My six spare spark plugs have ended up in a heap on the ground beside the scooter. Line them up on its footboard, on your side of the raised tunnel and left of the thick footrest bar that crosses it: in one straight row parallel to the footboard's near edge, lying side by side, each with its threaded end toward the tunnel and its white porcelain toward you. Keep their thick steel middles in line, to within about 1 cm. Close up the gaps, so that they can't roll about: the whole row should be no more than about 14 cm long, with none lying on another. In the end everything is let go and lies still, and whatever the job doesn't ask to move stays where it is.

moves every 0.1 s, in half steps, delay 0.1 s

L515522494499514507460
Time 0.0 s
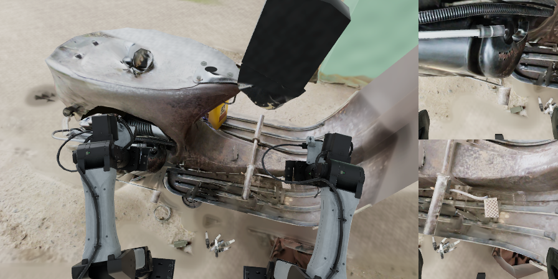C555 R576677342500588547600503494098 L439676353504588547600499493098

L527544487497528514460
L535554481498540522460
L536548478500544526467
L536546478503546527478
L535550479503546527494
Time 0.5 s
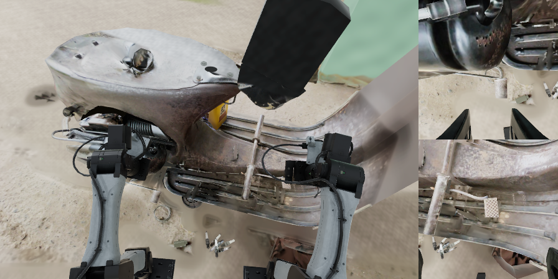C555 R576677342500588547600503494098 L445686350506591542597504477033

L533552480501548528500
L533552480501548528500
L532552482502548525500
L532552482502548525500
L532552482502548525500
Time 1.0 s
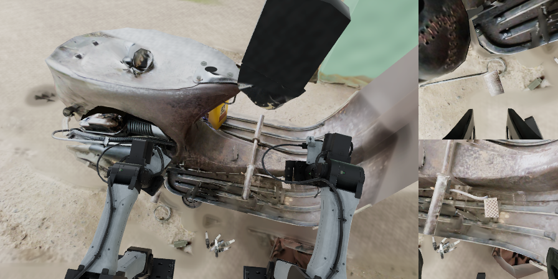C555 R576677342500588547600503494098 L455701345505593537582517445027

L534552484501548523500
L534552484501548523500
L534552484503548523500
L534552484502548521500
L532552484502548521500
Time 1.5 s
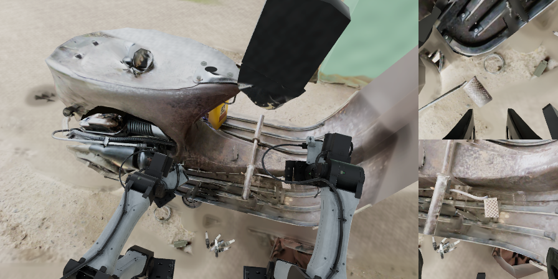C555 R576677342500588547600503494098 L464714340504595532558524422027

L535554485501550519500
L535556485501550519500
L536558483500550520500
L536560483498550520500
L534560484498550520500
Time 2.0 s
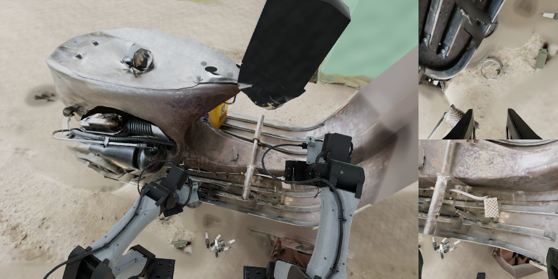C555 R576677342500588547600503494098 L472727336505595530527527408027

L535560485500550520500
L536562483499550518500
L536562483497550519500
L535562481497552519500
L536562483498552516500
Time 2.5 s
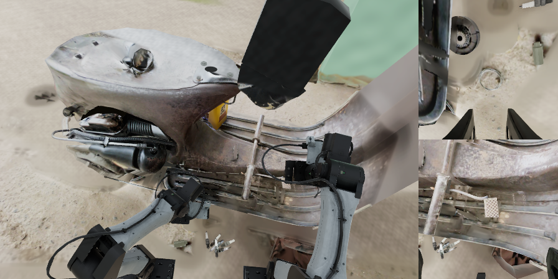C555 R576677342500588547600503494098 L481741332503597525493526404027

L536560483498552516500
L535562481498552516500
L537562480497552514500
L537562480495552515500
L537562480495554515500
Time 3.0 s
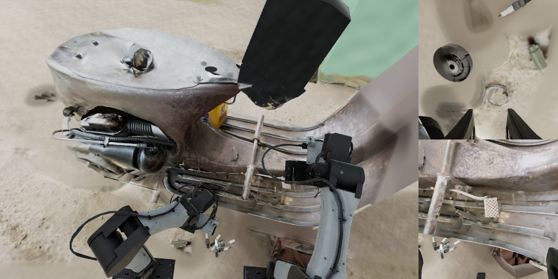C555 R576677342500588547600503494098 L489754328503598522461521411027

L539562479496554512500
L538562478496554512500
L538564476495554513500
L538564478494556511500
L544560482495556509500
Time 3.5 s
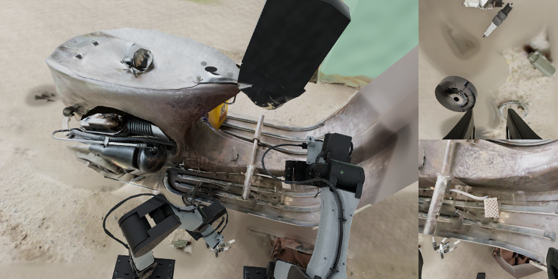C555 R576677342500588547600503494098 L496766324501598518435514426027

L554556484496556506500
L561554485495556504500
L564556486496556502500
L563556485494556502500
L547536489496542500500
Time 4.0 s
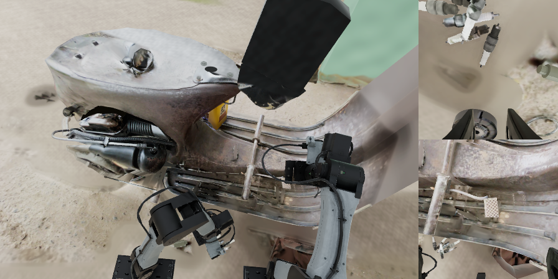C555 R576677342500588547600503494098 L503782319498599515411505454027

L544532490496538500500
L545532494497536497500
L546538492497536497500
L536526492497528497500
L529522497497526497500
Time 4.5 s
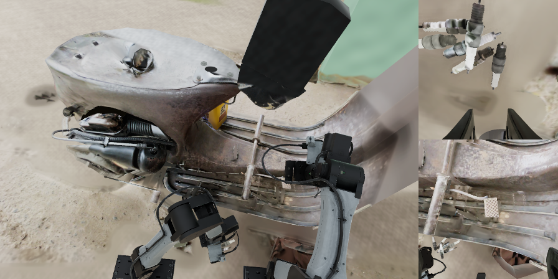C555 R576677342500588547600503494098 L508790317498599512403501474027

L529520501497522497500
L529522501497522497500
L524522501497520497500
L524520501498518494500
L524520501498518494500
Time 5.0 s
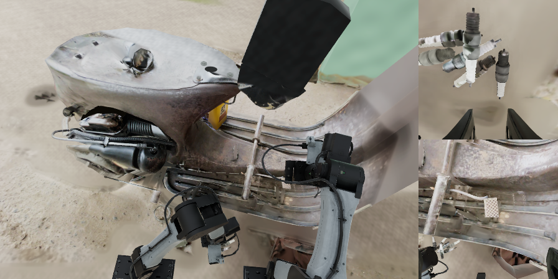C555 R576677342500588547600503494098 L509794316498599511401500485027

L524518501497518497500
L522516502497516497500
L522510502498512494500
L520506500498508494500
L518504501498506496500
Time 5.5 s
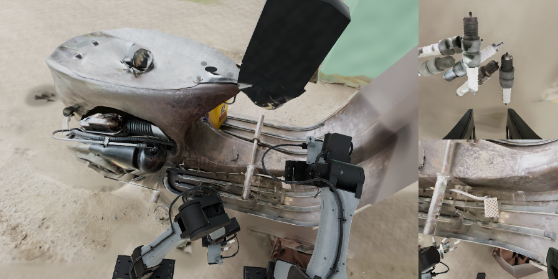C555 R576677342500588547600503494098 L510796316499599511400500492027

L517504499498504496500
L517502499498504496500
L515502500498504496500
L513502501
L508502499
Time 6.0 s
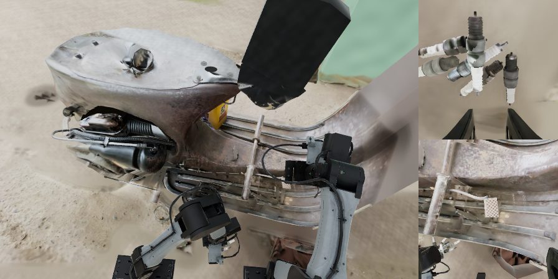C555 R576677342500588547600503494098 L511797316500599510400500493027

L506502500
L504500498
hold
hold
hold
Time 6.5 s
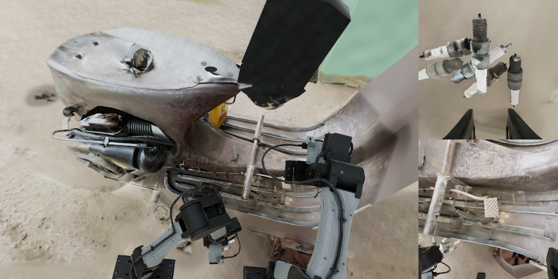C555 R576677342500588547600503494098 L512797316500600510400501494027

hold
L510518502502502504500
L514532503503502507500
L514536503504504509500
L502524504504502509500
L496514506505498507500
L492506508504498505500
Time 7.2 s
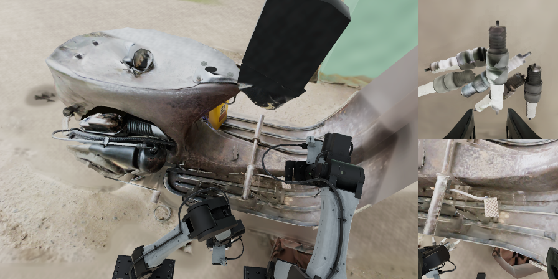C555 R576677342500588547600503494098 L516802316500600510400500497027

L489504505504498505500
L489512505502498506500
L490518506502498506500
L490522506504498505500
L493518509
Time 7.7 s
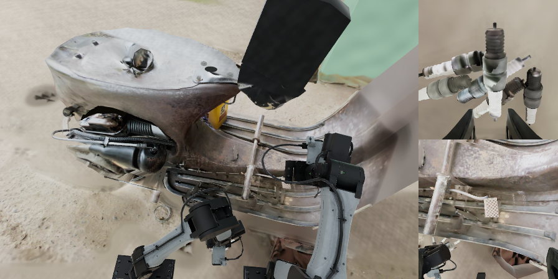C555 R576677342500588547600503494098 L515804316498600509400499497027

L493512509
L496510510
L496512510
L496514510
L493510509
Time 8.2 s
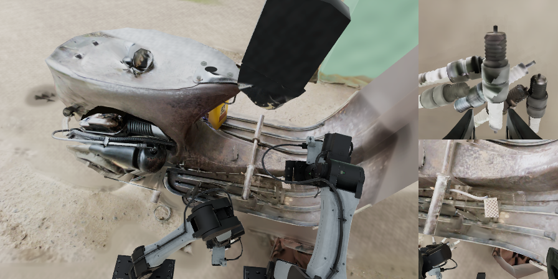C555 R576677342500588547600503494098 L515808316498600510400498497027

L493506509
L495502509
L495500509
L493500509
L493500509
L494500507
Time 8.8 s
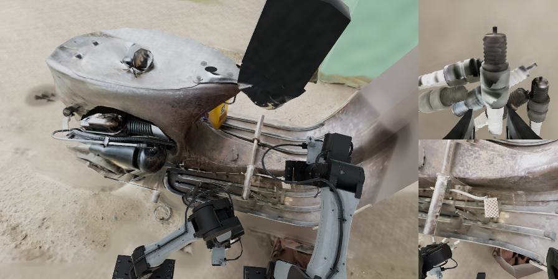C555 R576677342500588547600503494098 L515809316498599510400498497027

L497500503
hold
hold
hold
hold
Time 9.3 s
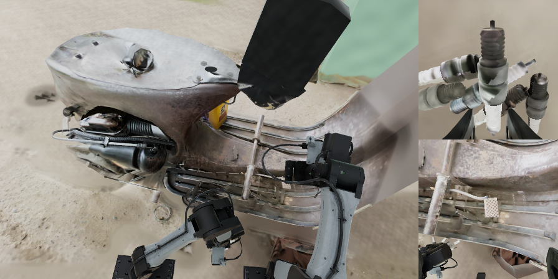C555 R576677342500588547600503494098 L515809317497599512400497496027

L500500500498500501473
L500500500498500501473
L500500500498500501485
L499500498498500501485
L500500500500500500485
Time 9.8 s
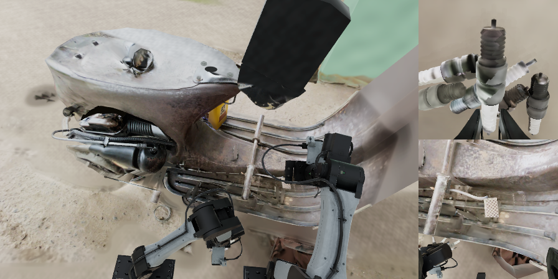C555 R576677342500588547600503494098 L515809317497599512400497496016

L503492501
L505484502501500497490
L509466501
L513448501
L513424499502500495490
L513408499503500492490
L493408505501482491490
L474414511498466490490
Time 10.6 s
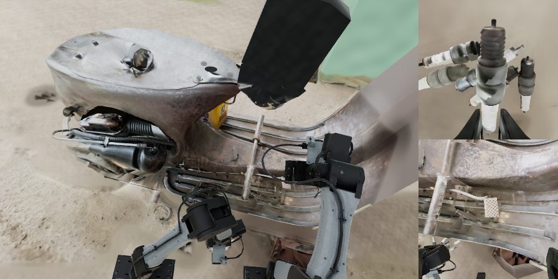C555 R576677342500588547600503494098 L515799317496599511400497496016

L461420516498452490490
L458420524496444491490
L466416523495442489490
L474414520495442487490
L477412518496442486490
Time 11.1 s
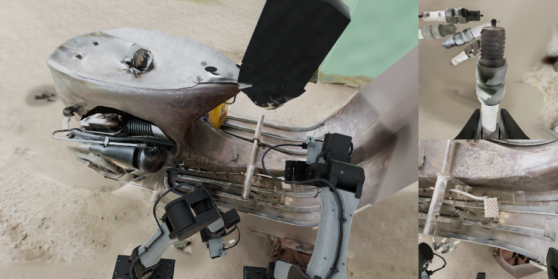C555 R576677342500588547600503494098 L507785321495599509405498469016

L476414516495442489490
L476414516495442489490
L480414519497440488490
L488410524498440486490
L495408530500440485490
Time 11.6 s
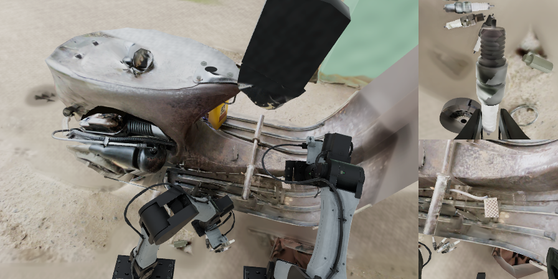C555 R576677342500588547600503494098 L499769324492600504421496439016

L500406537502440484490
L499408539502440484490
L494410544503440486490
L490412548503440486490
L487420557503442486490
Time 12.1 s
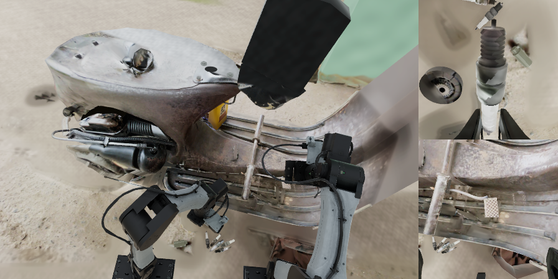C555 R576677342500588547600503494098 L494754330492600499448495415016

L485426563503442486490
L484440570504442488490
L481452573504442490490
L478468578501444491490
L475482575498444494490
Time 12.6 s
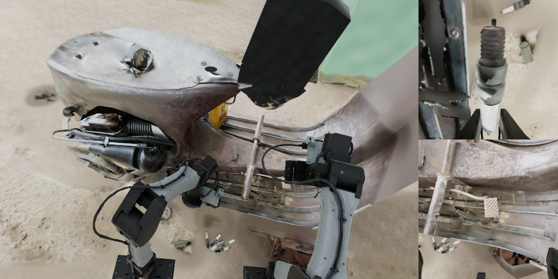C555 R576677342500588547600503494098 L489742344496600499482498402016

L486492549498460494490
L497506540498464494490
L506516536498466494490
L505522539498464496490
L503514527498470496490
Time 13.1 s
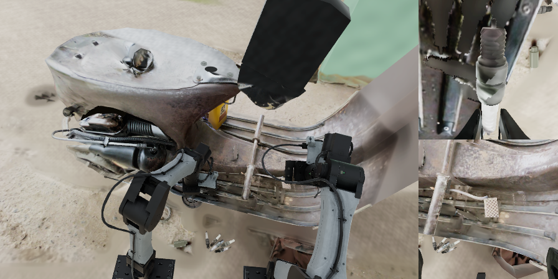C555 R576677342500588547600503494098 L486744354497600495507495400016

L506500519503434497490
L509492516507396497490
L508490514507362497490
L507490512506346498490
L507490512508338499490
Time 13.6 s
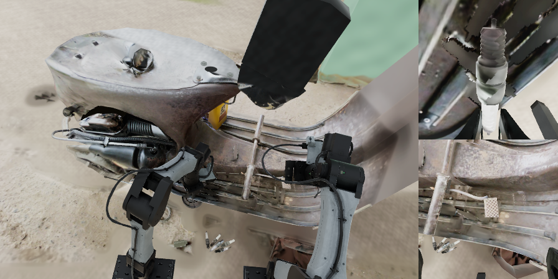C555 R576677342500588547600503494098 L485746355496600494553496415016

L507490512506334500490
L507502512506376500490
L507510512506422498490
L505516511505458496490
L502516506503478497490
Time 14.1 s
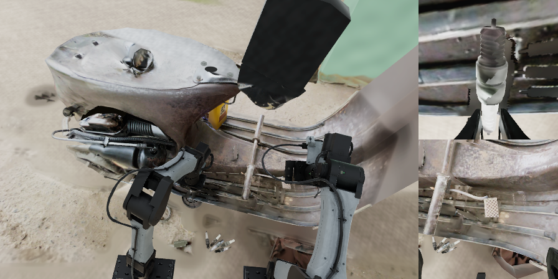C555 R576677342500588547600503494098 L486747357498600496596501473016

L497518499499486498490
L495524493497490499490
L492526492497492499490
L492520492498494501490
L492516492498494501490
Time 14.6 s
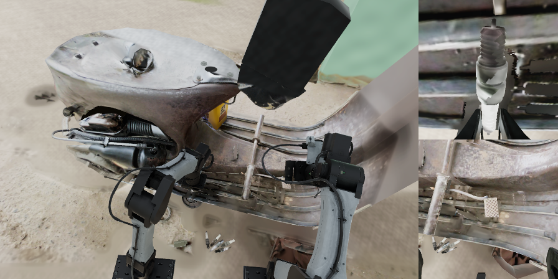C555 R576677342500588547600503494098 L486750358499600497598500478016

L493514494
L493514494
L492510492
L494508492
L495508493
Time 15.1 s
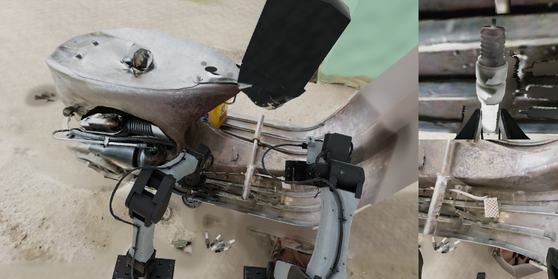C555 R576677342500588547600503494098 L486751357499600497598500479016

L495508493
L496506495
L497502497
hold
hold
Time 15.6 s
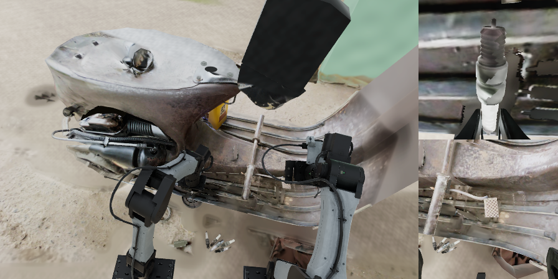C555 R576677342500588547600503494098 L486752357499600496598500480016

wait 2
L497496499
L497494499
L497494497
L497496497
L497496497
L497496497
L496496495
L497496497
L497496497
L497496499
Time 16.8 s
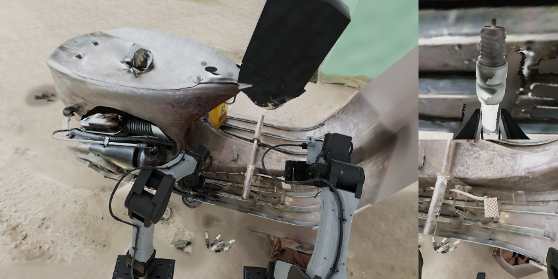C555 R576677342500588547600503494098 L486752356500600496598499481016

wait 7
L502498504
L502496504
L502496504
L502498504
L502498504
L502498504
hold
hold
hold
hold
hold
hold
L501498502500500500514
L501498502500500500507
L502498504
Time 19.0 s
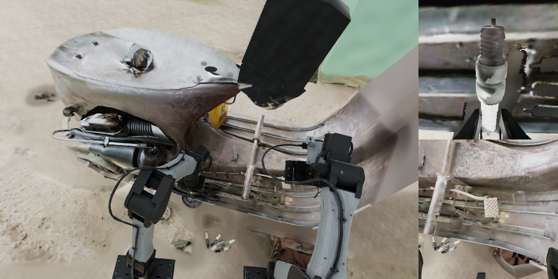C555 R576677342500588547600503494098 L486752356500600496598499481021

L502498504
L503498503
L503498503
hold
L503492503503500497500
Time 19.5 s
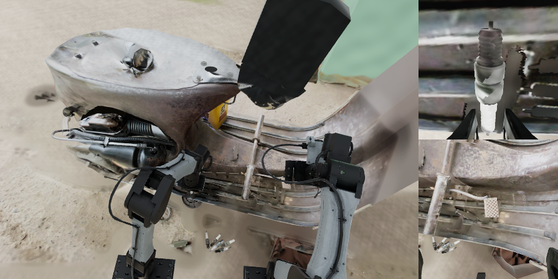C555 R576677342500588547600503494098 L486752357500600496598499481023

L504484505
L504466505505500496500
L505450507505500496500
L504440505
L503438501502500499500
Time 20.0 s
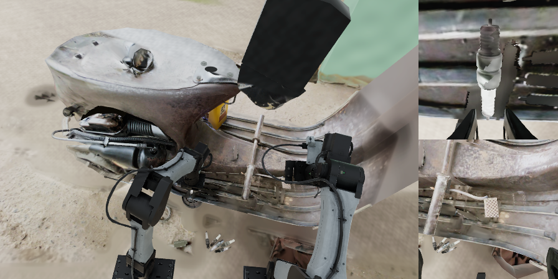C555 R576677342500588547600503494098 L486746357500600497598499481023

L503458471502516499500
L507476443506532498500
L504500416504544500500
L508522404503550503500
L506528430500538504500
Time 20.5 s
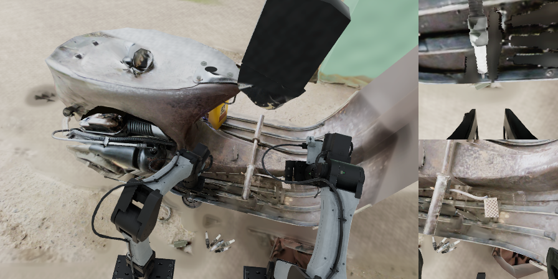C555 R576677342500588547600503494098 L486738349502600501595499469023

L502536432500538504504
L504540427502542504500
L501534435500534504500
L504540436502538504500
L508550436503542503500
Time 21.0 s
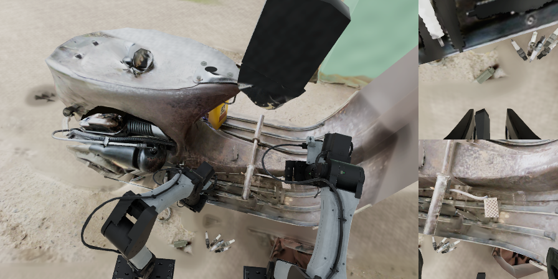C555 R576677342500588547600503494098 L488742337501600503585500448026

L500544442500534506500
L501552445500536506500
L506562448504540505500
L502554452500534506500
L499562455499536509500
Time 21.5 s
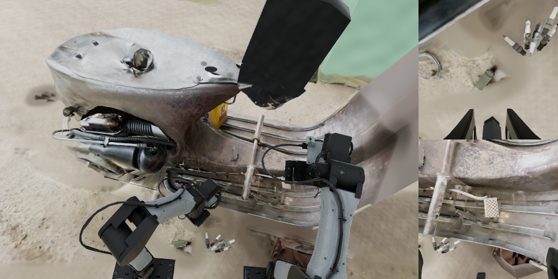C555 R576677342500588547600503494098 L491751328502600507571503430026

L505574465503540507500
L495568463498534512500
L488580462496536517500
L497588473501542513500
L493574473499534513500
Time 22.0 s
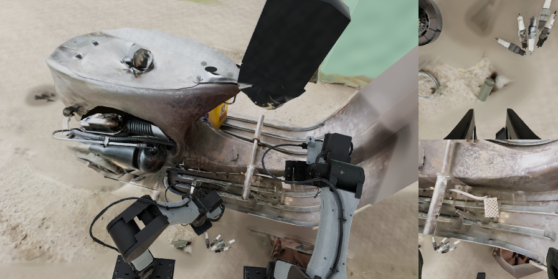C555 R576677342500588547600503494098 L495760325505599512556507417026

L484580468497538519500
L494586474500542515500
L489574474498536516500
L481578469497538519500
L494584476502544514500
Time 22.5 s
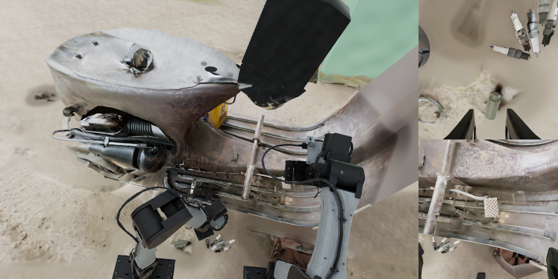C555 R576677342500588547600503494098 L498773324504599514537512408026

L489572474500536515500
L484576472498538520500
L498580484502542514500
L496568484499536513500
L499562487500536515500
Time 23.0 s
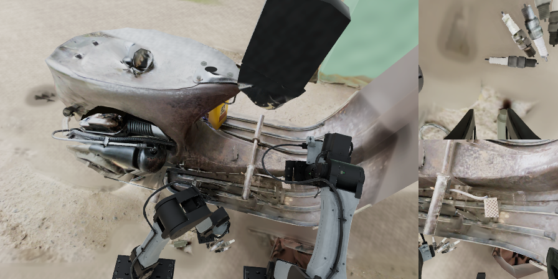C555 R576677342500588547600503494098 L500786324502599516516516402026

L509558496503536512500
L514562498504536509500
L498548490500528511500
L491542489500526511500
L494540492501524508500
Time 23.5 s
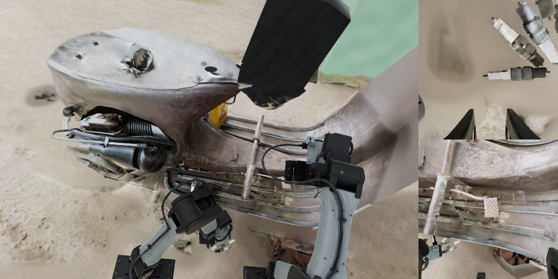C555 R576677342500588547600503494098 L503795325501598518498518402026

L494542490499522509500
L488540488498520510500
L490536487499518507500
L490534487499516507500
L488534486499516507500
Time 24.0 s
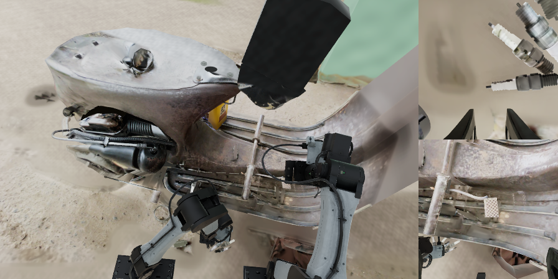C555 R576677342500588547600503494098 L505799326501598520488520403026

L488534486499516507500
L488530486499514507500
L487524484499554518500
L487520484498598527500
L486518482499632535500
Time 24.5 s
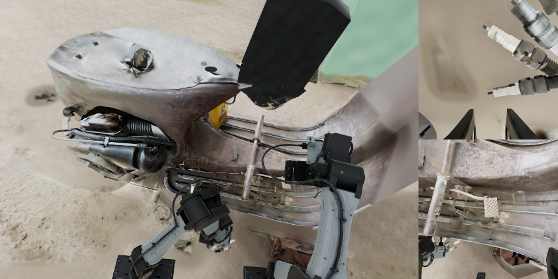C555 R576677342500588547600503494098 L505802327501598521473521406026

L483520481499650539500
L483520481500658541500
L483520481501662543500
L483520481499618533500
L483520479497574523500
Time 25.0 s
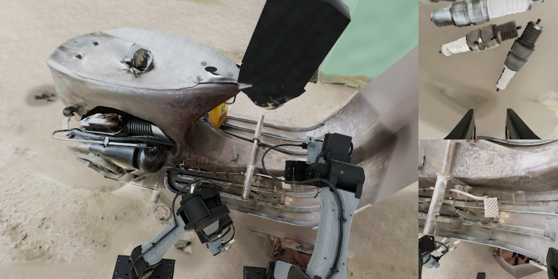C555 R576677342500588547600503494098 L505802327500598522409509460026

L484520478495540515500
L484520478496522510500
L482520477495514509500
L481520475494510507500
L485516480495506504500
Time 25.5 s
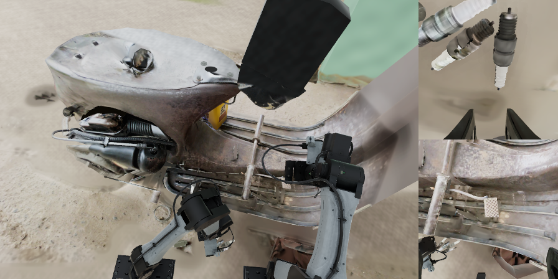C555 R576677342500588547600503494098 L505802327500598522402504481026

L489510485
L489506489
L490504491
L496502495
hold
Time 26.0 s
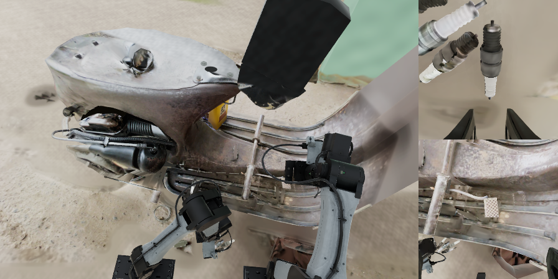C555 R576677342500588547600503494098 L503804325498598521401502484026

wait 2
L500516504502502506500
L501528508506506508500
L504532516508508510500
L512516519509506505500
L514510522509504501500
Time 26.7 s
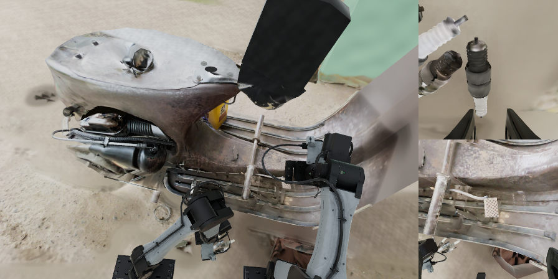C555 R576677342500588547600503494098 L501809324494598520401497486026

L514512522508502499500
L510516520506502500500
L508514518
L510512520
L510512520
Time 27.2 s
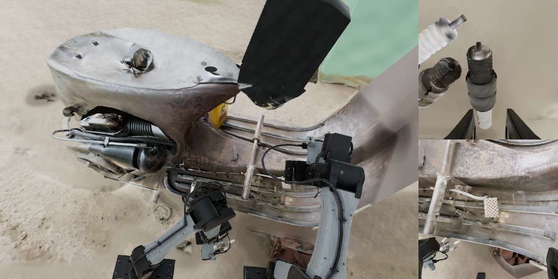C555 R576677342500588547600503494098 L502812325494597522401497488026

L510510520
L508506518
L508500518
L508498518
L508498518
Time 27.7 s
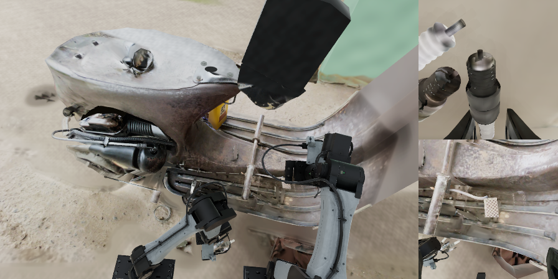C555 R576677342500588547600503494098 L502814325495597522401497489026

L508498518
L508498518
L508498518
L508498518
L505496522
L500496526
L496496528
L496496528
L496496526506496500500
L496496526506496500500
L497496525507494501500
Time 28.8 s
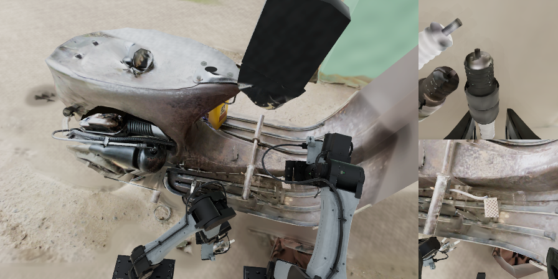C555 R576677342500588547600503494098 L502814325496598521401498490026

L496496521505496502500
L499496518
L500498515
L502498510
L502498506
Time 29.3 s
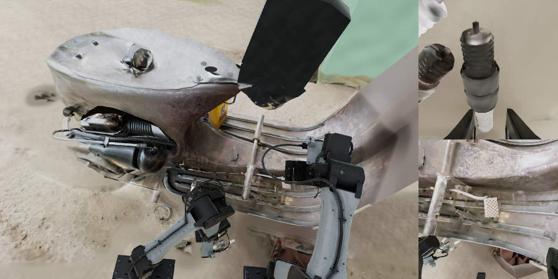C555 R576677342500588547600503494098 L502814328495597524401498488026

hold
hold
hold
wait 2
L500500500500500500474
L502500499500500500474
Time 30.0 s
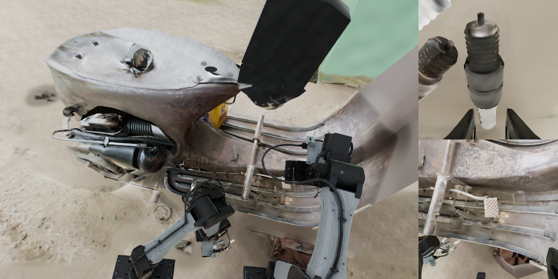C555 R576677342500588547600503494098 L502814328495597524401498488020

L502500499500500500487
L502500499500500500487
L500500500500500500487
L504492500
L507484501501500497490
L513466499
L514448496502500495490
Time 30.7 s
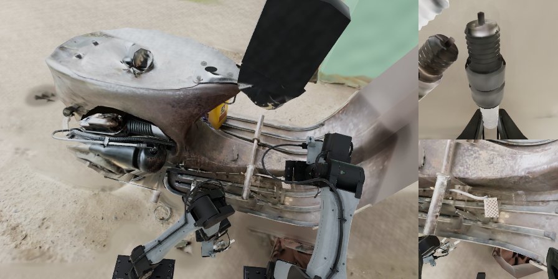C555 R576677342500588547600503494098 L502814328494597524401497488014

L516426491504500494490
L516416487504498494490
L500412485501484491490
L486412488496468486490
L482410492493456483490
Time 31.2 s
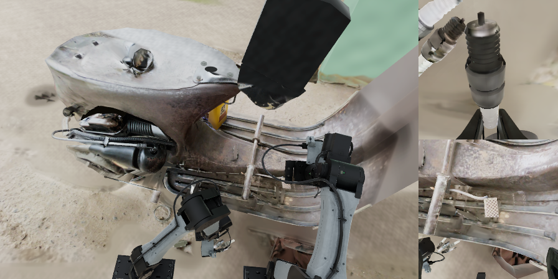C555 R576677342500588547600503494098 L501801326493597523401497486014

L483408496492448482490
L491408499492446482490
L495408498492444480490
L497410497492444480490
L497410497490444482490
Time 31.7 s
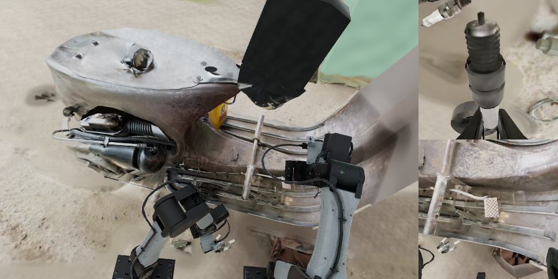C555 R576677342500588547600503494098 L496782326492598517410500457014

L498412496490444482490
L506410504492442482490
L519404514495442478490
L520400518496442480490
L518402523496442480490
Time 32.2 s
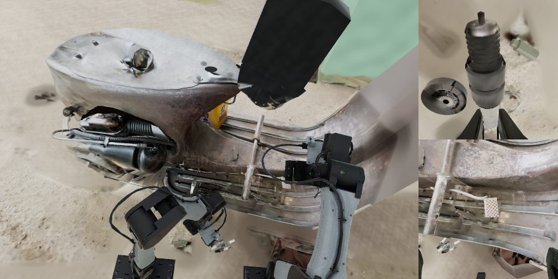C555 R576677342500588547600503494098 L491765325489599507429497429014

L518404527497442482490
L516408539497442482490
L517412547498444484490
L519428566498444486490
L519442577498444486490
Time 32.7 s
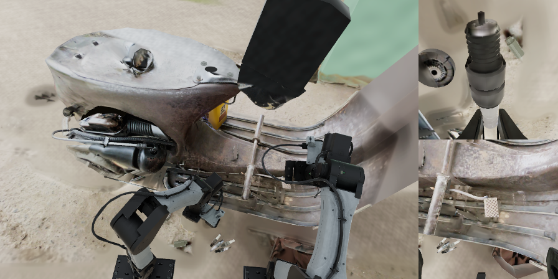C555 R576677342500588547600503494098 L490747332491600499458495409014

L517470556497460488490
L511490552492462492490
L511494558490460496490
L515494552493466494490
L517510547495466493490
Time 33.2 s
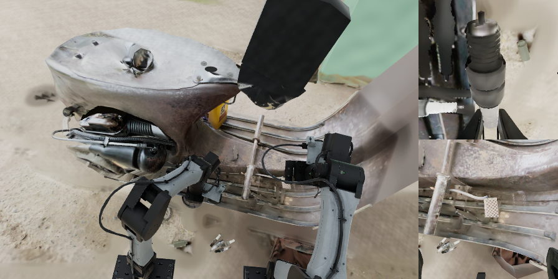C555 R576677342500588547600503494098 L490742346494600494484494401014

L518520538494466496490
L519528540494466496490
L514520529496472495490
L512506514499436498490
L515498509504398500490
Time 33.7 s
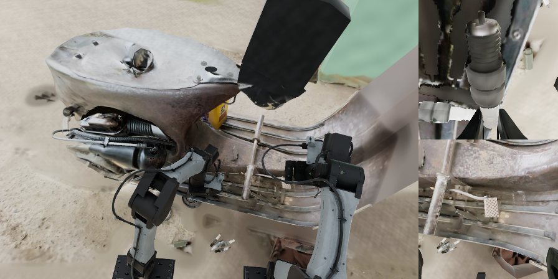C555 R576677342500588547600503494098 L491746353494599490503491401014

L516496506506364504490
L513498505504348505490
L513498505507338506490
L512498504505334507490
L510510504504378505490
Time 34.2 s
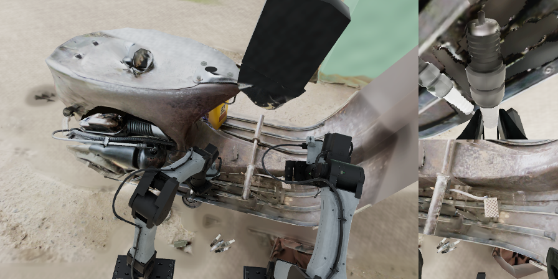C555 R576677342500588547600503494098 L491746353495599491566496425014

L510518504503424501490
L508524503500460500490
L507524501499478498490
L504526498499488498490
L501526497499492498490
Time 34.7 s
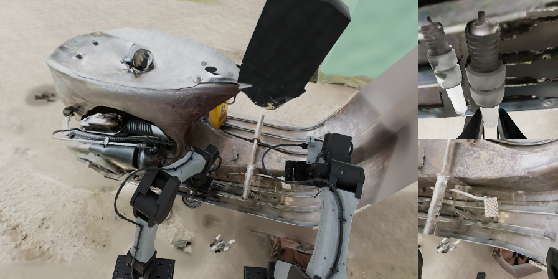C555 R576677342500588547600503494098 L492748354496600492594501466014

L497530493497494499490
L497526493496494500490
L497522493496496500490
L498520494
L498518494
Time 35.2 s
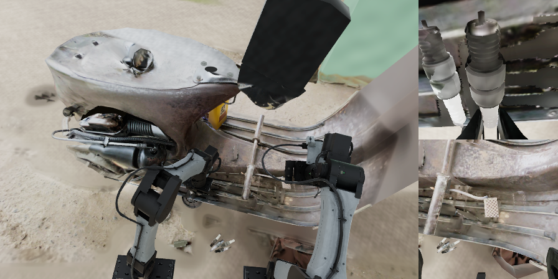C555 R576677342500588547600503494098 L492750354496600492594501467014

L498516494
L500514494
L500514494
L500514494
L500514494
L500510494
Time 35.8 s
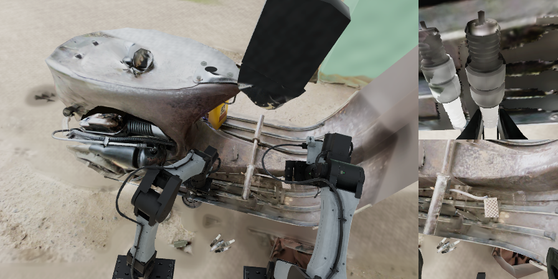C555 R576677342500588547600503494098 L491751354497600492595501467014

L500506496
hold
hold
hold
hold
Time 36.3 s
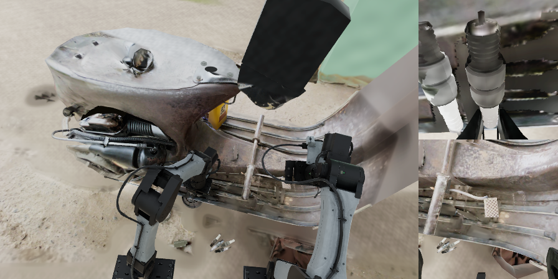C555 R576677342500588547600503494098 L491752353497600491595500468014

L500500500500500500514
L500500500500500500509
L498500501500500500506
hold
hold
hold
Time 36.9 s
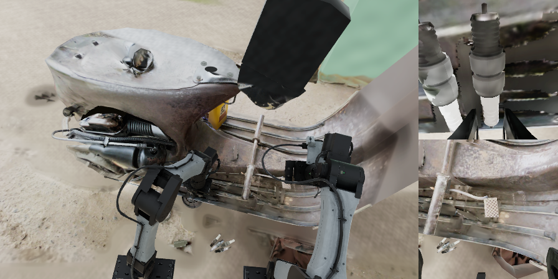C555 R576677342500588547600503494098 L491752353497600491595500469023

hold
R486524488499486492460 L503492503502500499500
R474550478496474484460 L505484507504500498500
R475546476496474484460 L505484507
R473546472496470480467 L506466508505500496500
R471554473497464477479 L506450510507500495500
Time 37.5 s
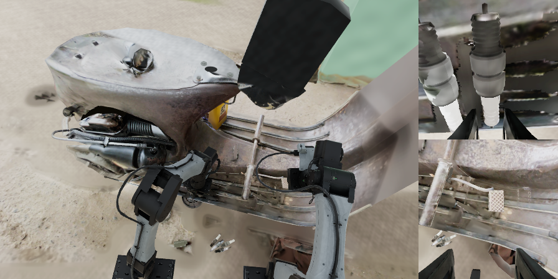C555 R573684340500589545600499503041 L491752353497600491595500469023

R476546473496470480494 L508448514507500495500
R478548472496468480500 L510430520508500494500
R473554472497464477500 L511416521508500494500
R477546475494470481500 L514424522510500494500
R480542478494470481500 L508412525518498492500
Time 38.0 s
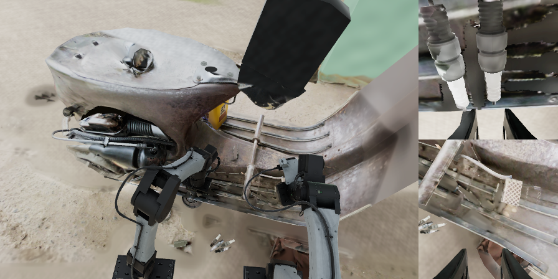C555 R567695334501591542597488523028 L490747353495599487595500469023

R481546480496470480500 L498398520523496493500
R478552474496468480500 L492388518526494494500
R478550472496468480500 L486382523529492492500
R477550475496466480500 L472386522529492497500
R479550476496468480500 L465394519527492497500
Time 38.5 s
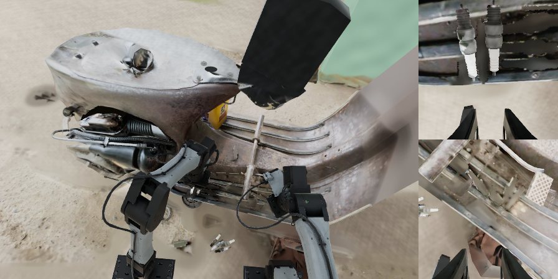C555 R561704330502592539588480542028 L489733353499600495596499472023

R479554476496468480500 L458396518530492498508
R477554477496468480500 L452396514530492498508
R479552476495468483500 L450400510528494499500
R481552480495468483500 L444402510528494499500
R479554481497468482500 L440406508530496498500
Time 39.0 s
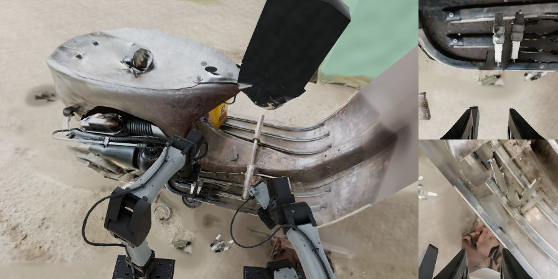C555 R556715325503593536575474561028 L480718354500600507598501479030

R479554481497468482500 L438408506528496499500
R480556482495468483500 L436408503528498499500
R480556484495468483500 L433412500526500500500
R480556484495468483500 L435412501528500499500
R480560484494468481500 L436410498528500499500
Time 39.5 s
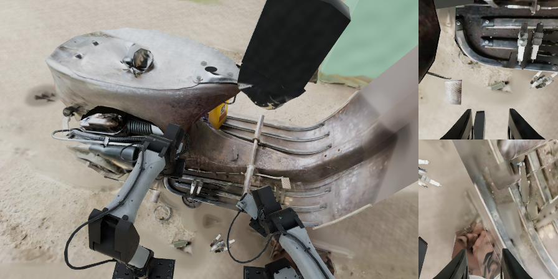C555 R550726322504594535558469575028 L467706354502598519599501486030

R481562486494468481500 L436408496528500499500
R483562485492468482500 L438412496526502500500
R483562485492468482500 L439412495527502497500
R482562488492466482500 L441412494527504497500
R482560488492466482500 L444414491525504498500
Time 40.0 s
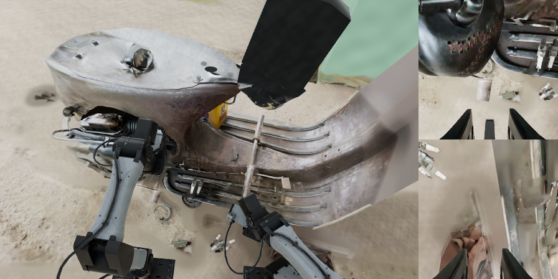C555 R544738321505594533538468586028 L453693354501595531600501493030

R485562489492466482500 L448412489525504498500
R483564490492464482500 L448412489526504496500
R486562488490464482500 L448414489526506496500
R485570489490460480500 L472434490521508498500
R479576491489456479500 L498454490515512500500
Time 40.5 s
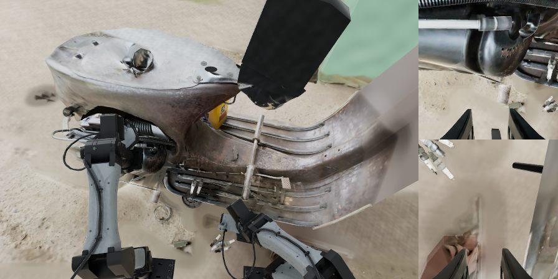C555 R539750321506595530517469594028 L439681354502591542600499499030

R488560488490464480500 L511468491509512501500
R490562487490464480500 L507470491509508501500
R482568494492460482500 L505470491510506502500
R489558489491466484500 L505470491510506502500
R492560486490462480500 L503476492508504503500
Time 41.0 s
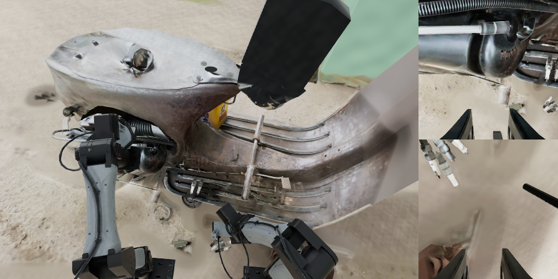C555 R533764321508596528493473596028 L439679354504589545600498495030

R482566492490458482500 L502482495505502502500
R485556491491464484500 L501494497
R479554496491462484500
R464556508494458490500
R470548506494464490500
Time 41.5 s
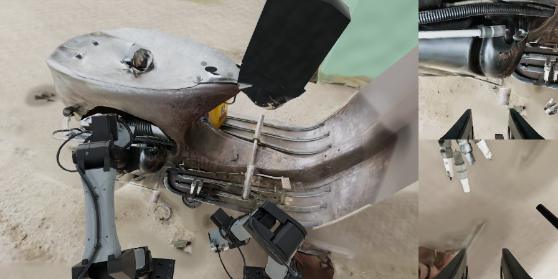C555 R530776320511596524470480593028 L439676353503588547600499494030

R470552502493462488500
R461558505491456489500
R466548506494464490500
R468546502492464490500
R464544502492464492500
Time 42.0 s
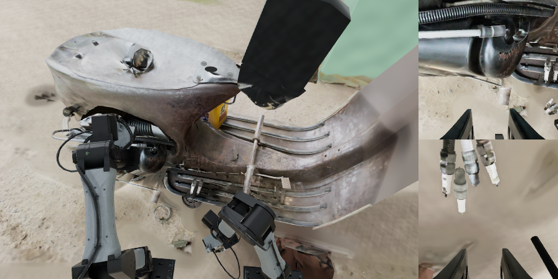C555 R524787321513597521450488585028 L439676353503588547600499494030

R462548503492464492500
R475534497493472494500
R484530498494476496500
R487530501495478498500
R489532500494478496500
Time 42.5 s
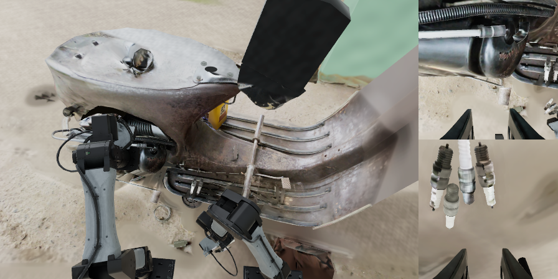C555 R520794322514597521437492577028 L439676353503588547600499494030

R492528497494480496500
R492524497494482496500
R492524497495482498500
R492524497495484498500
R494524496493484499500
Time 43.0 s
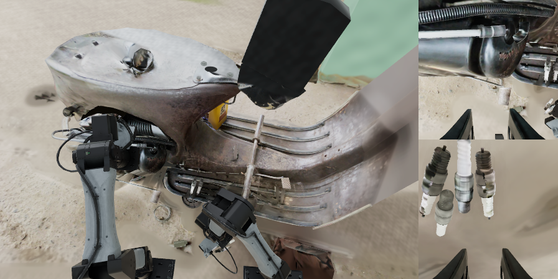C555 R519799323514597521429495571028 L439676353503588547600499494030

R494520496493486499500
R494514496496490500500
R496508495496494500500
R498508494
R498508494
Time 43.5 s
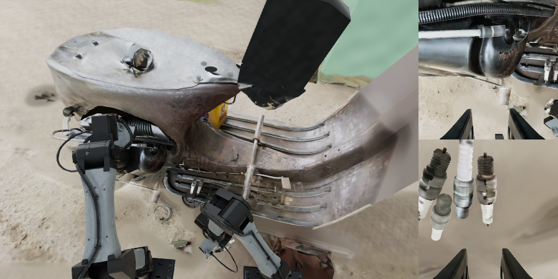C555 R518801324514597520426497567028 L439676353503588547600499494030

R500508494
R500506494
R498504496
hold
hold
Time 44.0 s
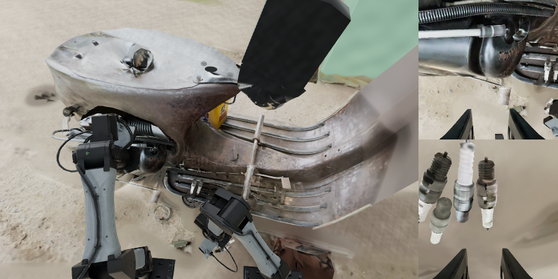C555 R518802323514597519425497566028 L439676353504588547600499494030

hold
hold
R499518507497498503500
R497534514495496504500
R498542516493496505500
R502526514495498504500
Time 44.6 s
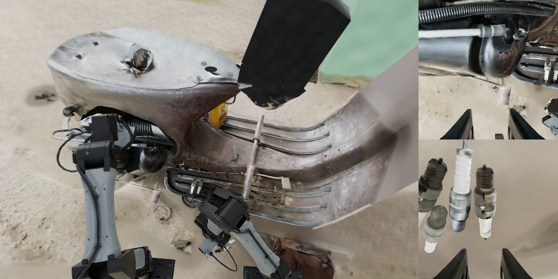C555 R517806324512598517424498565028 L439676353504588547600499494030

R499514509
R498506505
R500506504
R502504506
R503512507
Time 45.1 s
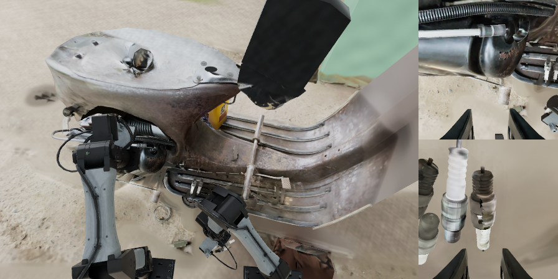C555 R517809324511598515423499564028 L439676353504588547600499494030

R502516510
R503520507
R505518507
R503510507
R503510507
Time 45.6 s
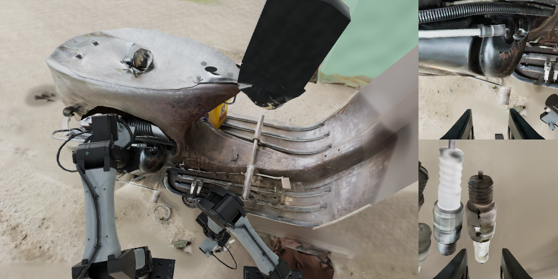C555 R517812325511598515423499564028 L439676353504588547600499494030

R503512507
R503514507
R504510505
R502504506
R502500506
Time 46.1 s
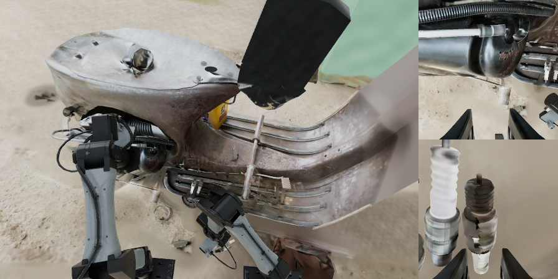C555 R517814325511598515423499564028 L439676353504588547600499494030

R502500506
R502500506
R503500503
hold
hold
hold
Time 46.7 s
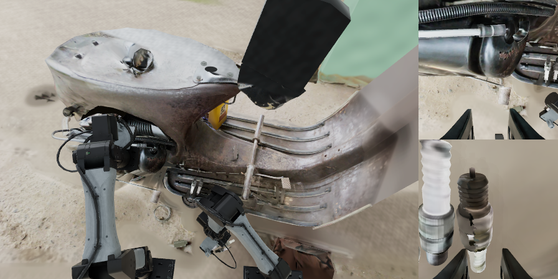C555 R517814326510598516424498565028 L439676353504588547600499494030

hold
R504500498500500500473
R502500499500500500473
R503500497499500498488
R503500497499500498487
R503500497499500498488
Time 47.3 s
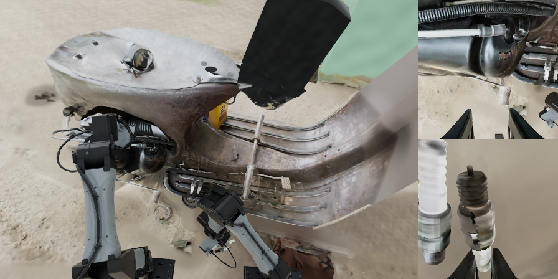C555 R517814327510598516424497565014 L439676353504588547600499494030

R499492498
R496484502501500502490
R489466505
R482448508504500505490
R474426506507500506490
R469414509508500508490
R467418503506516510490
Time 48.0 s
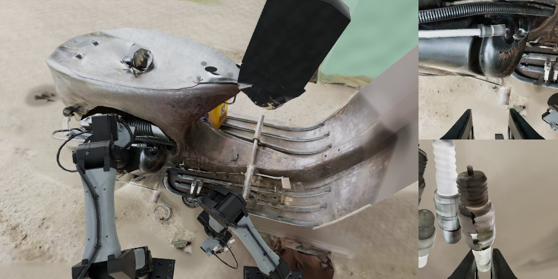C555 R519808325512598515424499565014 L439676353504588547600499494030

R463426500505534513490
R462434496504546516490
R457438496505554517490
R453438496505556517490
R452438494504558516490
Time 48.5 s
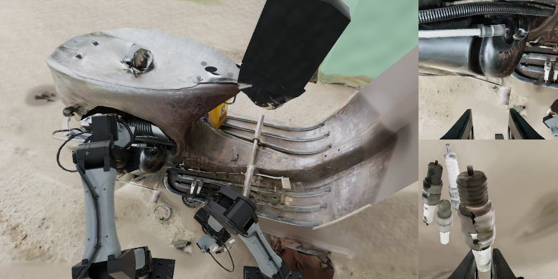C555 R516797322512599512438499578014 L439676353504588547600499494030

R449436497505560517490
R441434505506560519490
R437432511507560521490
R437432511507560521490
R437430511508560518490
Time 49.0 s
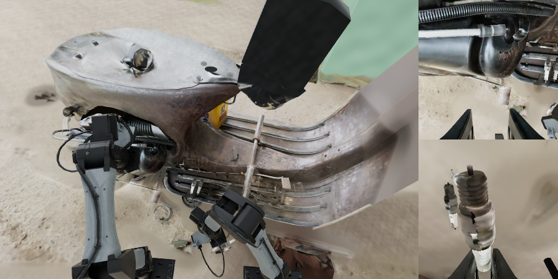C555 R513788319513599505468499595014 L439676353504588547600499494030

R438428508508560518490
R437426511508560518490
R438424513506560519490
R439424515506560519490
R439424515508560518490
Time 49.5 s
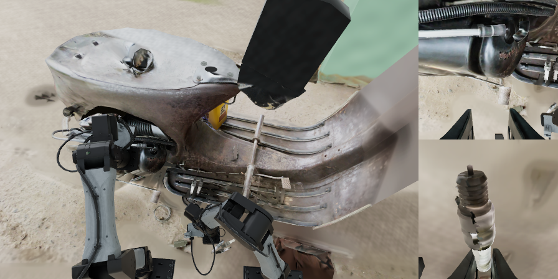C555 R508778318512599501502499600014 L439676353504588547600499494030

R441422514507560517490
R443422515507560517490
R444420517507560517490
R444420517505558517490
R445418519505558517490
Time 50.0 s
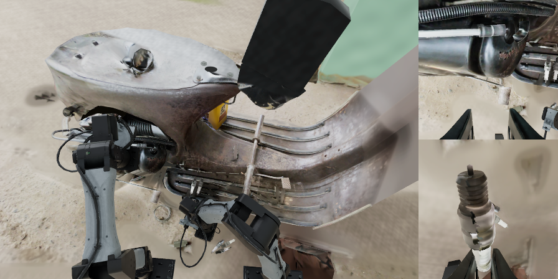C555 R504767318510599497536499593014 L439676353504588547600499494030

R446418520506558515490
R450418525506560515490
R453418528506560515490
R458418535506560515490
R462416540505560513490
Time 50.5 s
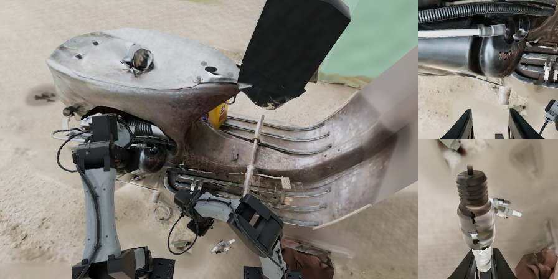C555 R499757319508599492565501576014 L439676353504588547600499494030

R468420548505562513490
R472424553505560513490
R478434557505560511490
R485442558504560509490
R490454560502558506490
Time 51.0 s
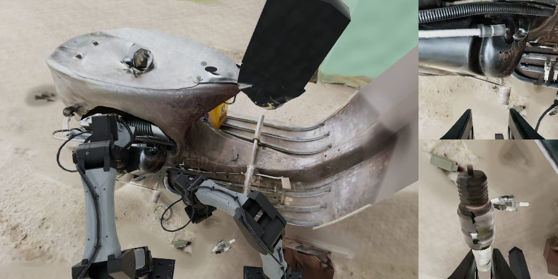C555 R497746327503599490587503549014 L439676353504588547600499494030

R497466560500558504490
R501476560499558503490
R503476559498558501490
R502476562498558501490
R502478562498556501490
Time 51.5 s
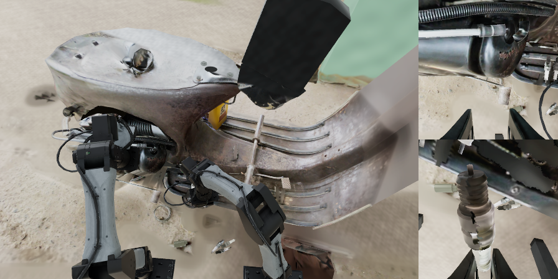C555 R499742338499599487599503516014 L439676353504588547600499494030

R499482544501540502490
R497488540500538500490
R496492538500536500490
R498496542500536500490
R500494530500528500490
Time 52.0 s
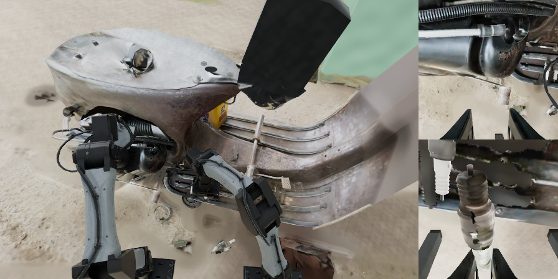C555 R501742345497599484600501491014 L439676353504588547600499494030

R496494526503524501490
R492494523503522501490
R493498525503522501490
R496500528503522501490
R496500528503522501490
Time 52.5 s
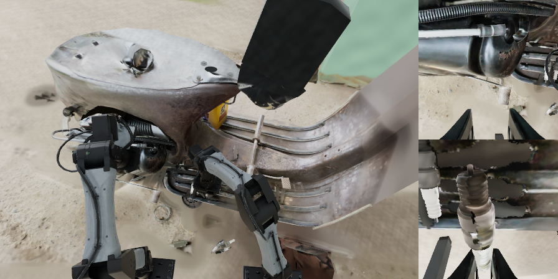C555 R502744348497598482598500479014 L439676353504588547600499494030

R496498528503522501490
R492494523504518500490
R492490518504512500490
R492488516505508502490
R490488517505506502490
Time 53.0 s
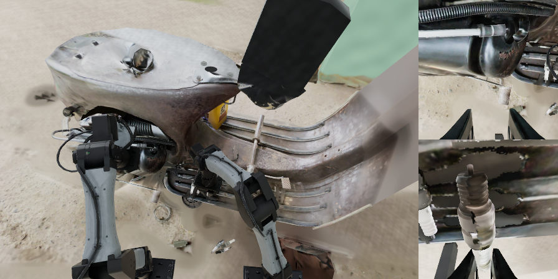C555 R503746349496598481595498470014 L439676353504588547600499494030

R491488515505506502490
R491488515505506502490
R494490511505504502490
R497492508
R500496504
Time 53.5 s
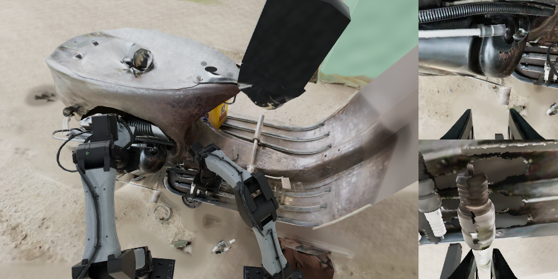C555 R502745351495598482595499468014 L439676353504588547600499494030

R499496503
R501496502
R501496502
R501496502
R500496500
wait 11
R489508505
R482516508500504500490
R482518508
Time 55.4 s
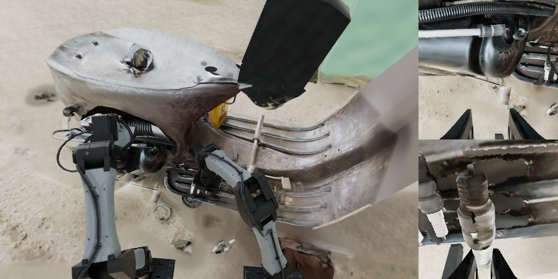C555 R501745351495598483594500467014 L439676353504588547600499494030

R486526508
R492538501
R495542498494500496490
R497548493493500494490
R498552490491500493490
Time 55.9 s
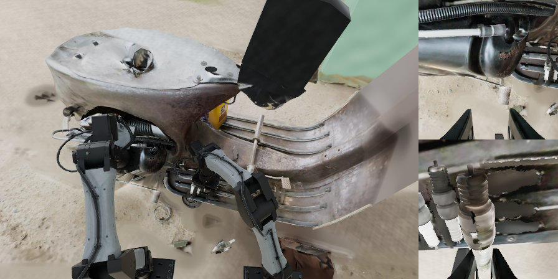C555 R500744354492599487594503466014 L439676353504588547600499494030

R499556487491500493490
R501554482488500492490
R503550481488500492490
R502550480488500492490
R502548480488500492490
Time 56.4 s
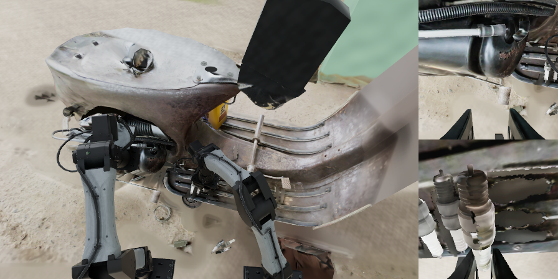C555 R499746356491599488594504465014 L439676353504588547600499494030

R502546480488500492490
R503546477488500492490
R503544477488500492490
R503544477488500492490
R503544477488498492490
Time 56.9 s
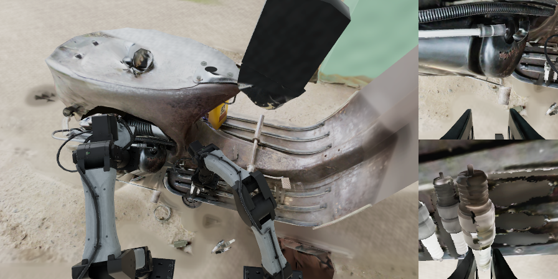C555 R499747356491599488594504465014 L439676353504588547600499494030

R502536480491498493490
R501520487494498496490
R498506496
hold
hold
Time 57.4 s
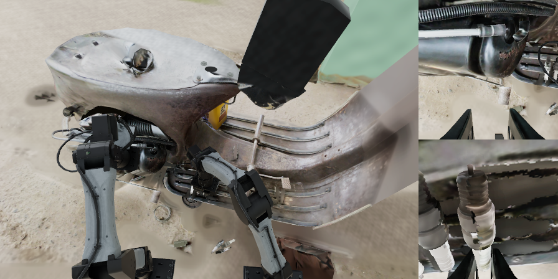C555 R499752353495598483594499466014 L439676353504588547600499494030

R501500502500500500514
R501500502500500500509
R499500503500500500506
hold
hold
R499496503
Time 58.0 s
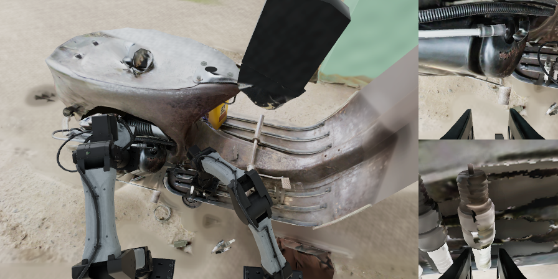C555 R499753353495598483594499466022 L439676353504588547600499494030

R499496503
R497486508503500503500
R496478510506500504500
R495460513506500504500
R496442517507500506500
R498428516506500504500
R503420512506500504500
R508432484510486504500
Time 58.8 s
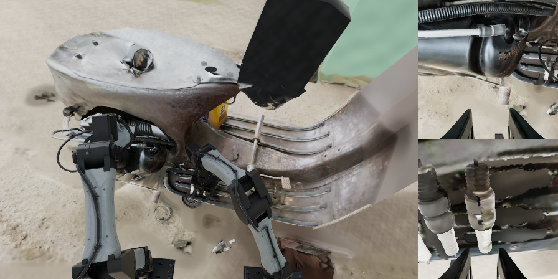C555 R499748353496598482594498466022 L439676353504588547600499494030

R514446455516472506500
R516456454513472505500
R516472444512466504500
R519490436514460503500
R523492441513464499500
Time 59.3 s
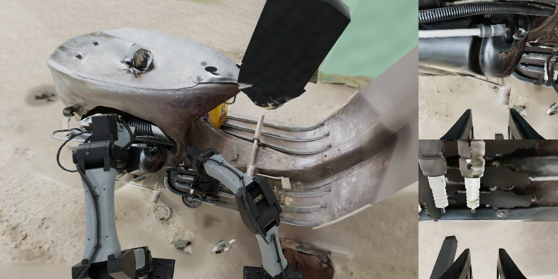C555 R500743344495599484597502478022 L439676353504588547600499494030

R522492439514462498505
R527498439515460500505
R527498445513464499500
R530506446514462498500
R531514444517458499500
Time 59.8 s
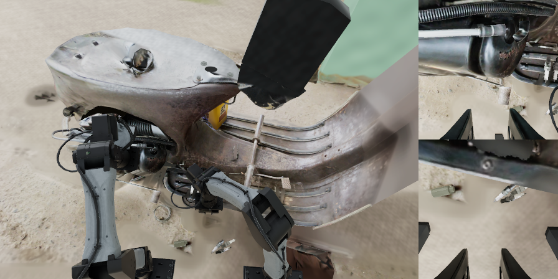C555 R504746331498599488600502500026 L439676353504588547600499494030

R529510451514464496500
R532518456512462497500
R533530460514460498500
R535526464512464497500
R536534468513462495500
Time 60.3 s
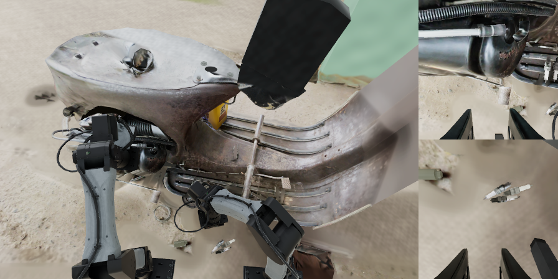C555 R508753320500600493598501522026 L439676353504588547600499494030

R538544476516458496500
R536536478511464495500
R541542483510460494500
R536550494513458495500
R537544491510462494500
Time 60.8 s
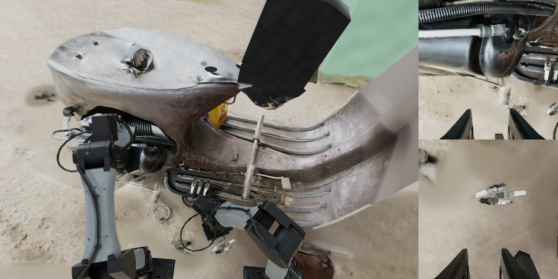C555 R513763316501600499591500542026 L439676353504588547600499494030

R545554488508460488500
R546566492508456488500
R546556490505462487500
R554558488504460483500
R550564496507458486500
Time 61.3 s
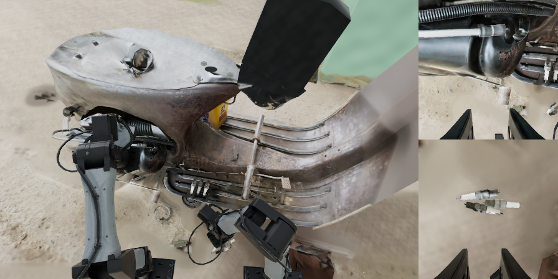C555 R517775314502600505579496561026 L439676353504588547600499494030

R548554495507464486500
R558556493506462482500
R557560502506458484500
R555550501504464483500
R563548500503462481500
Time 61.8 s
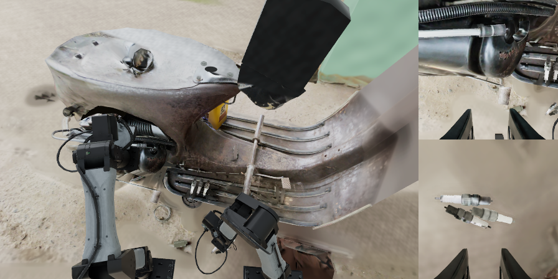C555 R523788315504599510563489577026 L439676353504588547600499494030

R552544511506464484500
R556544509504464483500
R548528500500472485500
R537522500501476487500
R528522504502478490500
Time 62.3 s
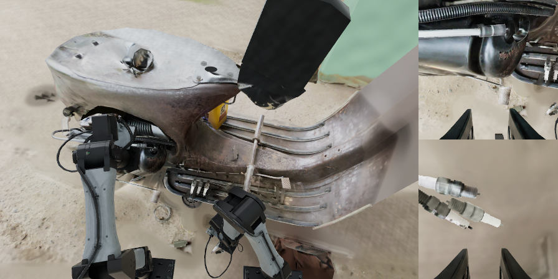C555 R529797317507599514547485587026 L439676353504588547600499494030

R529524503502480490500
R529520503502484490500
R525516503502486490500
R521514504502486490500
R518512508503488492500
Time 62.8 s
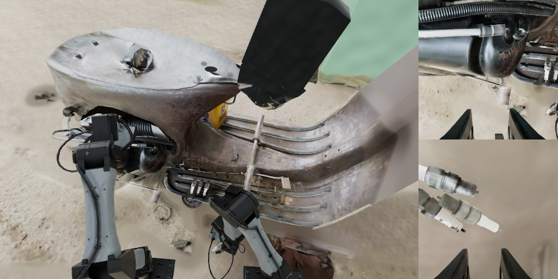C555 R532802317509598515538483591026 L439676353504588547600499494030

R515512511504488494500
R515510511504490494500
R514504507498448486500
R513498505495406478500
R511496506493372473500
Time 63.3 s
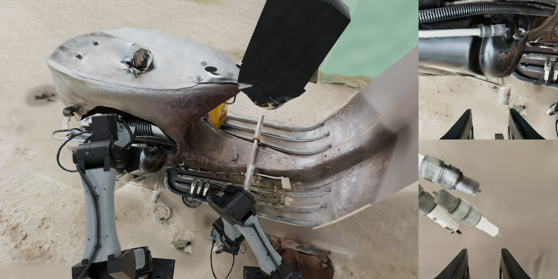C555 R533805317510598516523482596026 L439676353504588547600499494030

R511496506491354469500
R510496504492390475500
R512498504495430483500
R512498502498464490500
R513496501499482492500
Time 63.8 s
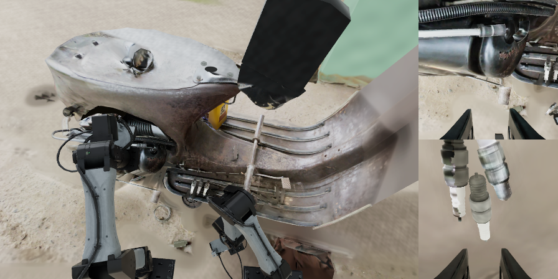C555 R532805318510598518459488590026 L439676353504588547600499494030

R513498501500492494500
R513498501500496496500
R510496502
R507498501
hold
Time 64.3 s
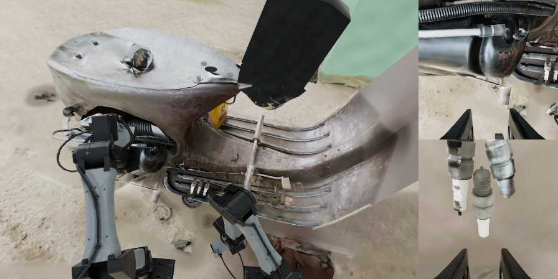C555 R533804318510598518454489588026 L439676353504588547600499494030

hold
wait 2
R502514504502500506500
R506526508504500509500
R512534502501498508500
R513532490495496504500
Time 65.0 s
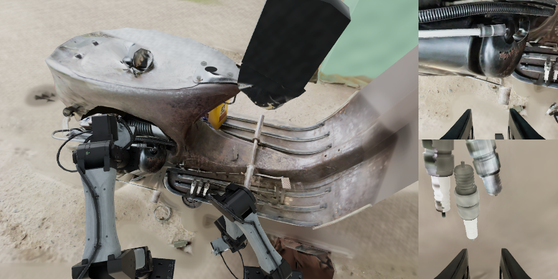C555 R534806321508597523455483588026 L439676353504588547600499494030

R504526490495496504500
R498524494495496504500
R493522499
R491522499
R491520499
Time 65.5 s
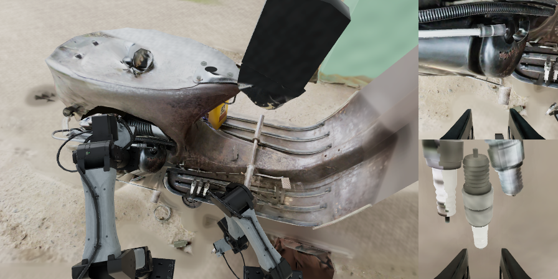C555 R536811321508597522454484588026 L439676353504588547600499494030

R493520499
R494514496
R494510496
R493506494
R491506495
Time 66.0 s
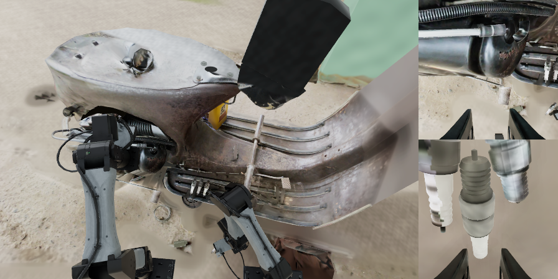C555 R536813322508597522454484587026 L439676353504588547600499494030

R491506495
R491506495
R494504496
R495502498
hold
hold
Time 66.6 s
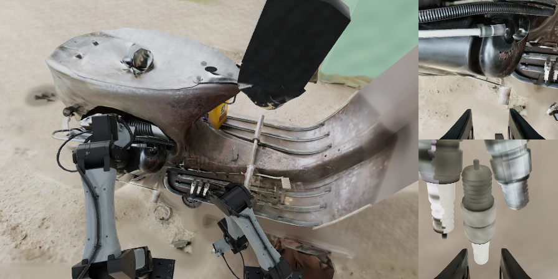C555 R535814321506598521454484587026 L439676353504588547600499494030

hold
hold
R500500500502500499474
R500500500502500499474
R502500499500500500487
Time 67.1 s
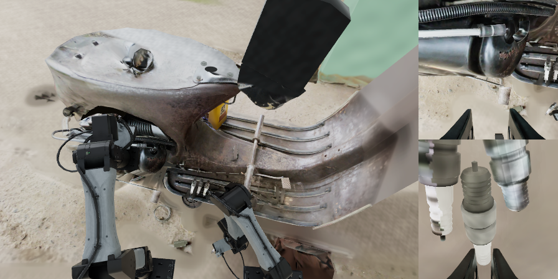C555 R535814321506598521454484587014 L439676353504588547600499494030

R504500498499502498487
R504500498499500498487
R498492501502500499490
R497486503
R496468502503502501490
R493450503
R488430498505502502490
R483420496506502504490
R476424495503518507490
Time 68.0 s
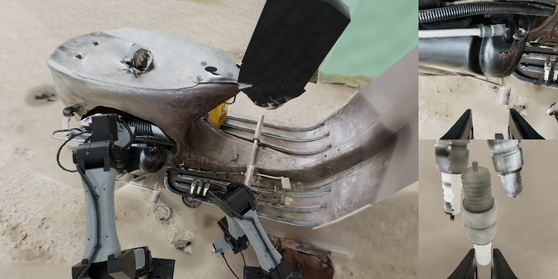C555 R535809320506598520454485587014 L439676353504588547600499494030

R471430497500534511490
R461436501500548515490
R455438506501554517490
R454438508501558517490
R454436510501558517490
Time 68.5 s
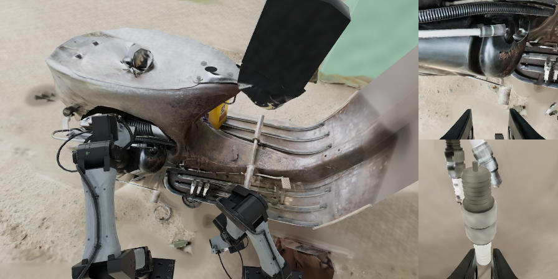C555 R532796317508598516468488594014 L439676353504588547600499494030

R449432519502560521490
R450430521502560521490
R454430519501560519490
R453430517501560519490
R453428517501558519490
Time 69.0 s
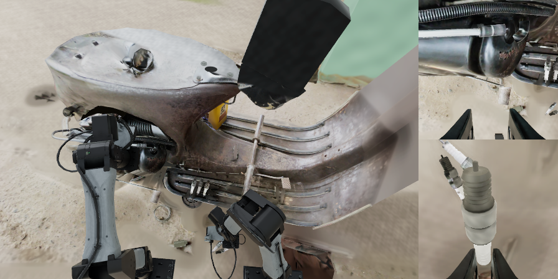C555 R528785317509599508503491600014 L439676353504588547600499494030

R452426520501558519490
R454426519501558517490
R455424521502560516490
R455424521502560516490
R455422521502560516490
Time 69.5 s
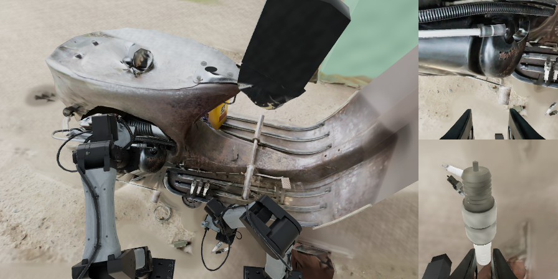C555 R524771318507600502540496592014 L439676353504588547600499494030

R455422523502558514490
R455422523502558514490
R455422527501560513490
R456422529501560513490
R456422536501560513490
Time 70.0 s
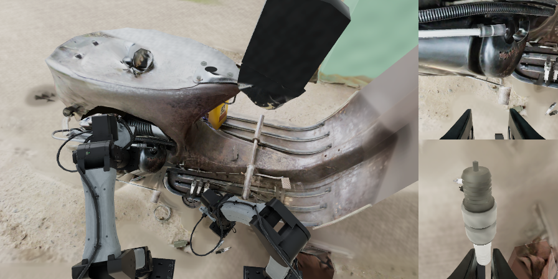C555 R520760319506600496566499575014 L439676353504588547600499494030

R459424537501560513490
R459426543500560511490
R463432546499562509490
R464442554499562507490
R468456554495560504490
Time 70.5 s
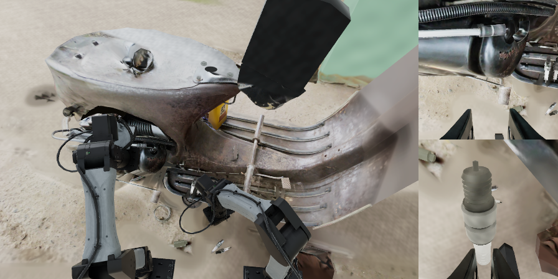C555 R512746326501600492589503546014 L439676353504588547600499494030

R473468559494560502490
R473474561494560500490
R475476565494560500490
R475478565494560500490
R478486566493558499490
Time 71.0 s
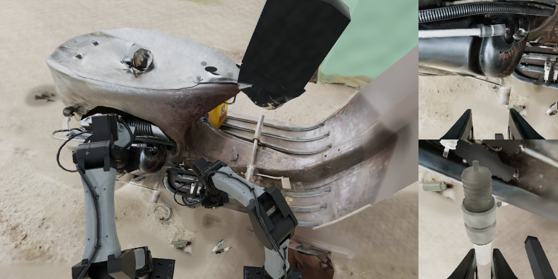C555 R508742337499599487599503513014 L439676353504588547600499494030

R480494567493558499490
R488510559493558499490
R495518550493554499490
R499514535495544498490
R498514520497528499490
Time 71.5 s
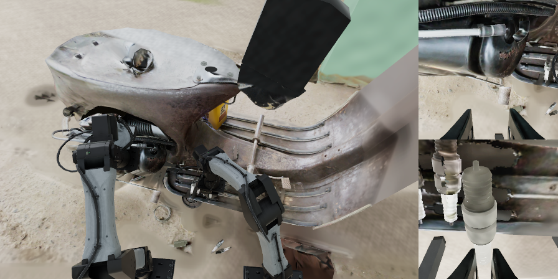C555 R506745348496598482598500480014 L439676353504588547600499494030

R496512512500518500490
R495514509500510500490
R497512508500508500490
R498514505
R498514505
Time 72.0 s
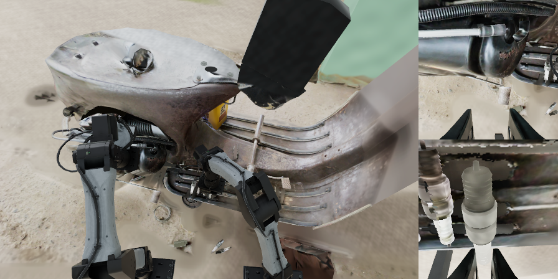C555 R506748349496598481596499473014 L439676353504588547600499494030

R499516503
R502512499
R503512497
R500512496
R500512496
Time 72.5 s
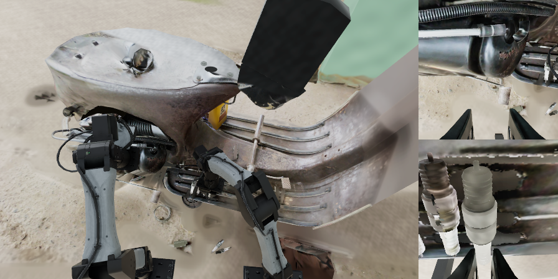C555 R505750350495598482596500472014 L439676353504588547600499494030

R502508495
R503506497
R502504495
R502504495
R502504495
R503504497
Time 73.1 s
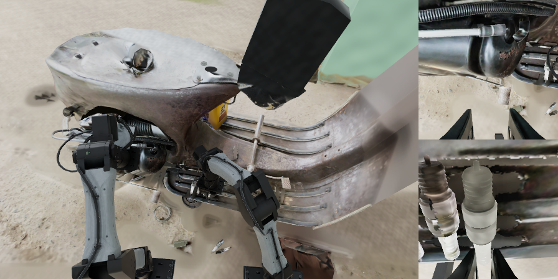C555 R505751350495598482596499471014 L439676353504588547600499494030

R501504497
hold
hold
hold
hold
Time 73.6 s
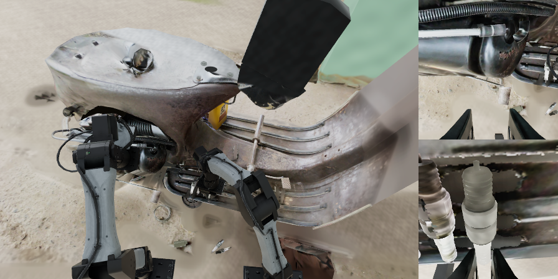C555 R505751350495598481595499470014 L439676353504588547600499494030

hold
R500500500500500500514
R500500500500500500509
R500500500500500500506
hold
hold
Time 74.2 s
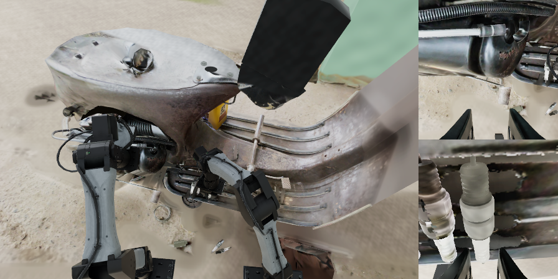C555 R505751350495598481595499470023 L439676353504588547600499494030

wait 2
R499490503503500501500
R496482506505500502500
R498464510506500504500
R499446513506500504500
R498428516506498504500
R496412521509498505500
R496422500513484510500
R497436473516468513500
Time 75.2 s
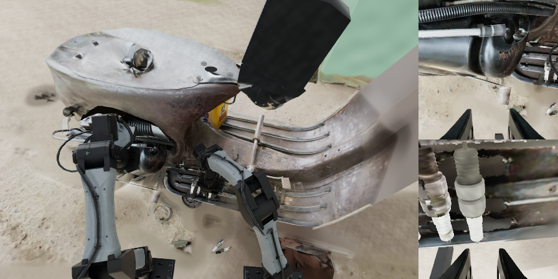C555 R506746349497598478595496470023 L439676353504588547600499494030

R499452446514454514500
R498468432514446512500
R495482426511442511504
R497486425511442511500
R498484427513442510500
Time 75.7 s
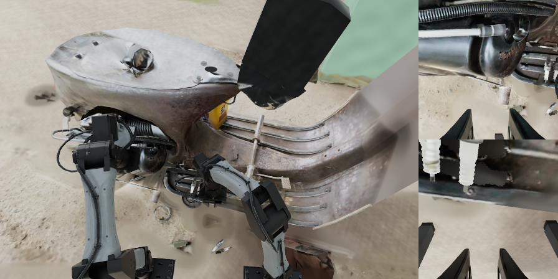C555 R507744336497598480600502494025 L439676353504588547600499494030

R498484427514442512500
R500488428514442512500
R504494431513442510500
R505502435513442510500
R507510439513440510500
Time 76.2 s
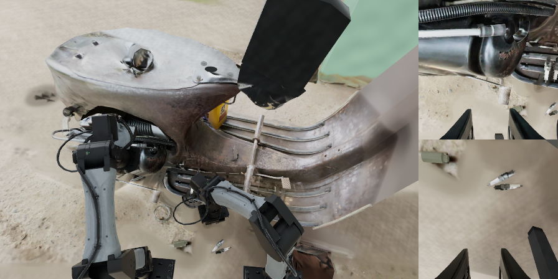C555 R507746320498598482596507528026 L439676353504588547600499494030

R511518443514442507500
R515526448514442507500
R516534456513442505500
R520540464513442505500
R520546474513440505500
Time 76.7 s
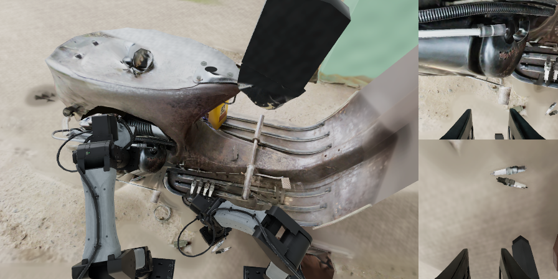C555 R510755307499599485581510558026 L439676353504588547600499494030

R521550483511440506500
R522554491510440504500
R526560494510438502500
R532566493508436499500
R533568497507436497500
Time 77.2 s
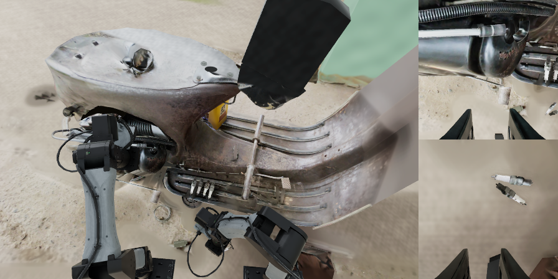C555 R514768303497599490557510582026 L439676353504588547600499494030

R533568501507438497500
R535566505507438497500
R539564510507438497500
R540564514507438497500
R543562521507438497500
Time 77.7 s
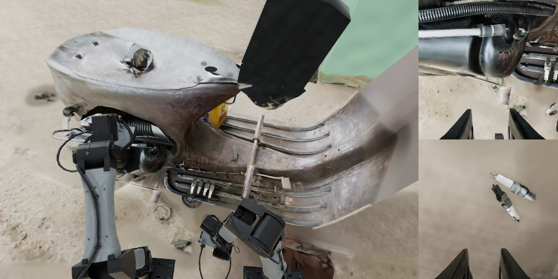C555 R519784303498600493525507597026 L439676353504588547600499494030

R545560525507436495500
R541554531507440495500
R536544528505444496500
R526536526505450496500
R514520522506462498500
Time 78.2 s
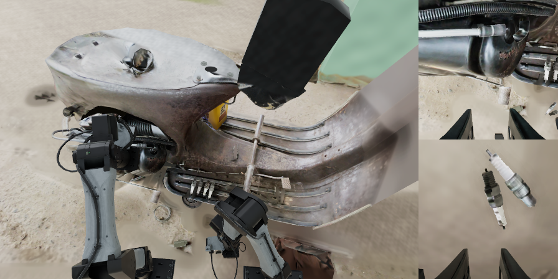C555 R527796307501600495494505600026 L439676353504588547600499494030

R503518523506468500500
R497518525507474501500
R498522522506476500500
R500518520504478500500
R500516520504480500500
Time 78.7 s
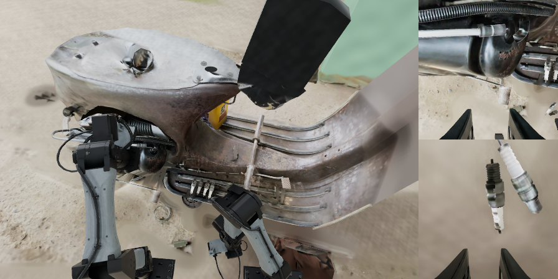C555 R529801308502600496478505598026 L439676353504588547600499494030

R498516520506482500500
R497516519506482500500
R499512518506484500500
R496506517504488500500
R496502517504492500500
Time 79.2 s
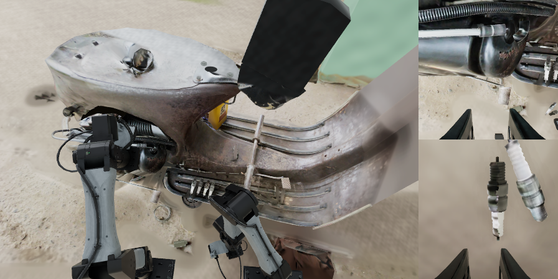C555 R530804308502600497470504595026 L439676353504588547600499494030

R494500518504494500500
R496500517504496500500
R496500517
R496500512
R499500507
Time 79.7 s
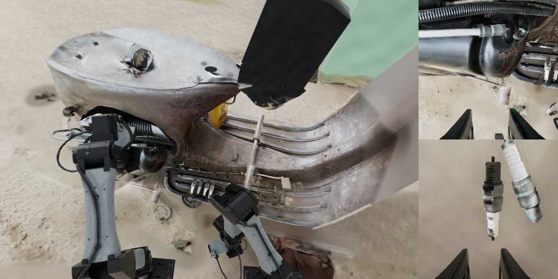C555 R529804310502600498468503595026 L439676353504588547600499494030

R500500504
hold
hold
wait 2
R497516503
R494528507500498500500
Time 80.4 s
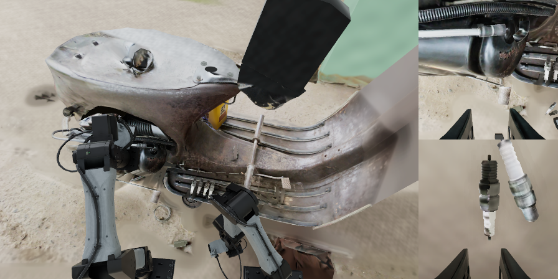C555 R529805311502600499467502595026 L439676353504588547600499494030

R495534504
R500528500
R501524497
R503520497
R503518497
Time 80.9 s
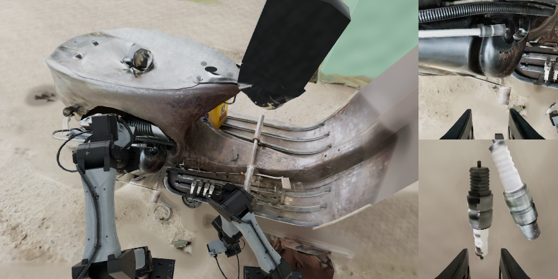C555 R528811312502600499467501594026 L439676353504588547600499494030

R501516497
R501516497
R501516497
R503510497
R503504497
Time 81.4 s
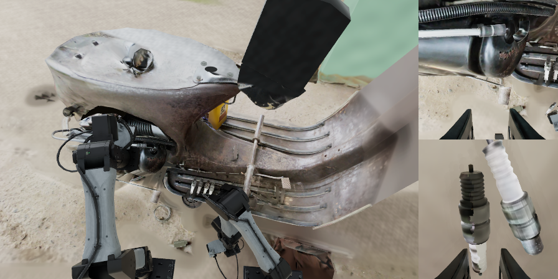C555 R528814312501600499467501594026 L439676353504588547600499494030

hold
hold
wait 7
R501500497499500498475
R501500497499500498475
R500500500500500500485
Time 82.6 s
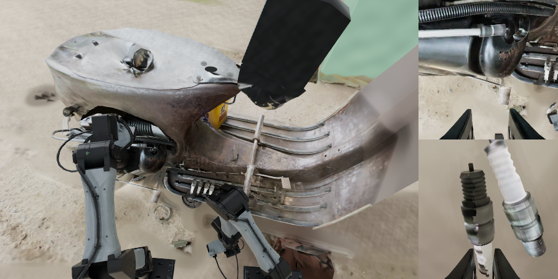C555 R528814312501600499467501594016 L439676353504588547600499494030

R500500500500500500485
R499500498500500500485
R498494501
R495486504
R493470509503500503490
R488452514506500504490
R485430515507500506490
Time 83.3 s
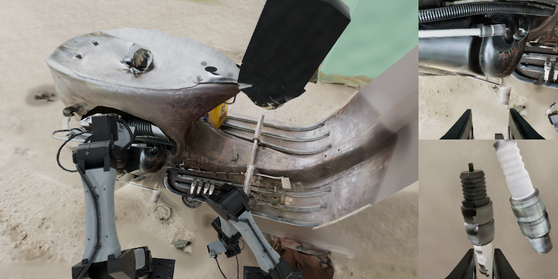C555 R529813312503600498467502594016 L439676353504588547600499494030

R485418511504500505490
R478420500504516505490
R467428494504534505490
R461432490504548505490
R460432488504556505490
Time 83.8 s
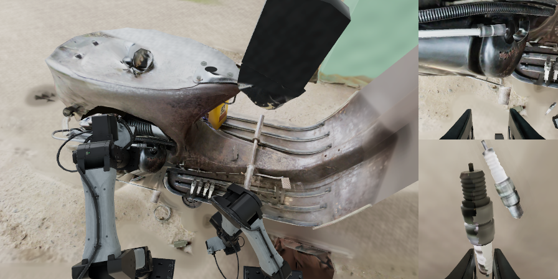C555 R526799312503600499473502596016 L439676353504588547600499494030

R464428496507560506490
R465426499507562506490
R470424502504562505490
R469424504505562507490
R463424511508562508490
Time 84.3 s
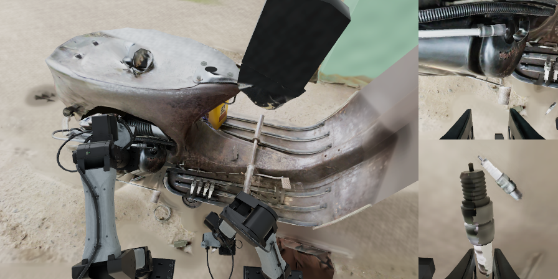C555 R524786308506600496507504600016 L439676353504588547600499494030

R455422517510562509490
R456420518511562511490
R456420520511562511490
R459418521511562511490
R459418521509560511490
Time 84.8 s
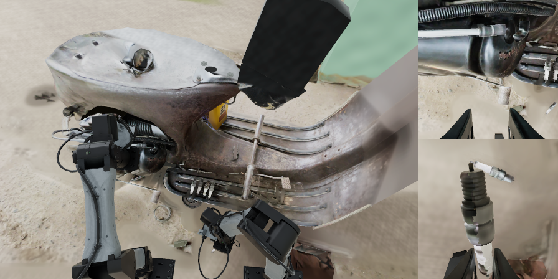C555 R521773308506600496538502592016 L439676353504588547600499494030

R458418524511560511490
R457418527511560511490
R459418532511560511490
R461418536511560511490
R463420546511560511490
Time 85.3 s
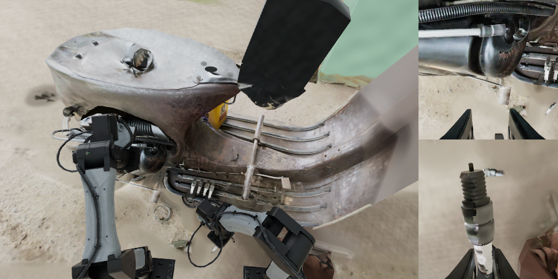C555 R517758311506600495570499571016 L439676353504588547600499494030

R465424551511560511490
R470430562511562511490
R474436567510562509490
R479448574508560508490
R483464574507560506490
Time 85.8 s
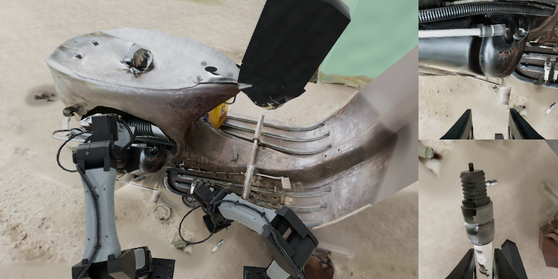C555 R513745320503600497590499543016 L439676353504588547600499494030

R488478574504558505490
R490480574504558505490
R489480578506558504490
R489482578506558504490
R491488577503560503490
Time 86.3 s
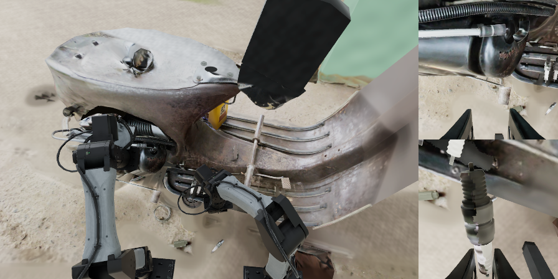C555 R512742335501600498600499509016 L439676353504588547600499494030

R494494578503560503490
R496508569505558502490
R500518556505552502490
R501518543503544503490
R497518534506530504490
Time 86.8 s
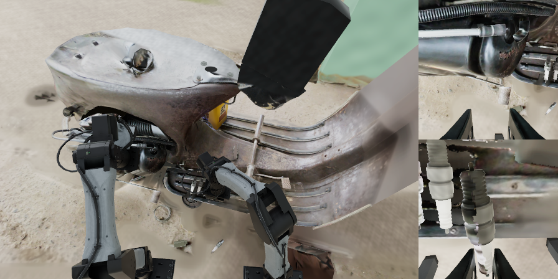C555 R512744345502600497598498478016 L439676353504588547600499494030

R493516525506518504490
R493514514505510502490
R497514508503506501490
R498514505503506501490
R499518503
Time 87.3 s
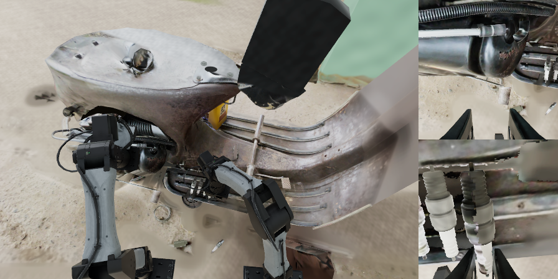C555 R512748350500600499595499468016 L439676353504588547600499494030

R501522497
R502520495
R500516496
R499514498
R499510498
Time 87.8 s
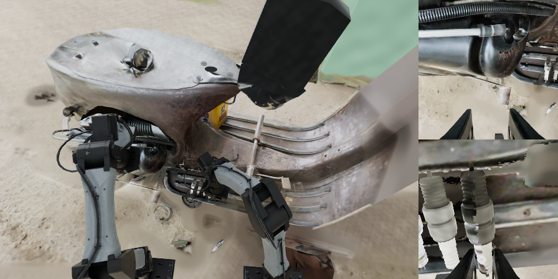C555 R511751350500600500594500467016 L439676353504588547600499494030

R501508497
R501506497
R501506497
R501506497
R501504497
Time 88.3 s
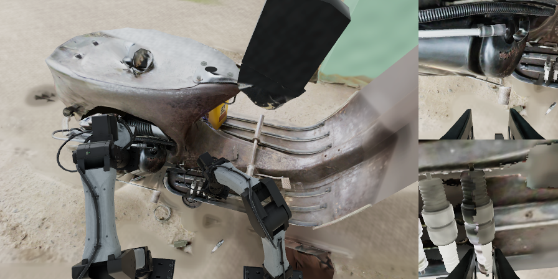C555 R511752350500600500594500466016 L439676353504588547600499494030

R501504497
hold
hold
hold
hold
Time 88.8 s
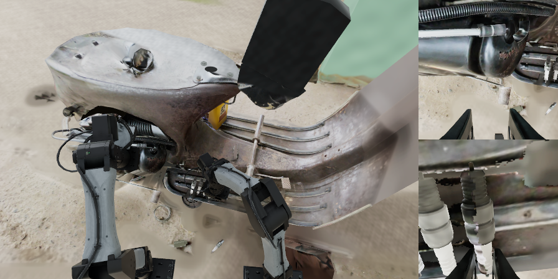C555 R512752350500600500594500465016 L439676353504588547600499494030

R501498502500500500514
R500500500500500500507
hold
hold
hold
hold
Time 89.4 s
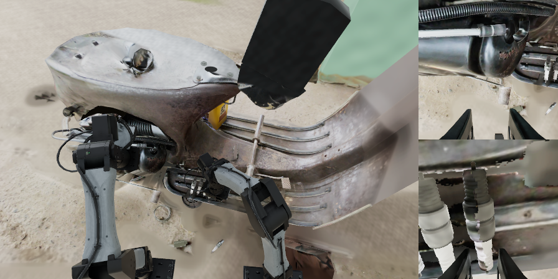C555 R512752350500600500594500465023 L439676353504588547600499494030

hold
R497490503503500501500
R496482506503500503500
R497464508
R495446509506500504500
R492426508506498504500
R487410510509498505500
R481418486512504508500
R475436461513508510500
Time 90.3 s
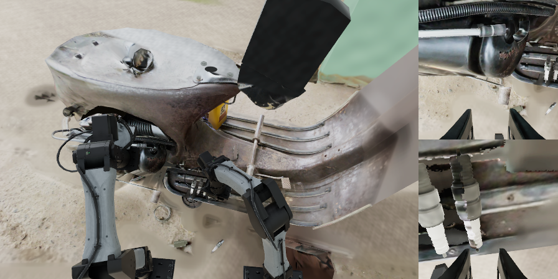C555 R513747348502600496593496465023 L439676353504588547600499494030

R475454435509510507500
R480476420503512503500
R481488417503514503500
R481492419503516503500
R482496421504518505504
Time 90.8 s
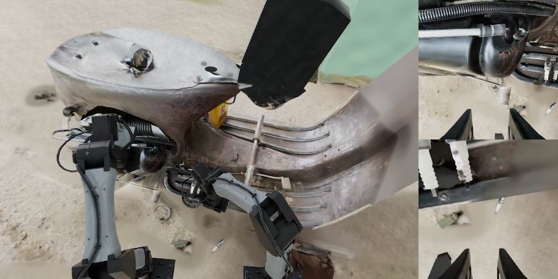C555 R510743333502600498592497461023 L439676353504588547600499494030

R481500423504518505500
R483506423504518505500
R484518426504518505500
R486526430504520505500
R490530435502520506500
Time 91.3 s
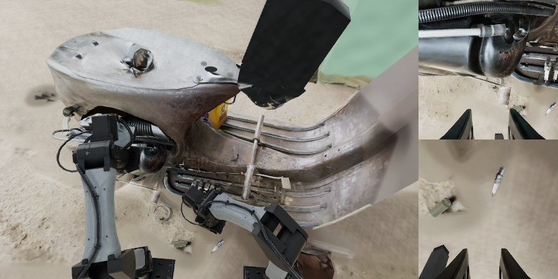C555 R507749317502600499589497454026 L439676353504588547600499494030

R493542447502520504500
R496552460502520506500
R499560466502518504500
R508572473497516499500
R513580479496516495500
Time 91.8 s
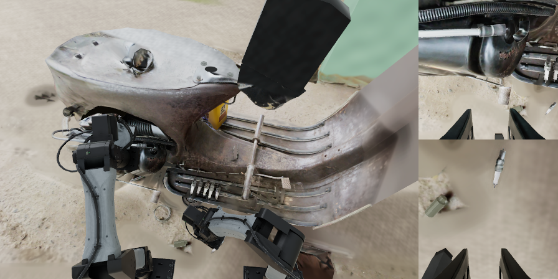C555 R505759309498600501584502445026 L439676353504588547600499494030

R514580486497514497500
R514580488497512497500
R515580489497512497500
R516578491495512498500
R518578497495514498500
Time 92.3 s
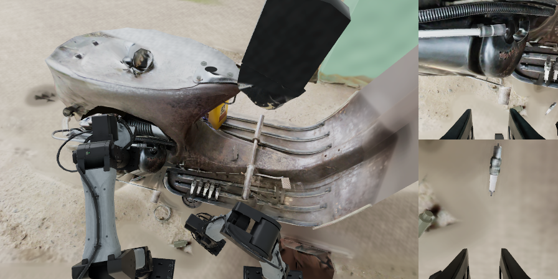C555 R506777307499600501579502438026 L439676353504588547600499494030

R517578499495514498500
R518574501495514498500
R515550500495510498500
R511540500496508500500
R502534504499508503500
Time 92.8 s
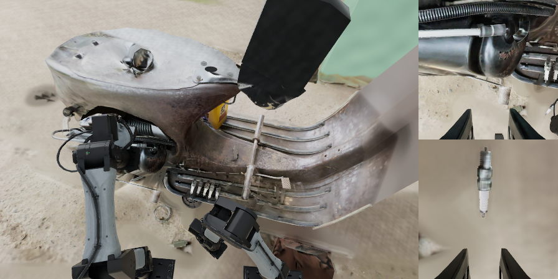C555 R510794307501600500574499433026 L439676353504588547600499494030

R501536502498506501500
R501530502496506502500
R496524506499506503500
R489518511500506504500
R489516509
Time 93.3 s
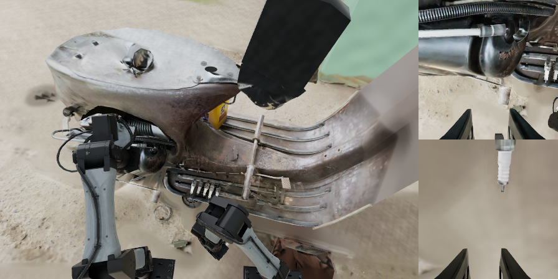C555 R512801307501600500571499430026 L439676353504588547600499494030

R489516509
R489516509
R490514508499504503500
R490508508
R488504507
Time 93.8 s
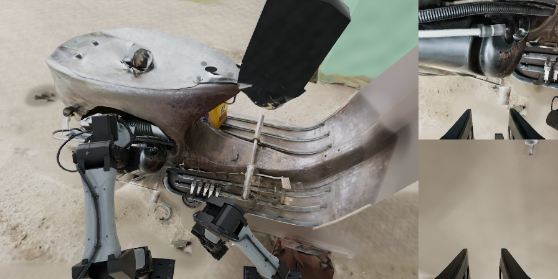C555 R512804307502600500570499429026 L439676353504588547600499494030

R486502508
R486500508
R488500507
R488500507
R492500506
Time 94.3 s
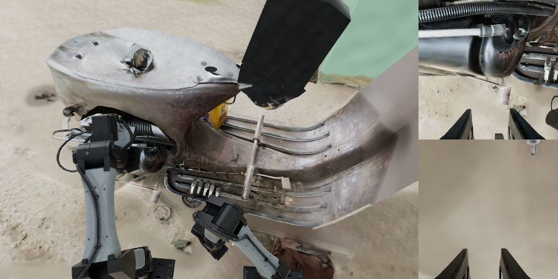C555 R512805308501600500570499429026 L439676353504588547600499494030

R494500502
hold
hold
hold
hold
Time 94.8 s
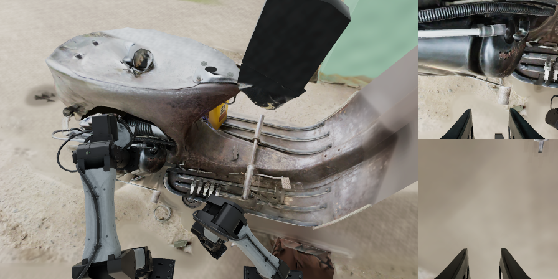C555 R511805308500600500570500428026 L439676353504588547600499494030

hold
R529492503511498491500
R560486508523498482500
R558484508523498482500
R566478512526498478500
R553474523530496483500
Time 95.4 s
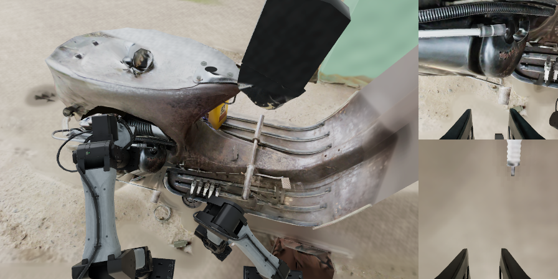C555 R518805308507600505570499428026 L439676353504588547600499494030

R550470527532496482500
R541472520526496485500
R531482522525496487500
R521490524524496490500
R521496519521496487500
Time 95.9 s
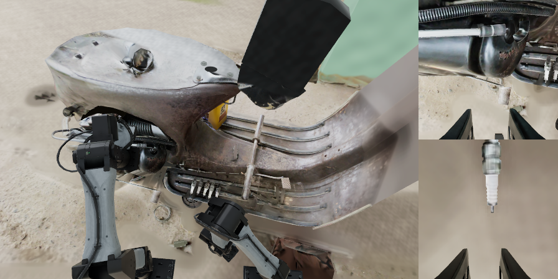C555 R526803311514597518570503429026 L439676353504588547600499494030

R530500509515496485500
R532504504514496486500
R528504506514496488500
R530504505514496486500
R531502502511496485500
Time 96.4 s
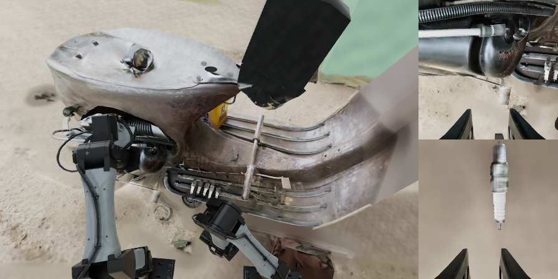C555 R528805314517595526570506429026 L439676353504588547600499494030

R524498501510496487500
R516494502507496491500
R512494502506496493500
R511494500506496493500
R511494500506496493500
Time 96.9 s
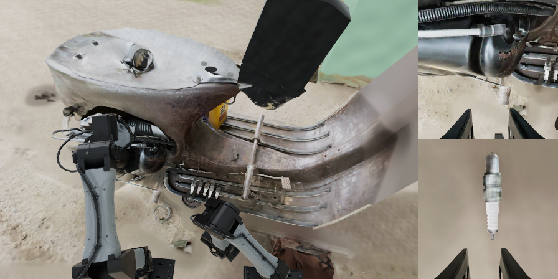C555 R530805314521594528571505429026 L439676353504588547600499494030

R511494500506496493500
R510494498504496494500
R510496498
R507498497
hold
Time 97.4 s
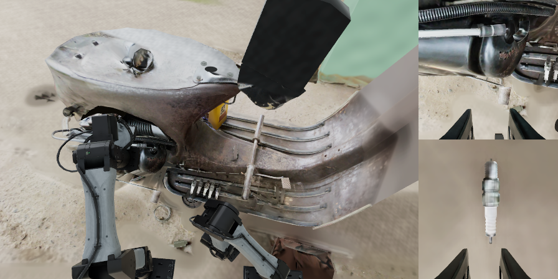C555 R531805314523593530572505431026 L439676353504588547600499494030

hold
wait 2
R507514501498502501500
R510526504
R517532504498504501500
R512528508
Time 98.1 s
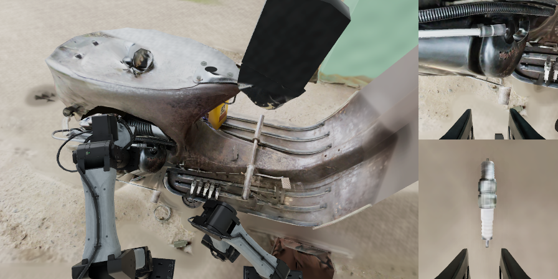C555 R533807313523592531572505431026 L439676353504588547600499494030

R504524514
R498520516
R494518518
R495518515
R495520515
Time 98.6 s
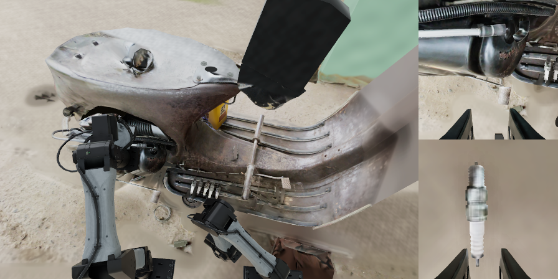C555 R535811314523592530571505430026 L439676353504588547600499494030

R495518515
R495512513
R492506512
R491504510
R491504510
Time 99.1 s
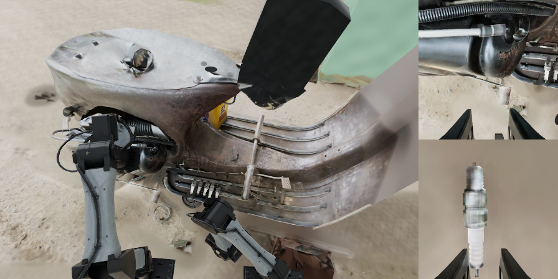C555 R536813315524592530571504430026 L439676353504588547600499494030

R491504510
R493504509
R495502504
hold
hold
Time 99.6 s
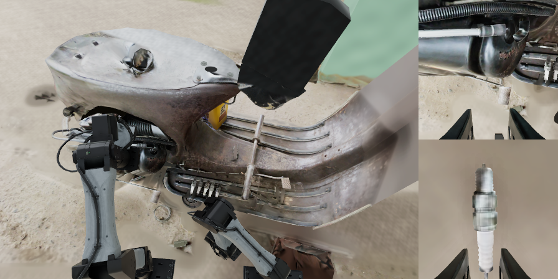C555 R535814316523592531571506430026 L439676353504588547600499494030

hold
R499502498498500501474
R499502498499500498474
R499500498499500498486
R498500501500500500486
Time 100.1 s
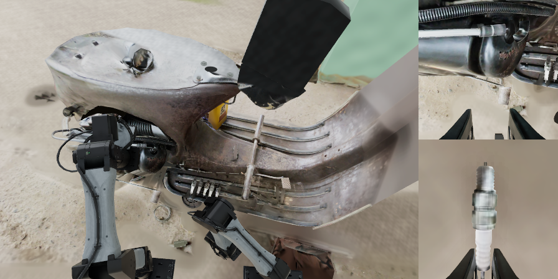C555 R534814316523593530571505430015 L439676353504588547600499494030

R498500501501500502486
R494494500
R493488499
R484472498502500504490
R476456499505502507490
R468434496508502508490
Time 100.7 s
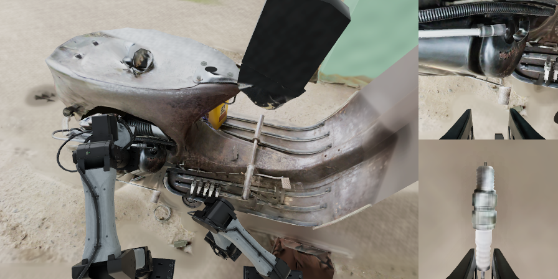C555 R535813315524593529572503430015 L439676353504588547600499494030

R471422488507502506490
R471398488504496505490
R465380495504490505490
R461366505505484507490
R457366511506480508490
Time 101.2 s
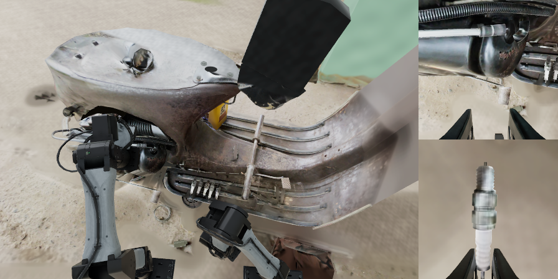C555 R530794313524593529575502433015 L439676353504588547600499494030

R463366511505476507490
R467368509504474505490
R466370512504472505490
R456368520505472507490
R449368539506472508490
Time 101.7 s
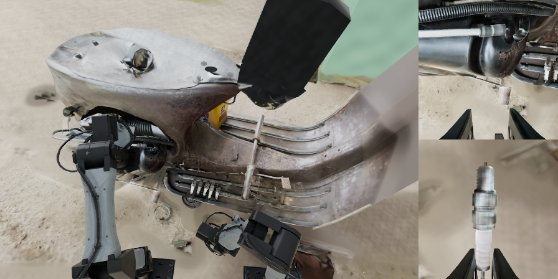C555 R527767313522593530582499443015 L439676353504588547600499494030

R449368549506470508490
R455384575507470506490
R465398597506470504490
R476430603505472502490
R484452598504472500490
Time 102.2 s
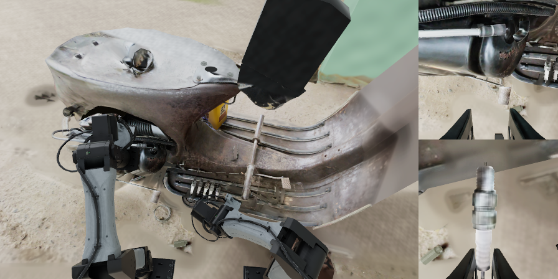C555 R520745325515593534590502456015 L439676353504588547600499494030

R491474588500472496490
R490484560500478496490
R490498560502478499490
R492510560504480500490
R498516564504484498490
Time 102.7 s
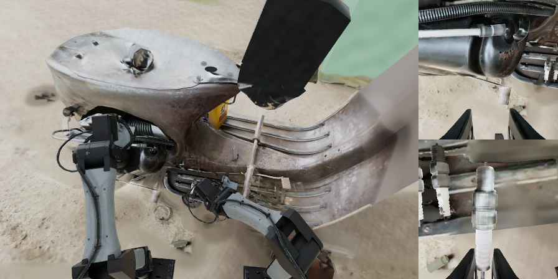C555 R519742340512593535594500467015 L439676353504588547600499494030

R498512553501484497490
R495502539502488499490
R492504527503490503490
R491508519505494502490
R494512511
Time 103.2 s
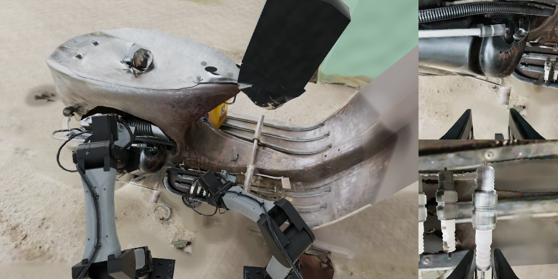C555 R519747347511593535596499473015 L439676353504588547600499494030

R500514504
R501514502
R502518499
R503522497
R507518495
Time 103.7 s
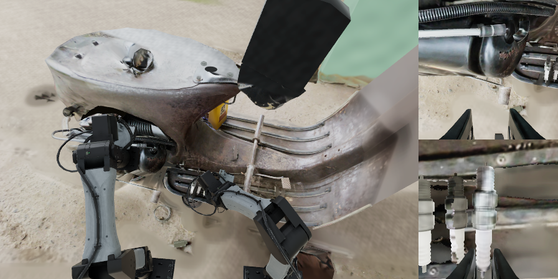C555 R518749349509593537597501474015 L439676353504588547600499494030

R505514496
R503510497
R503510497
R503508497
R505506496
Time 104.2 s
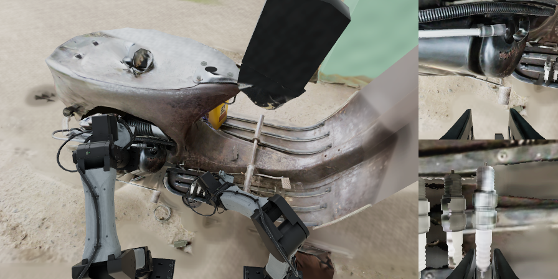C555 R518751349510593536597500474015 L439676353504588547600499494030

R505504496
R505504496
R505504496
R504502498
hold
hold
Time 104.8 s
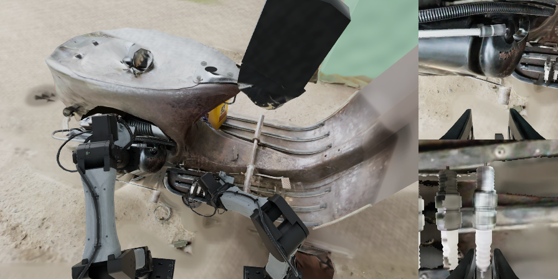C555 R518752348510593536597500474015 L439676353504588547600499494030

hold
R503498501500500500514
R503498501500500500508
R500498500502500499505
hold
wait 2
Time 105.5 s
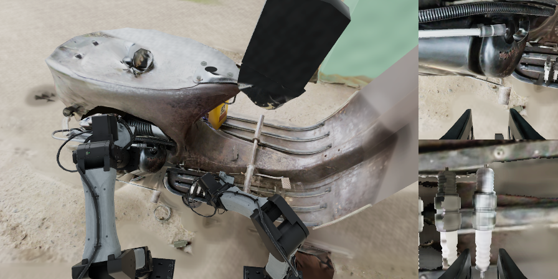C555 R518752349510593536596500474023 L439676353504588547600499494030

hold
R498490501502500504500
R494482502504500505500
R492464497504500505500
R491448493505500507500
R463436500504500505500
R432432513502500506500
R408444538505502507500
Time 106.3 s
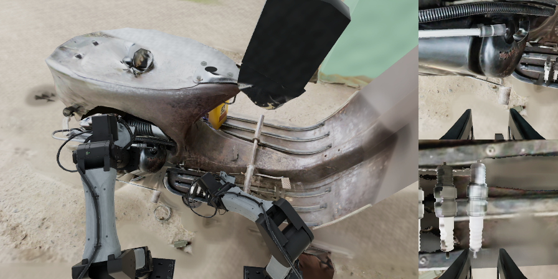C555 R518746346511593535597498475023 L439676353504588547600499494030

R407472552503504507500
R415498551
R442502533
R438496532501504502478
R429494538499504503478
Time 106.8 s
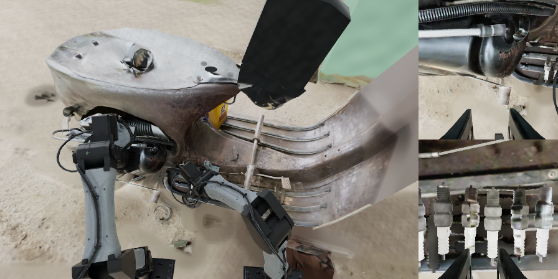C555 R503742355510593536597499475015 L439676353504588547600499494030

R418496547502502504494
R437500535
R446500527
R450498525499502503500
R450500525
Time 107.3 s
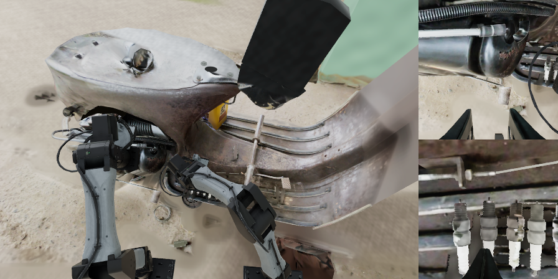C555 R492741362510593535597499475000 L439676353504588547600499494030

R456502520
R462502514
R465502510
R467502509
R470502510
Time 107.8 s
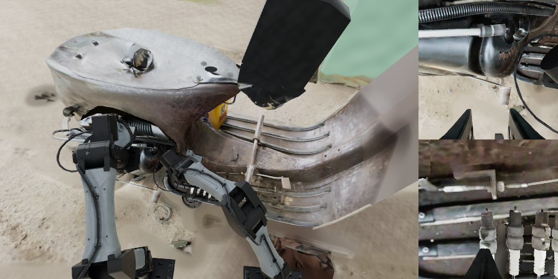C555 R486741366510593535597499475000 L439676353504588547600499494030

R472502510
R472502510
R474504506
R479504502
R484504498
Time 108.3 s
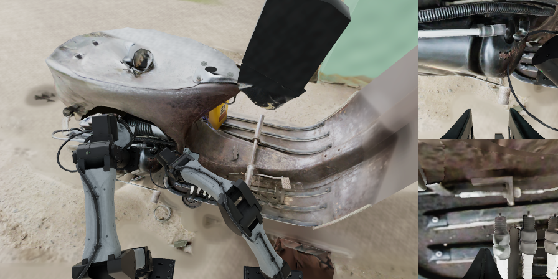C555 R484741368510593535597500475000 L439676353504588547600499494030

R487504499
R487502499
R487504499
R488504498
R493502499
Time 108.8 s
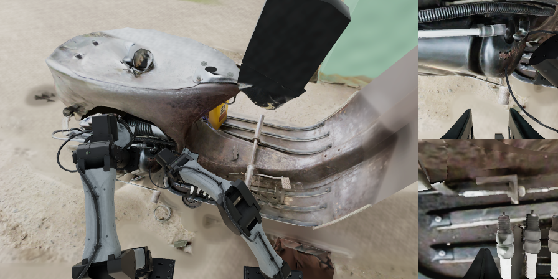C555 R482741368509593535597500474000 L439676353504588547600499494030

hold
hold
hold
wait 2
R502524499
R502548499
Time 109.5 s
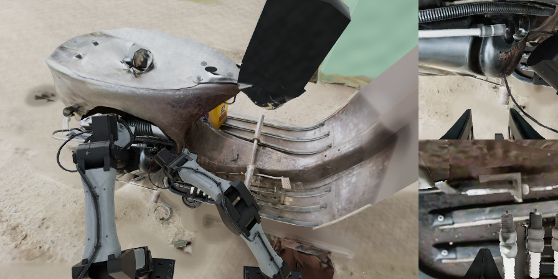C555 R482742368509593535597500474000 L439676353504588547600499494030

R507562497
R516570487492500492500
R521556487492500492500
R521540489494500496500
R530526488
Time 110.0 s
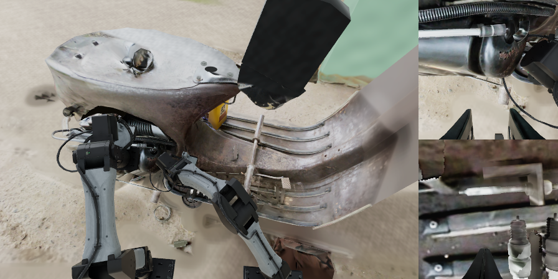C555 R481750368509593536597501474000 L439676353504588547600499494030

R538518486
R541506485
R544494486
R550494486
R547494489
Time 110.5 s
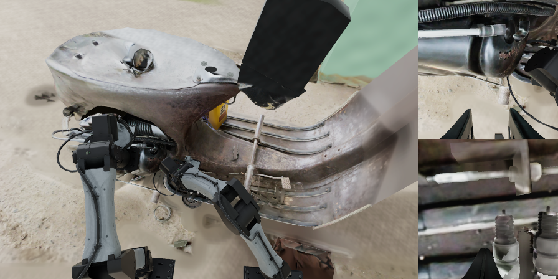C555 R485753366509593535596500474000 L439676353504588547600499494030

R543494493
R534494494
R534494494
R536494494
R540494492
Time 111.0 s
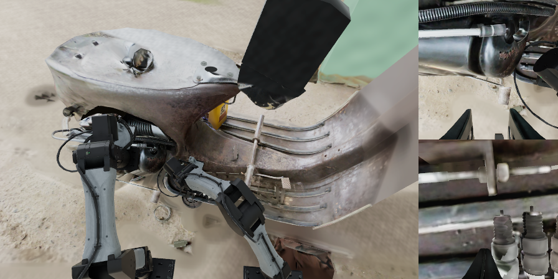C555 R488753365509593535597500474000 L439676353504588547600499494030

R540494492
R534494492
R528494495
R524492496
R524494496
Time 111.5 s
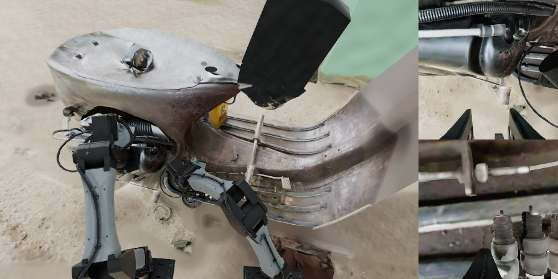C555 R490753364509593535597500474000 L439676353504588547600499494030

R524494496
R524494496
R519494499
R508494499
R502494499
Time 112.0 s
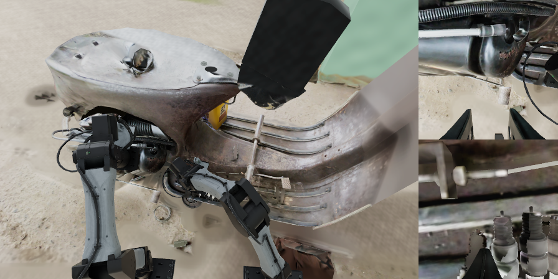C555 R493753364510594534597499474000 L439676353504588547600499494030

R498494501
R498494501
R498494501
R498494501
R496494502
R498496501
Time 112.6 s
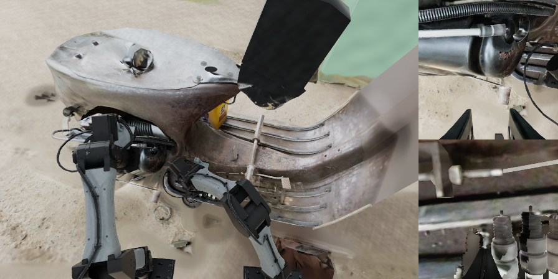C555 R494753364510594533597499474000 L439676353504588547600499494030

R496496502
R498496501
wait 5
R493488505503500501500
R486476508506500504500
R484452509506500504500
R483432511507502506500
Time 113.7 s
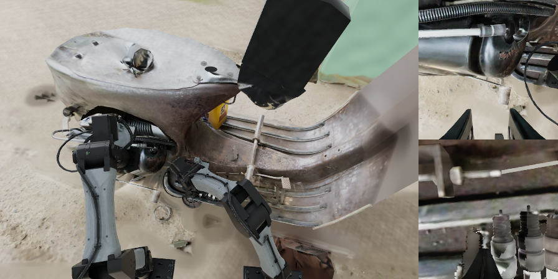C555 R494751363510594533597499474000 L439676353504588547600499494030

R487410499507502506500
R491400484506502504500
R496400460506502504500
R493404447506500504500
R497410436506500504540
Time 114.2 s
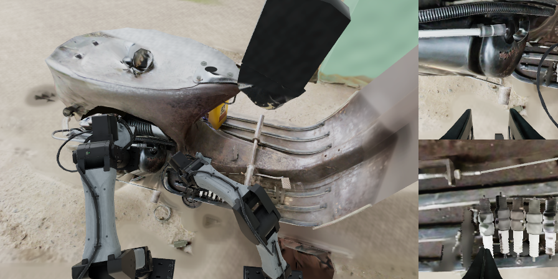C555 R496735358510594533597498474000 L439676353504588547600499494030

R504420431504502500540
R503452455504504500540
R499484481502504499531
R498508496501504497522
R499514498500504496508
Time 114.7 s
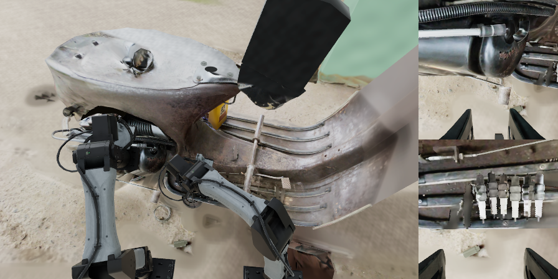C555 R496720349507594535597502475066 L439676353504588547600499494030

R497514499
R497514499
R497514499
R497514499
R500514500
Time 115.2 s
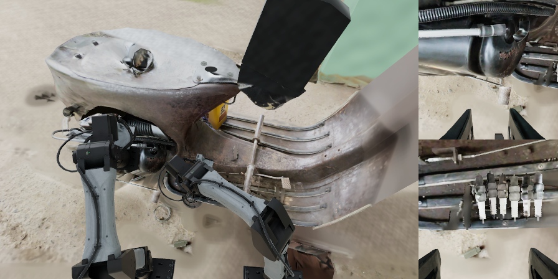C555 R496720349508593535596502473070 L439676353504588547600499494030

R500514500
R500510500
R500506500
hold
hold
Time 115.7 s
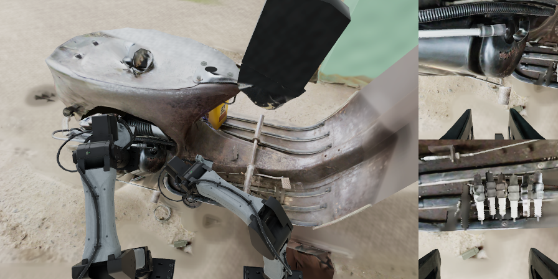C555 R496722349510593535596500473070 L439676353504588547600499494030

hold
hold
hold
hold
hold
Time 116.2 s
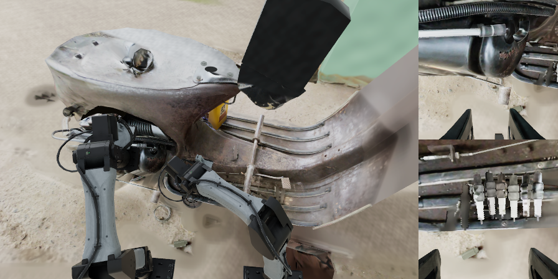C555 R496722349510593535596500473070 L439676353504588547600499494030

hold
hold
hold
hold
hold
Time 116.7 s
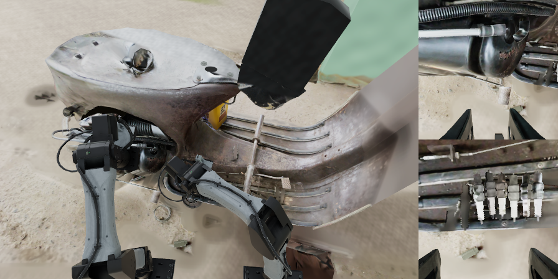C555 R496722349510593535596500473070 L439676353504588547600499494030

done
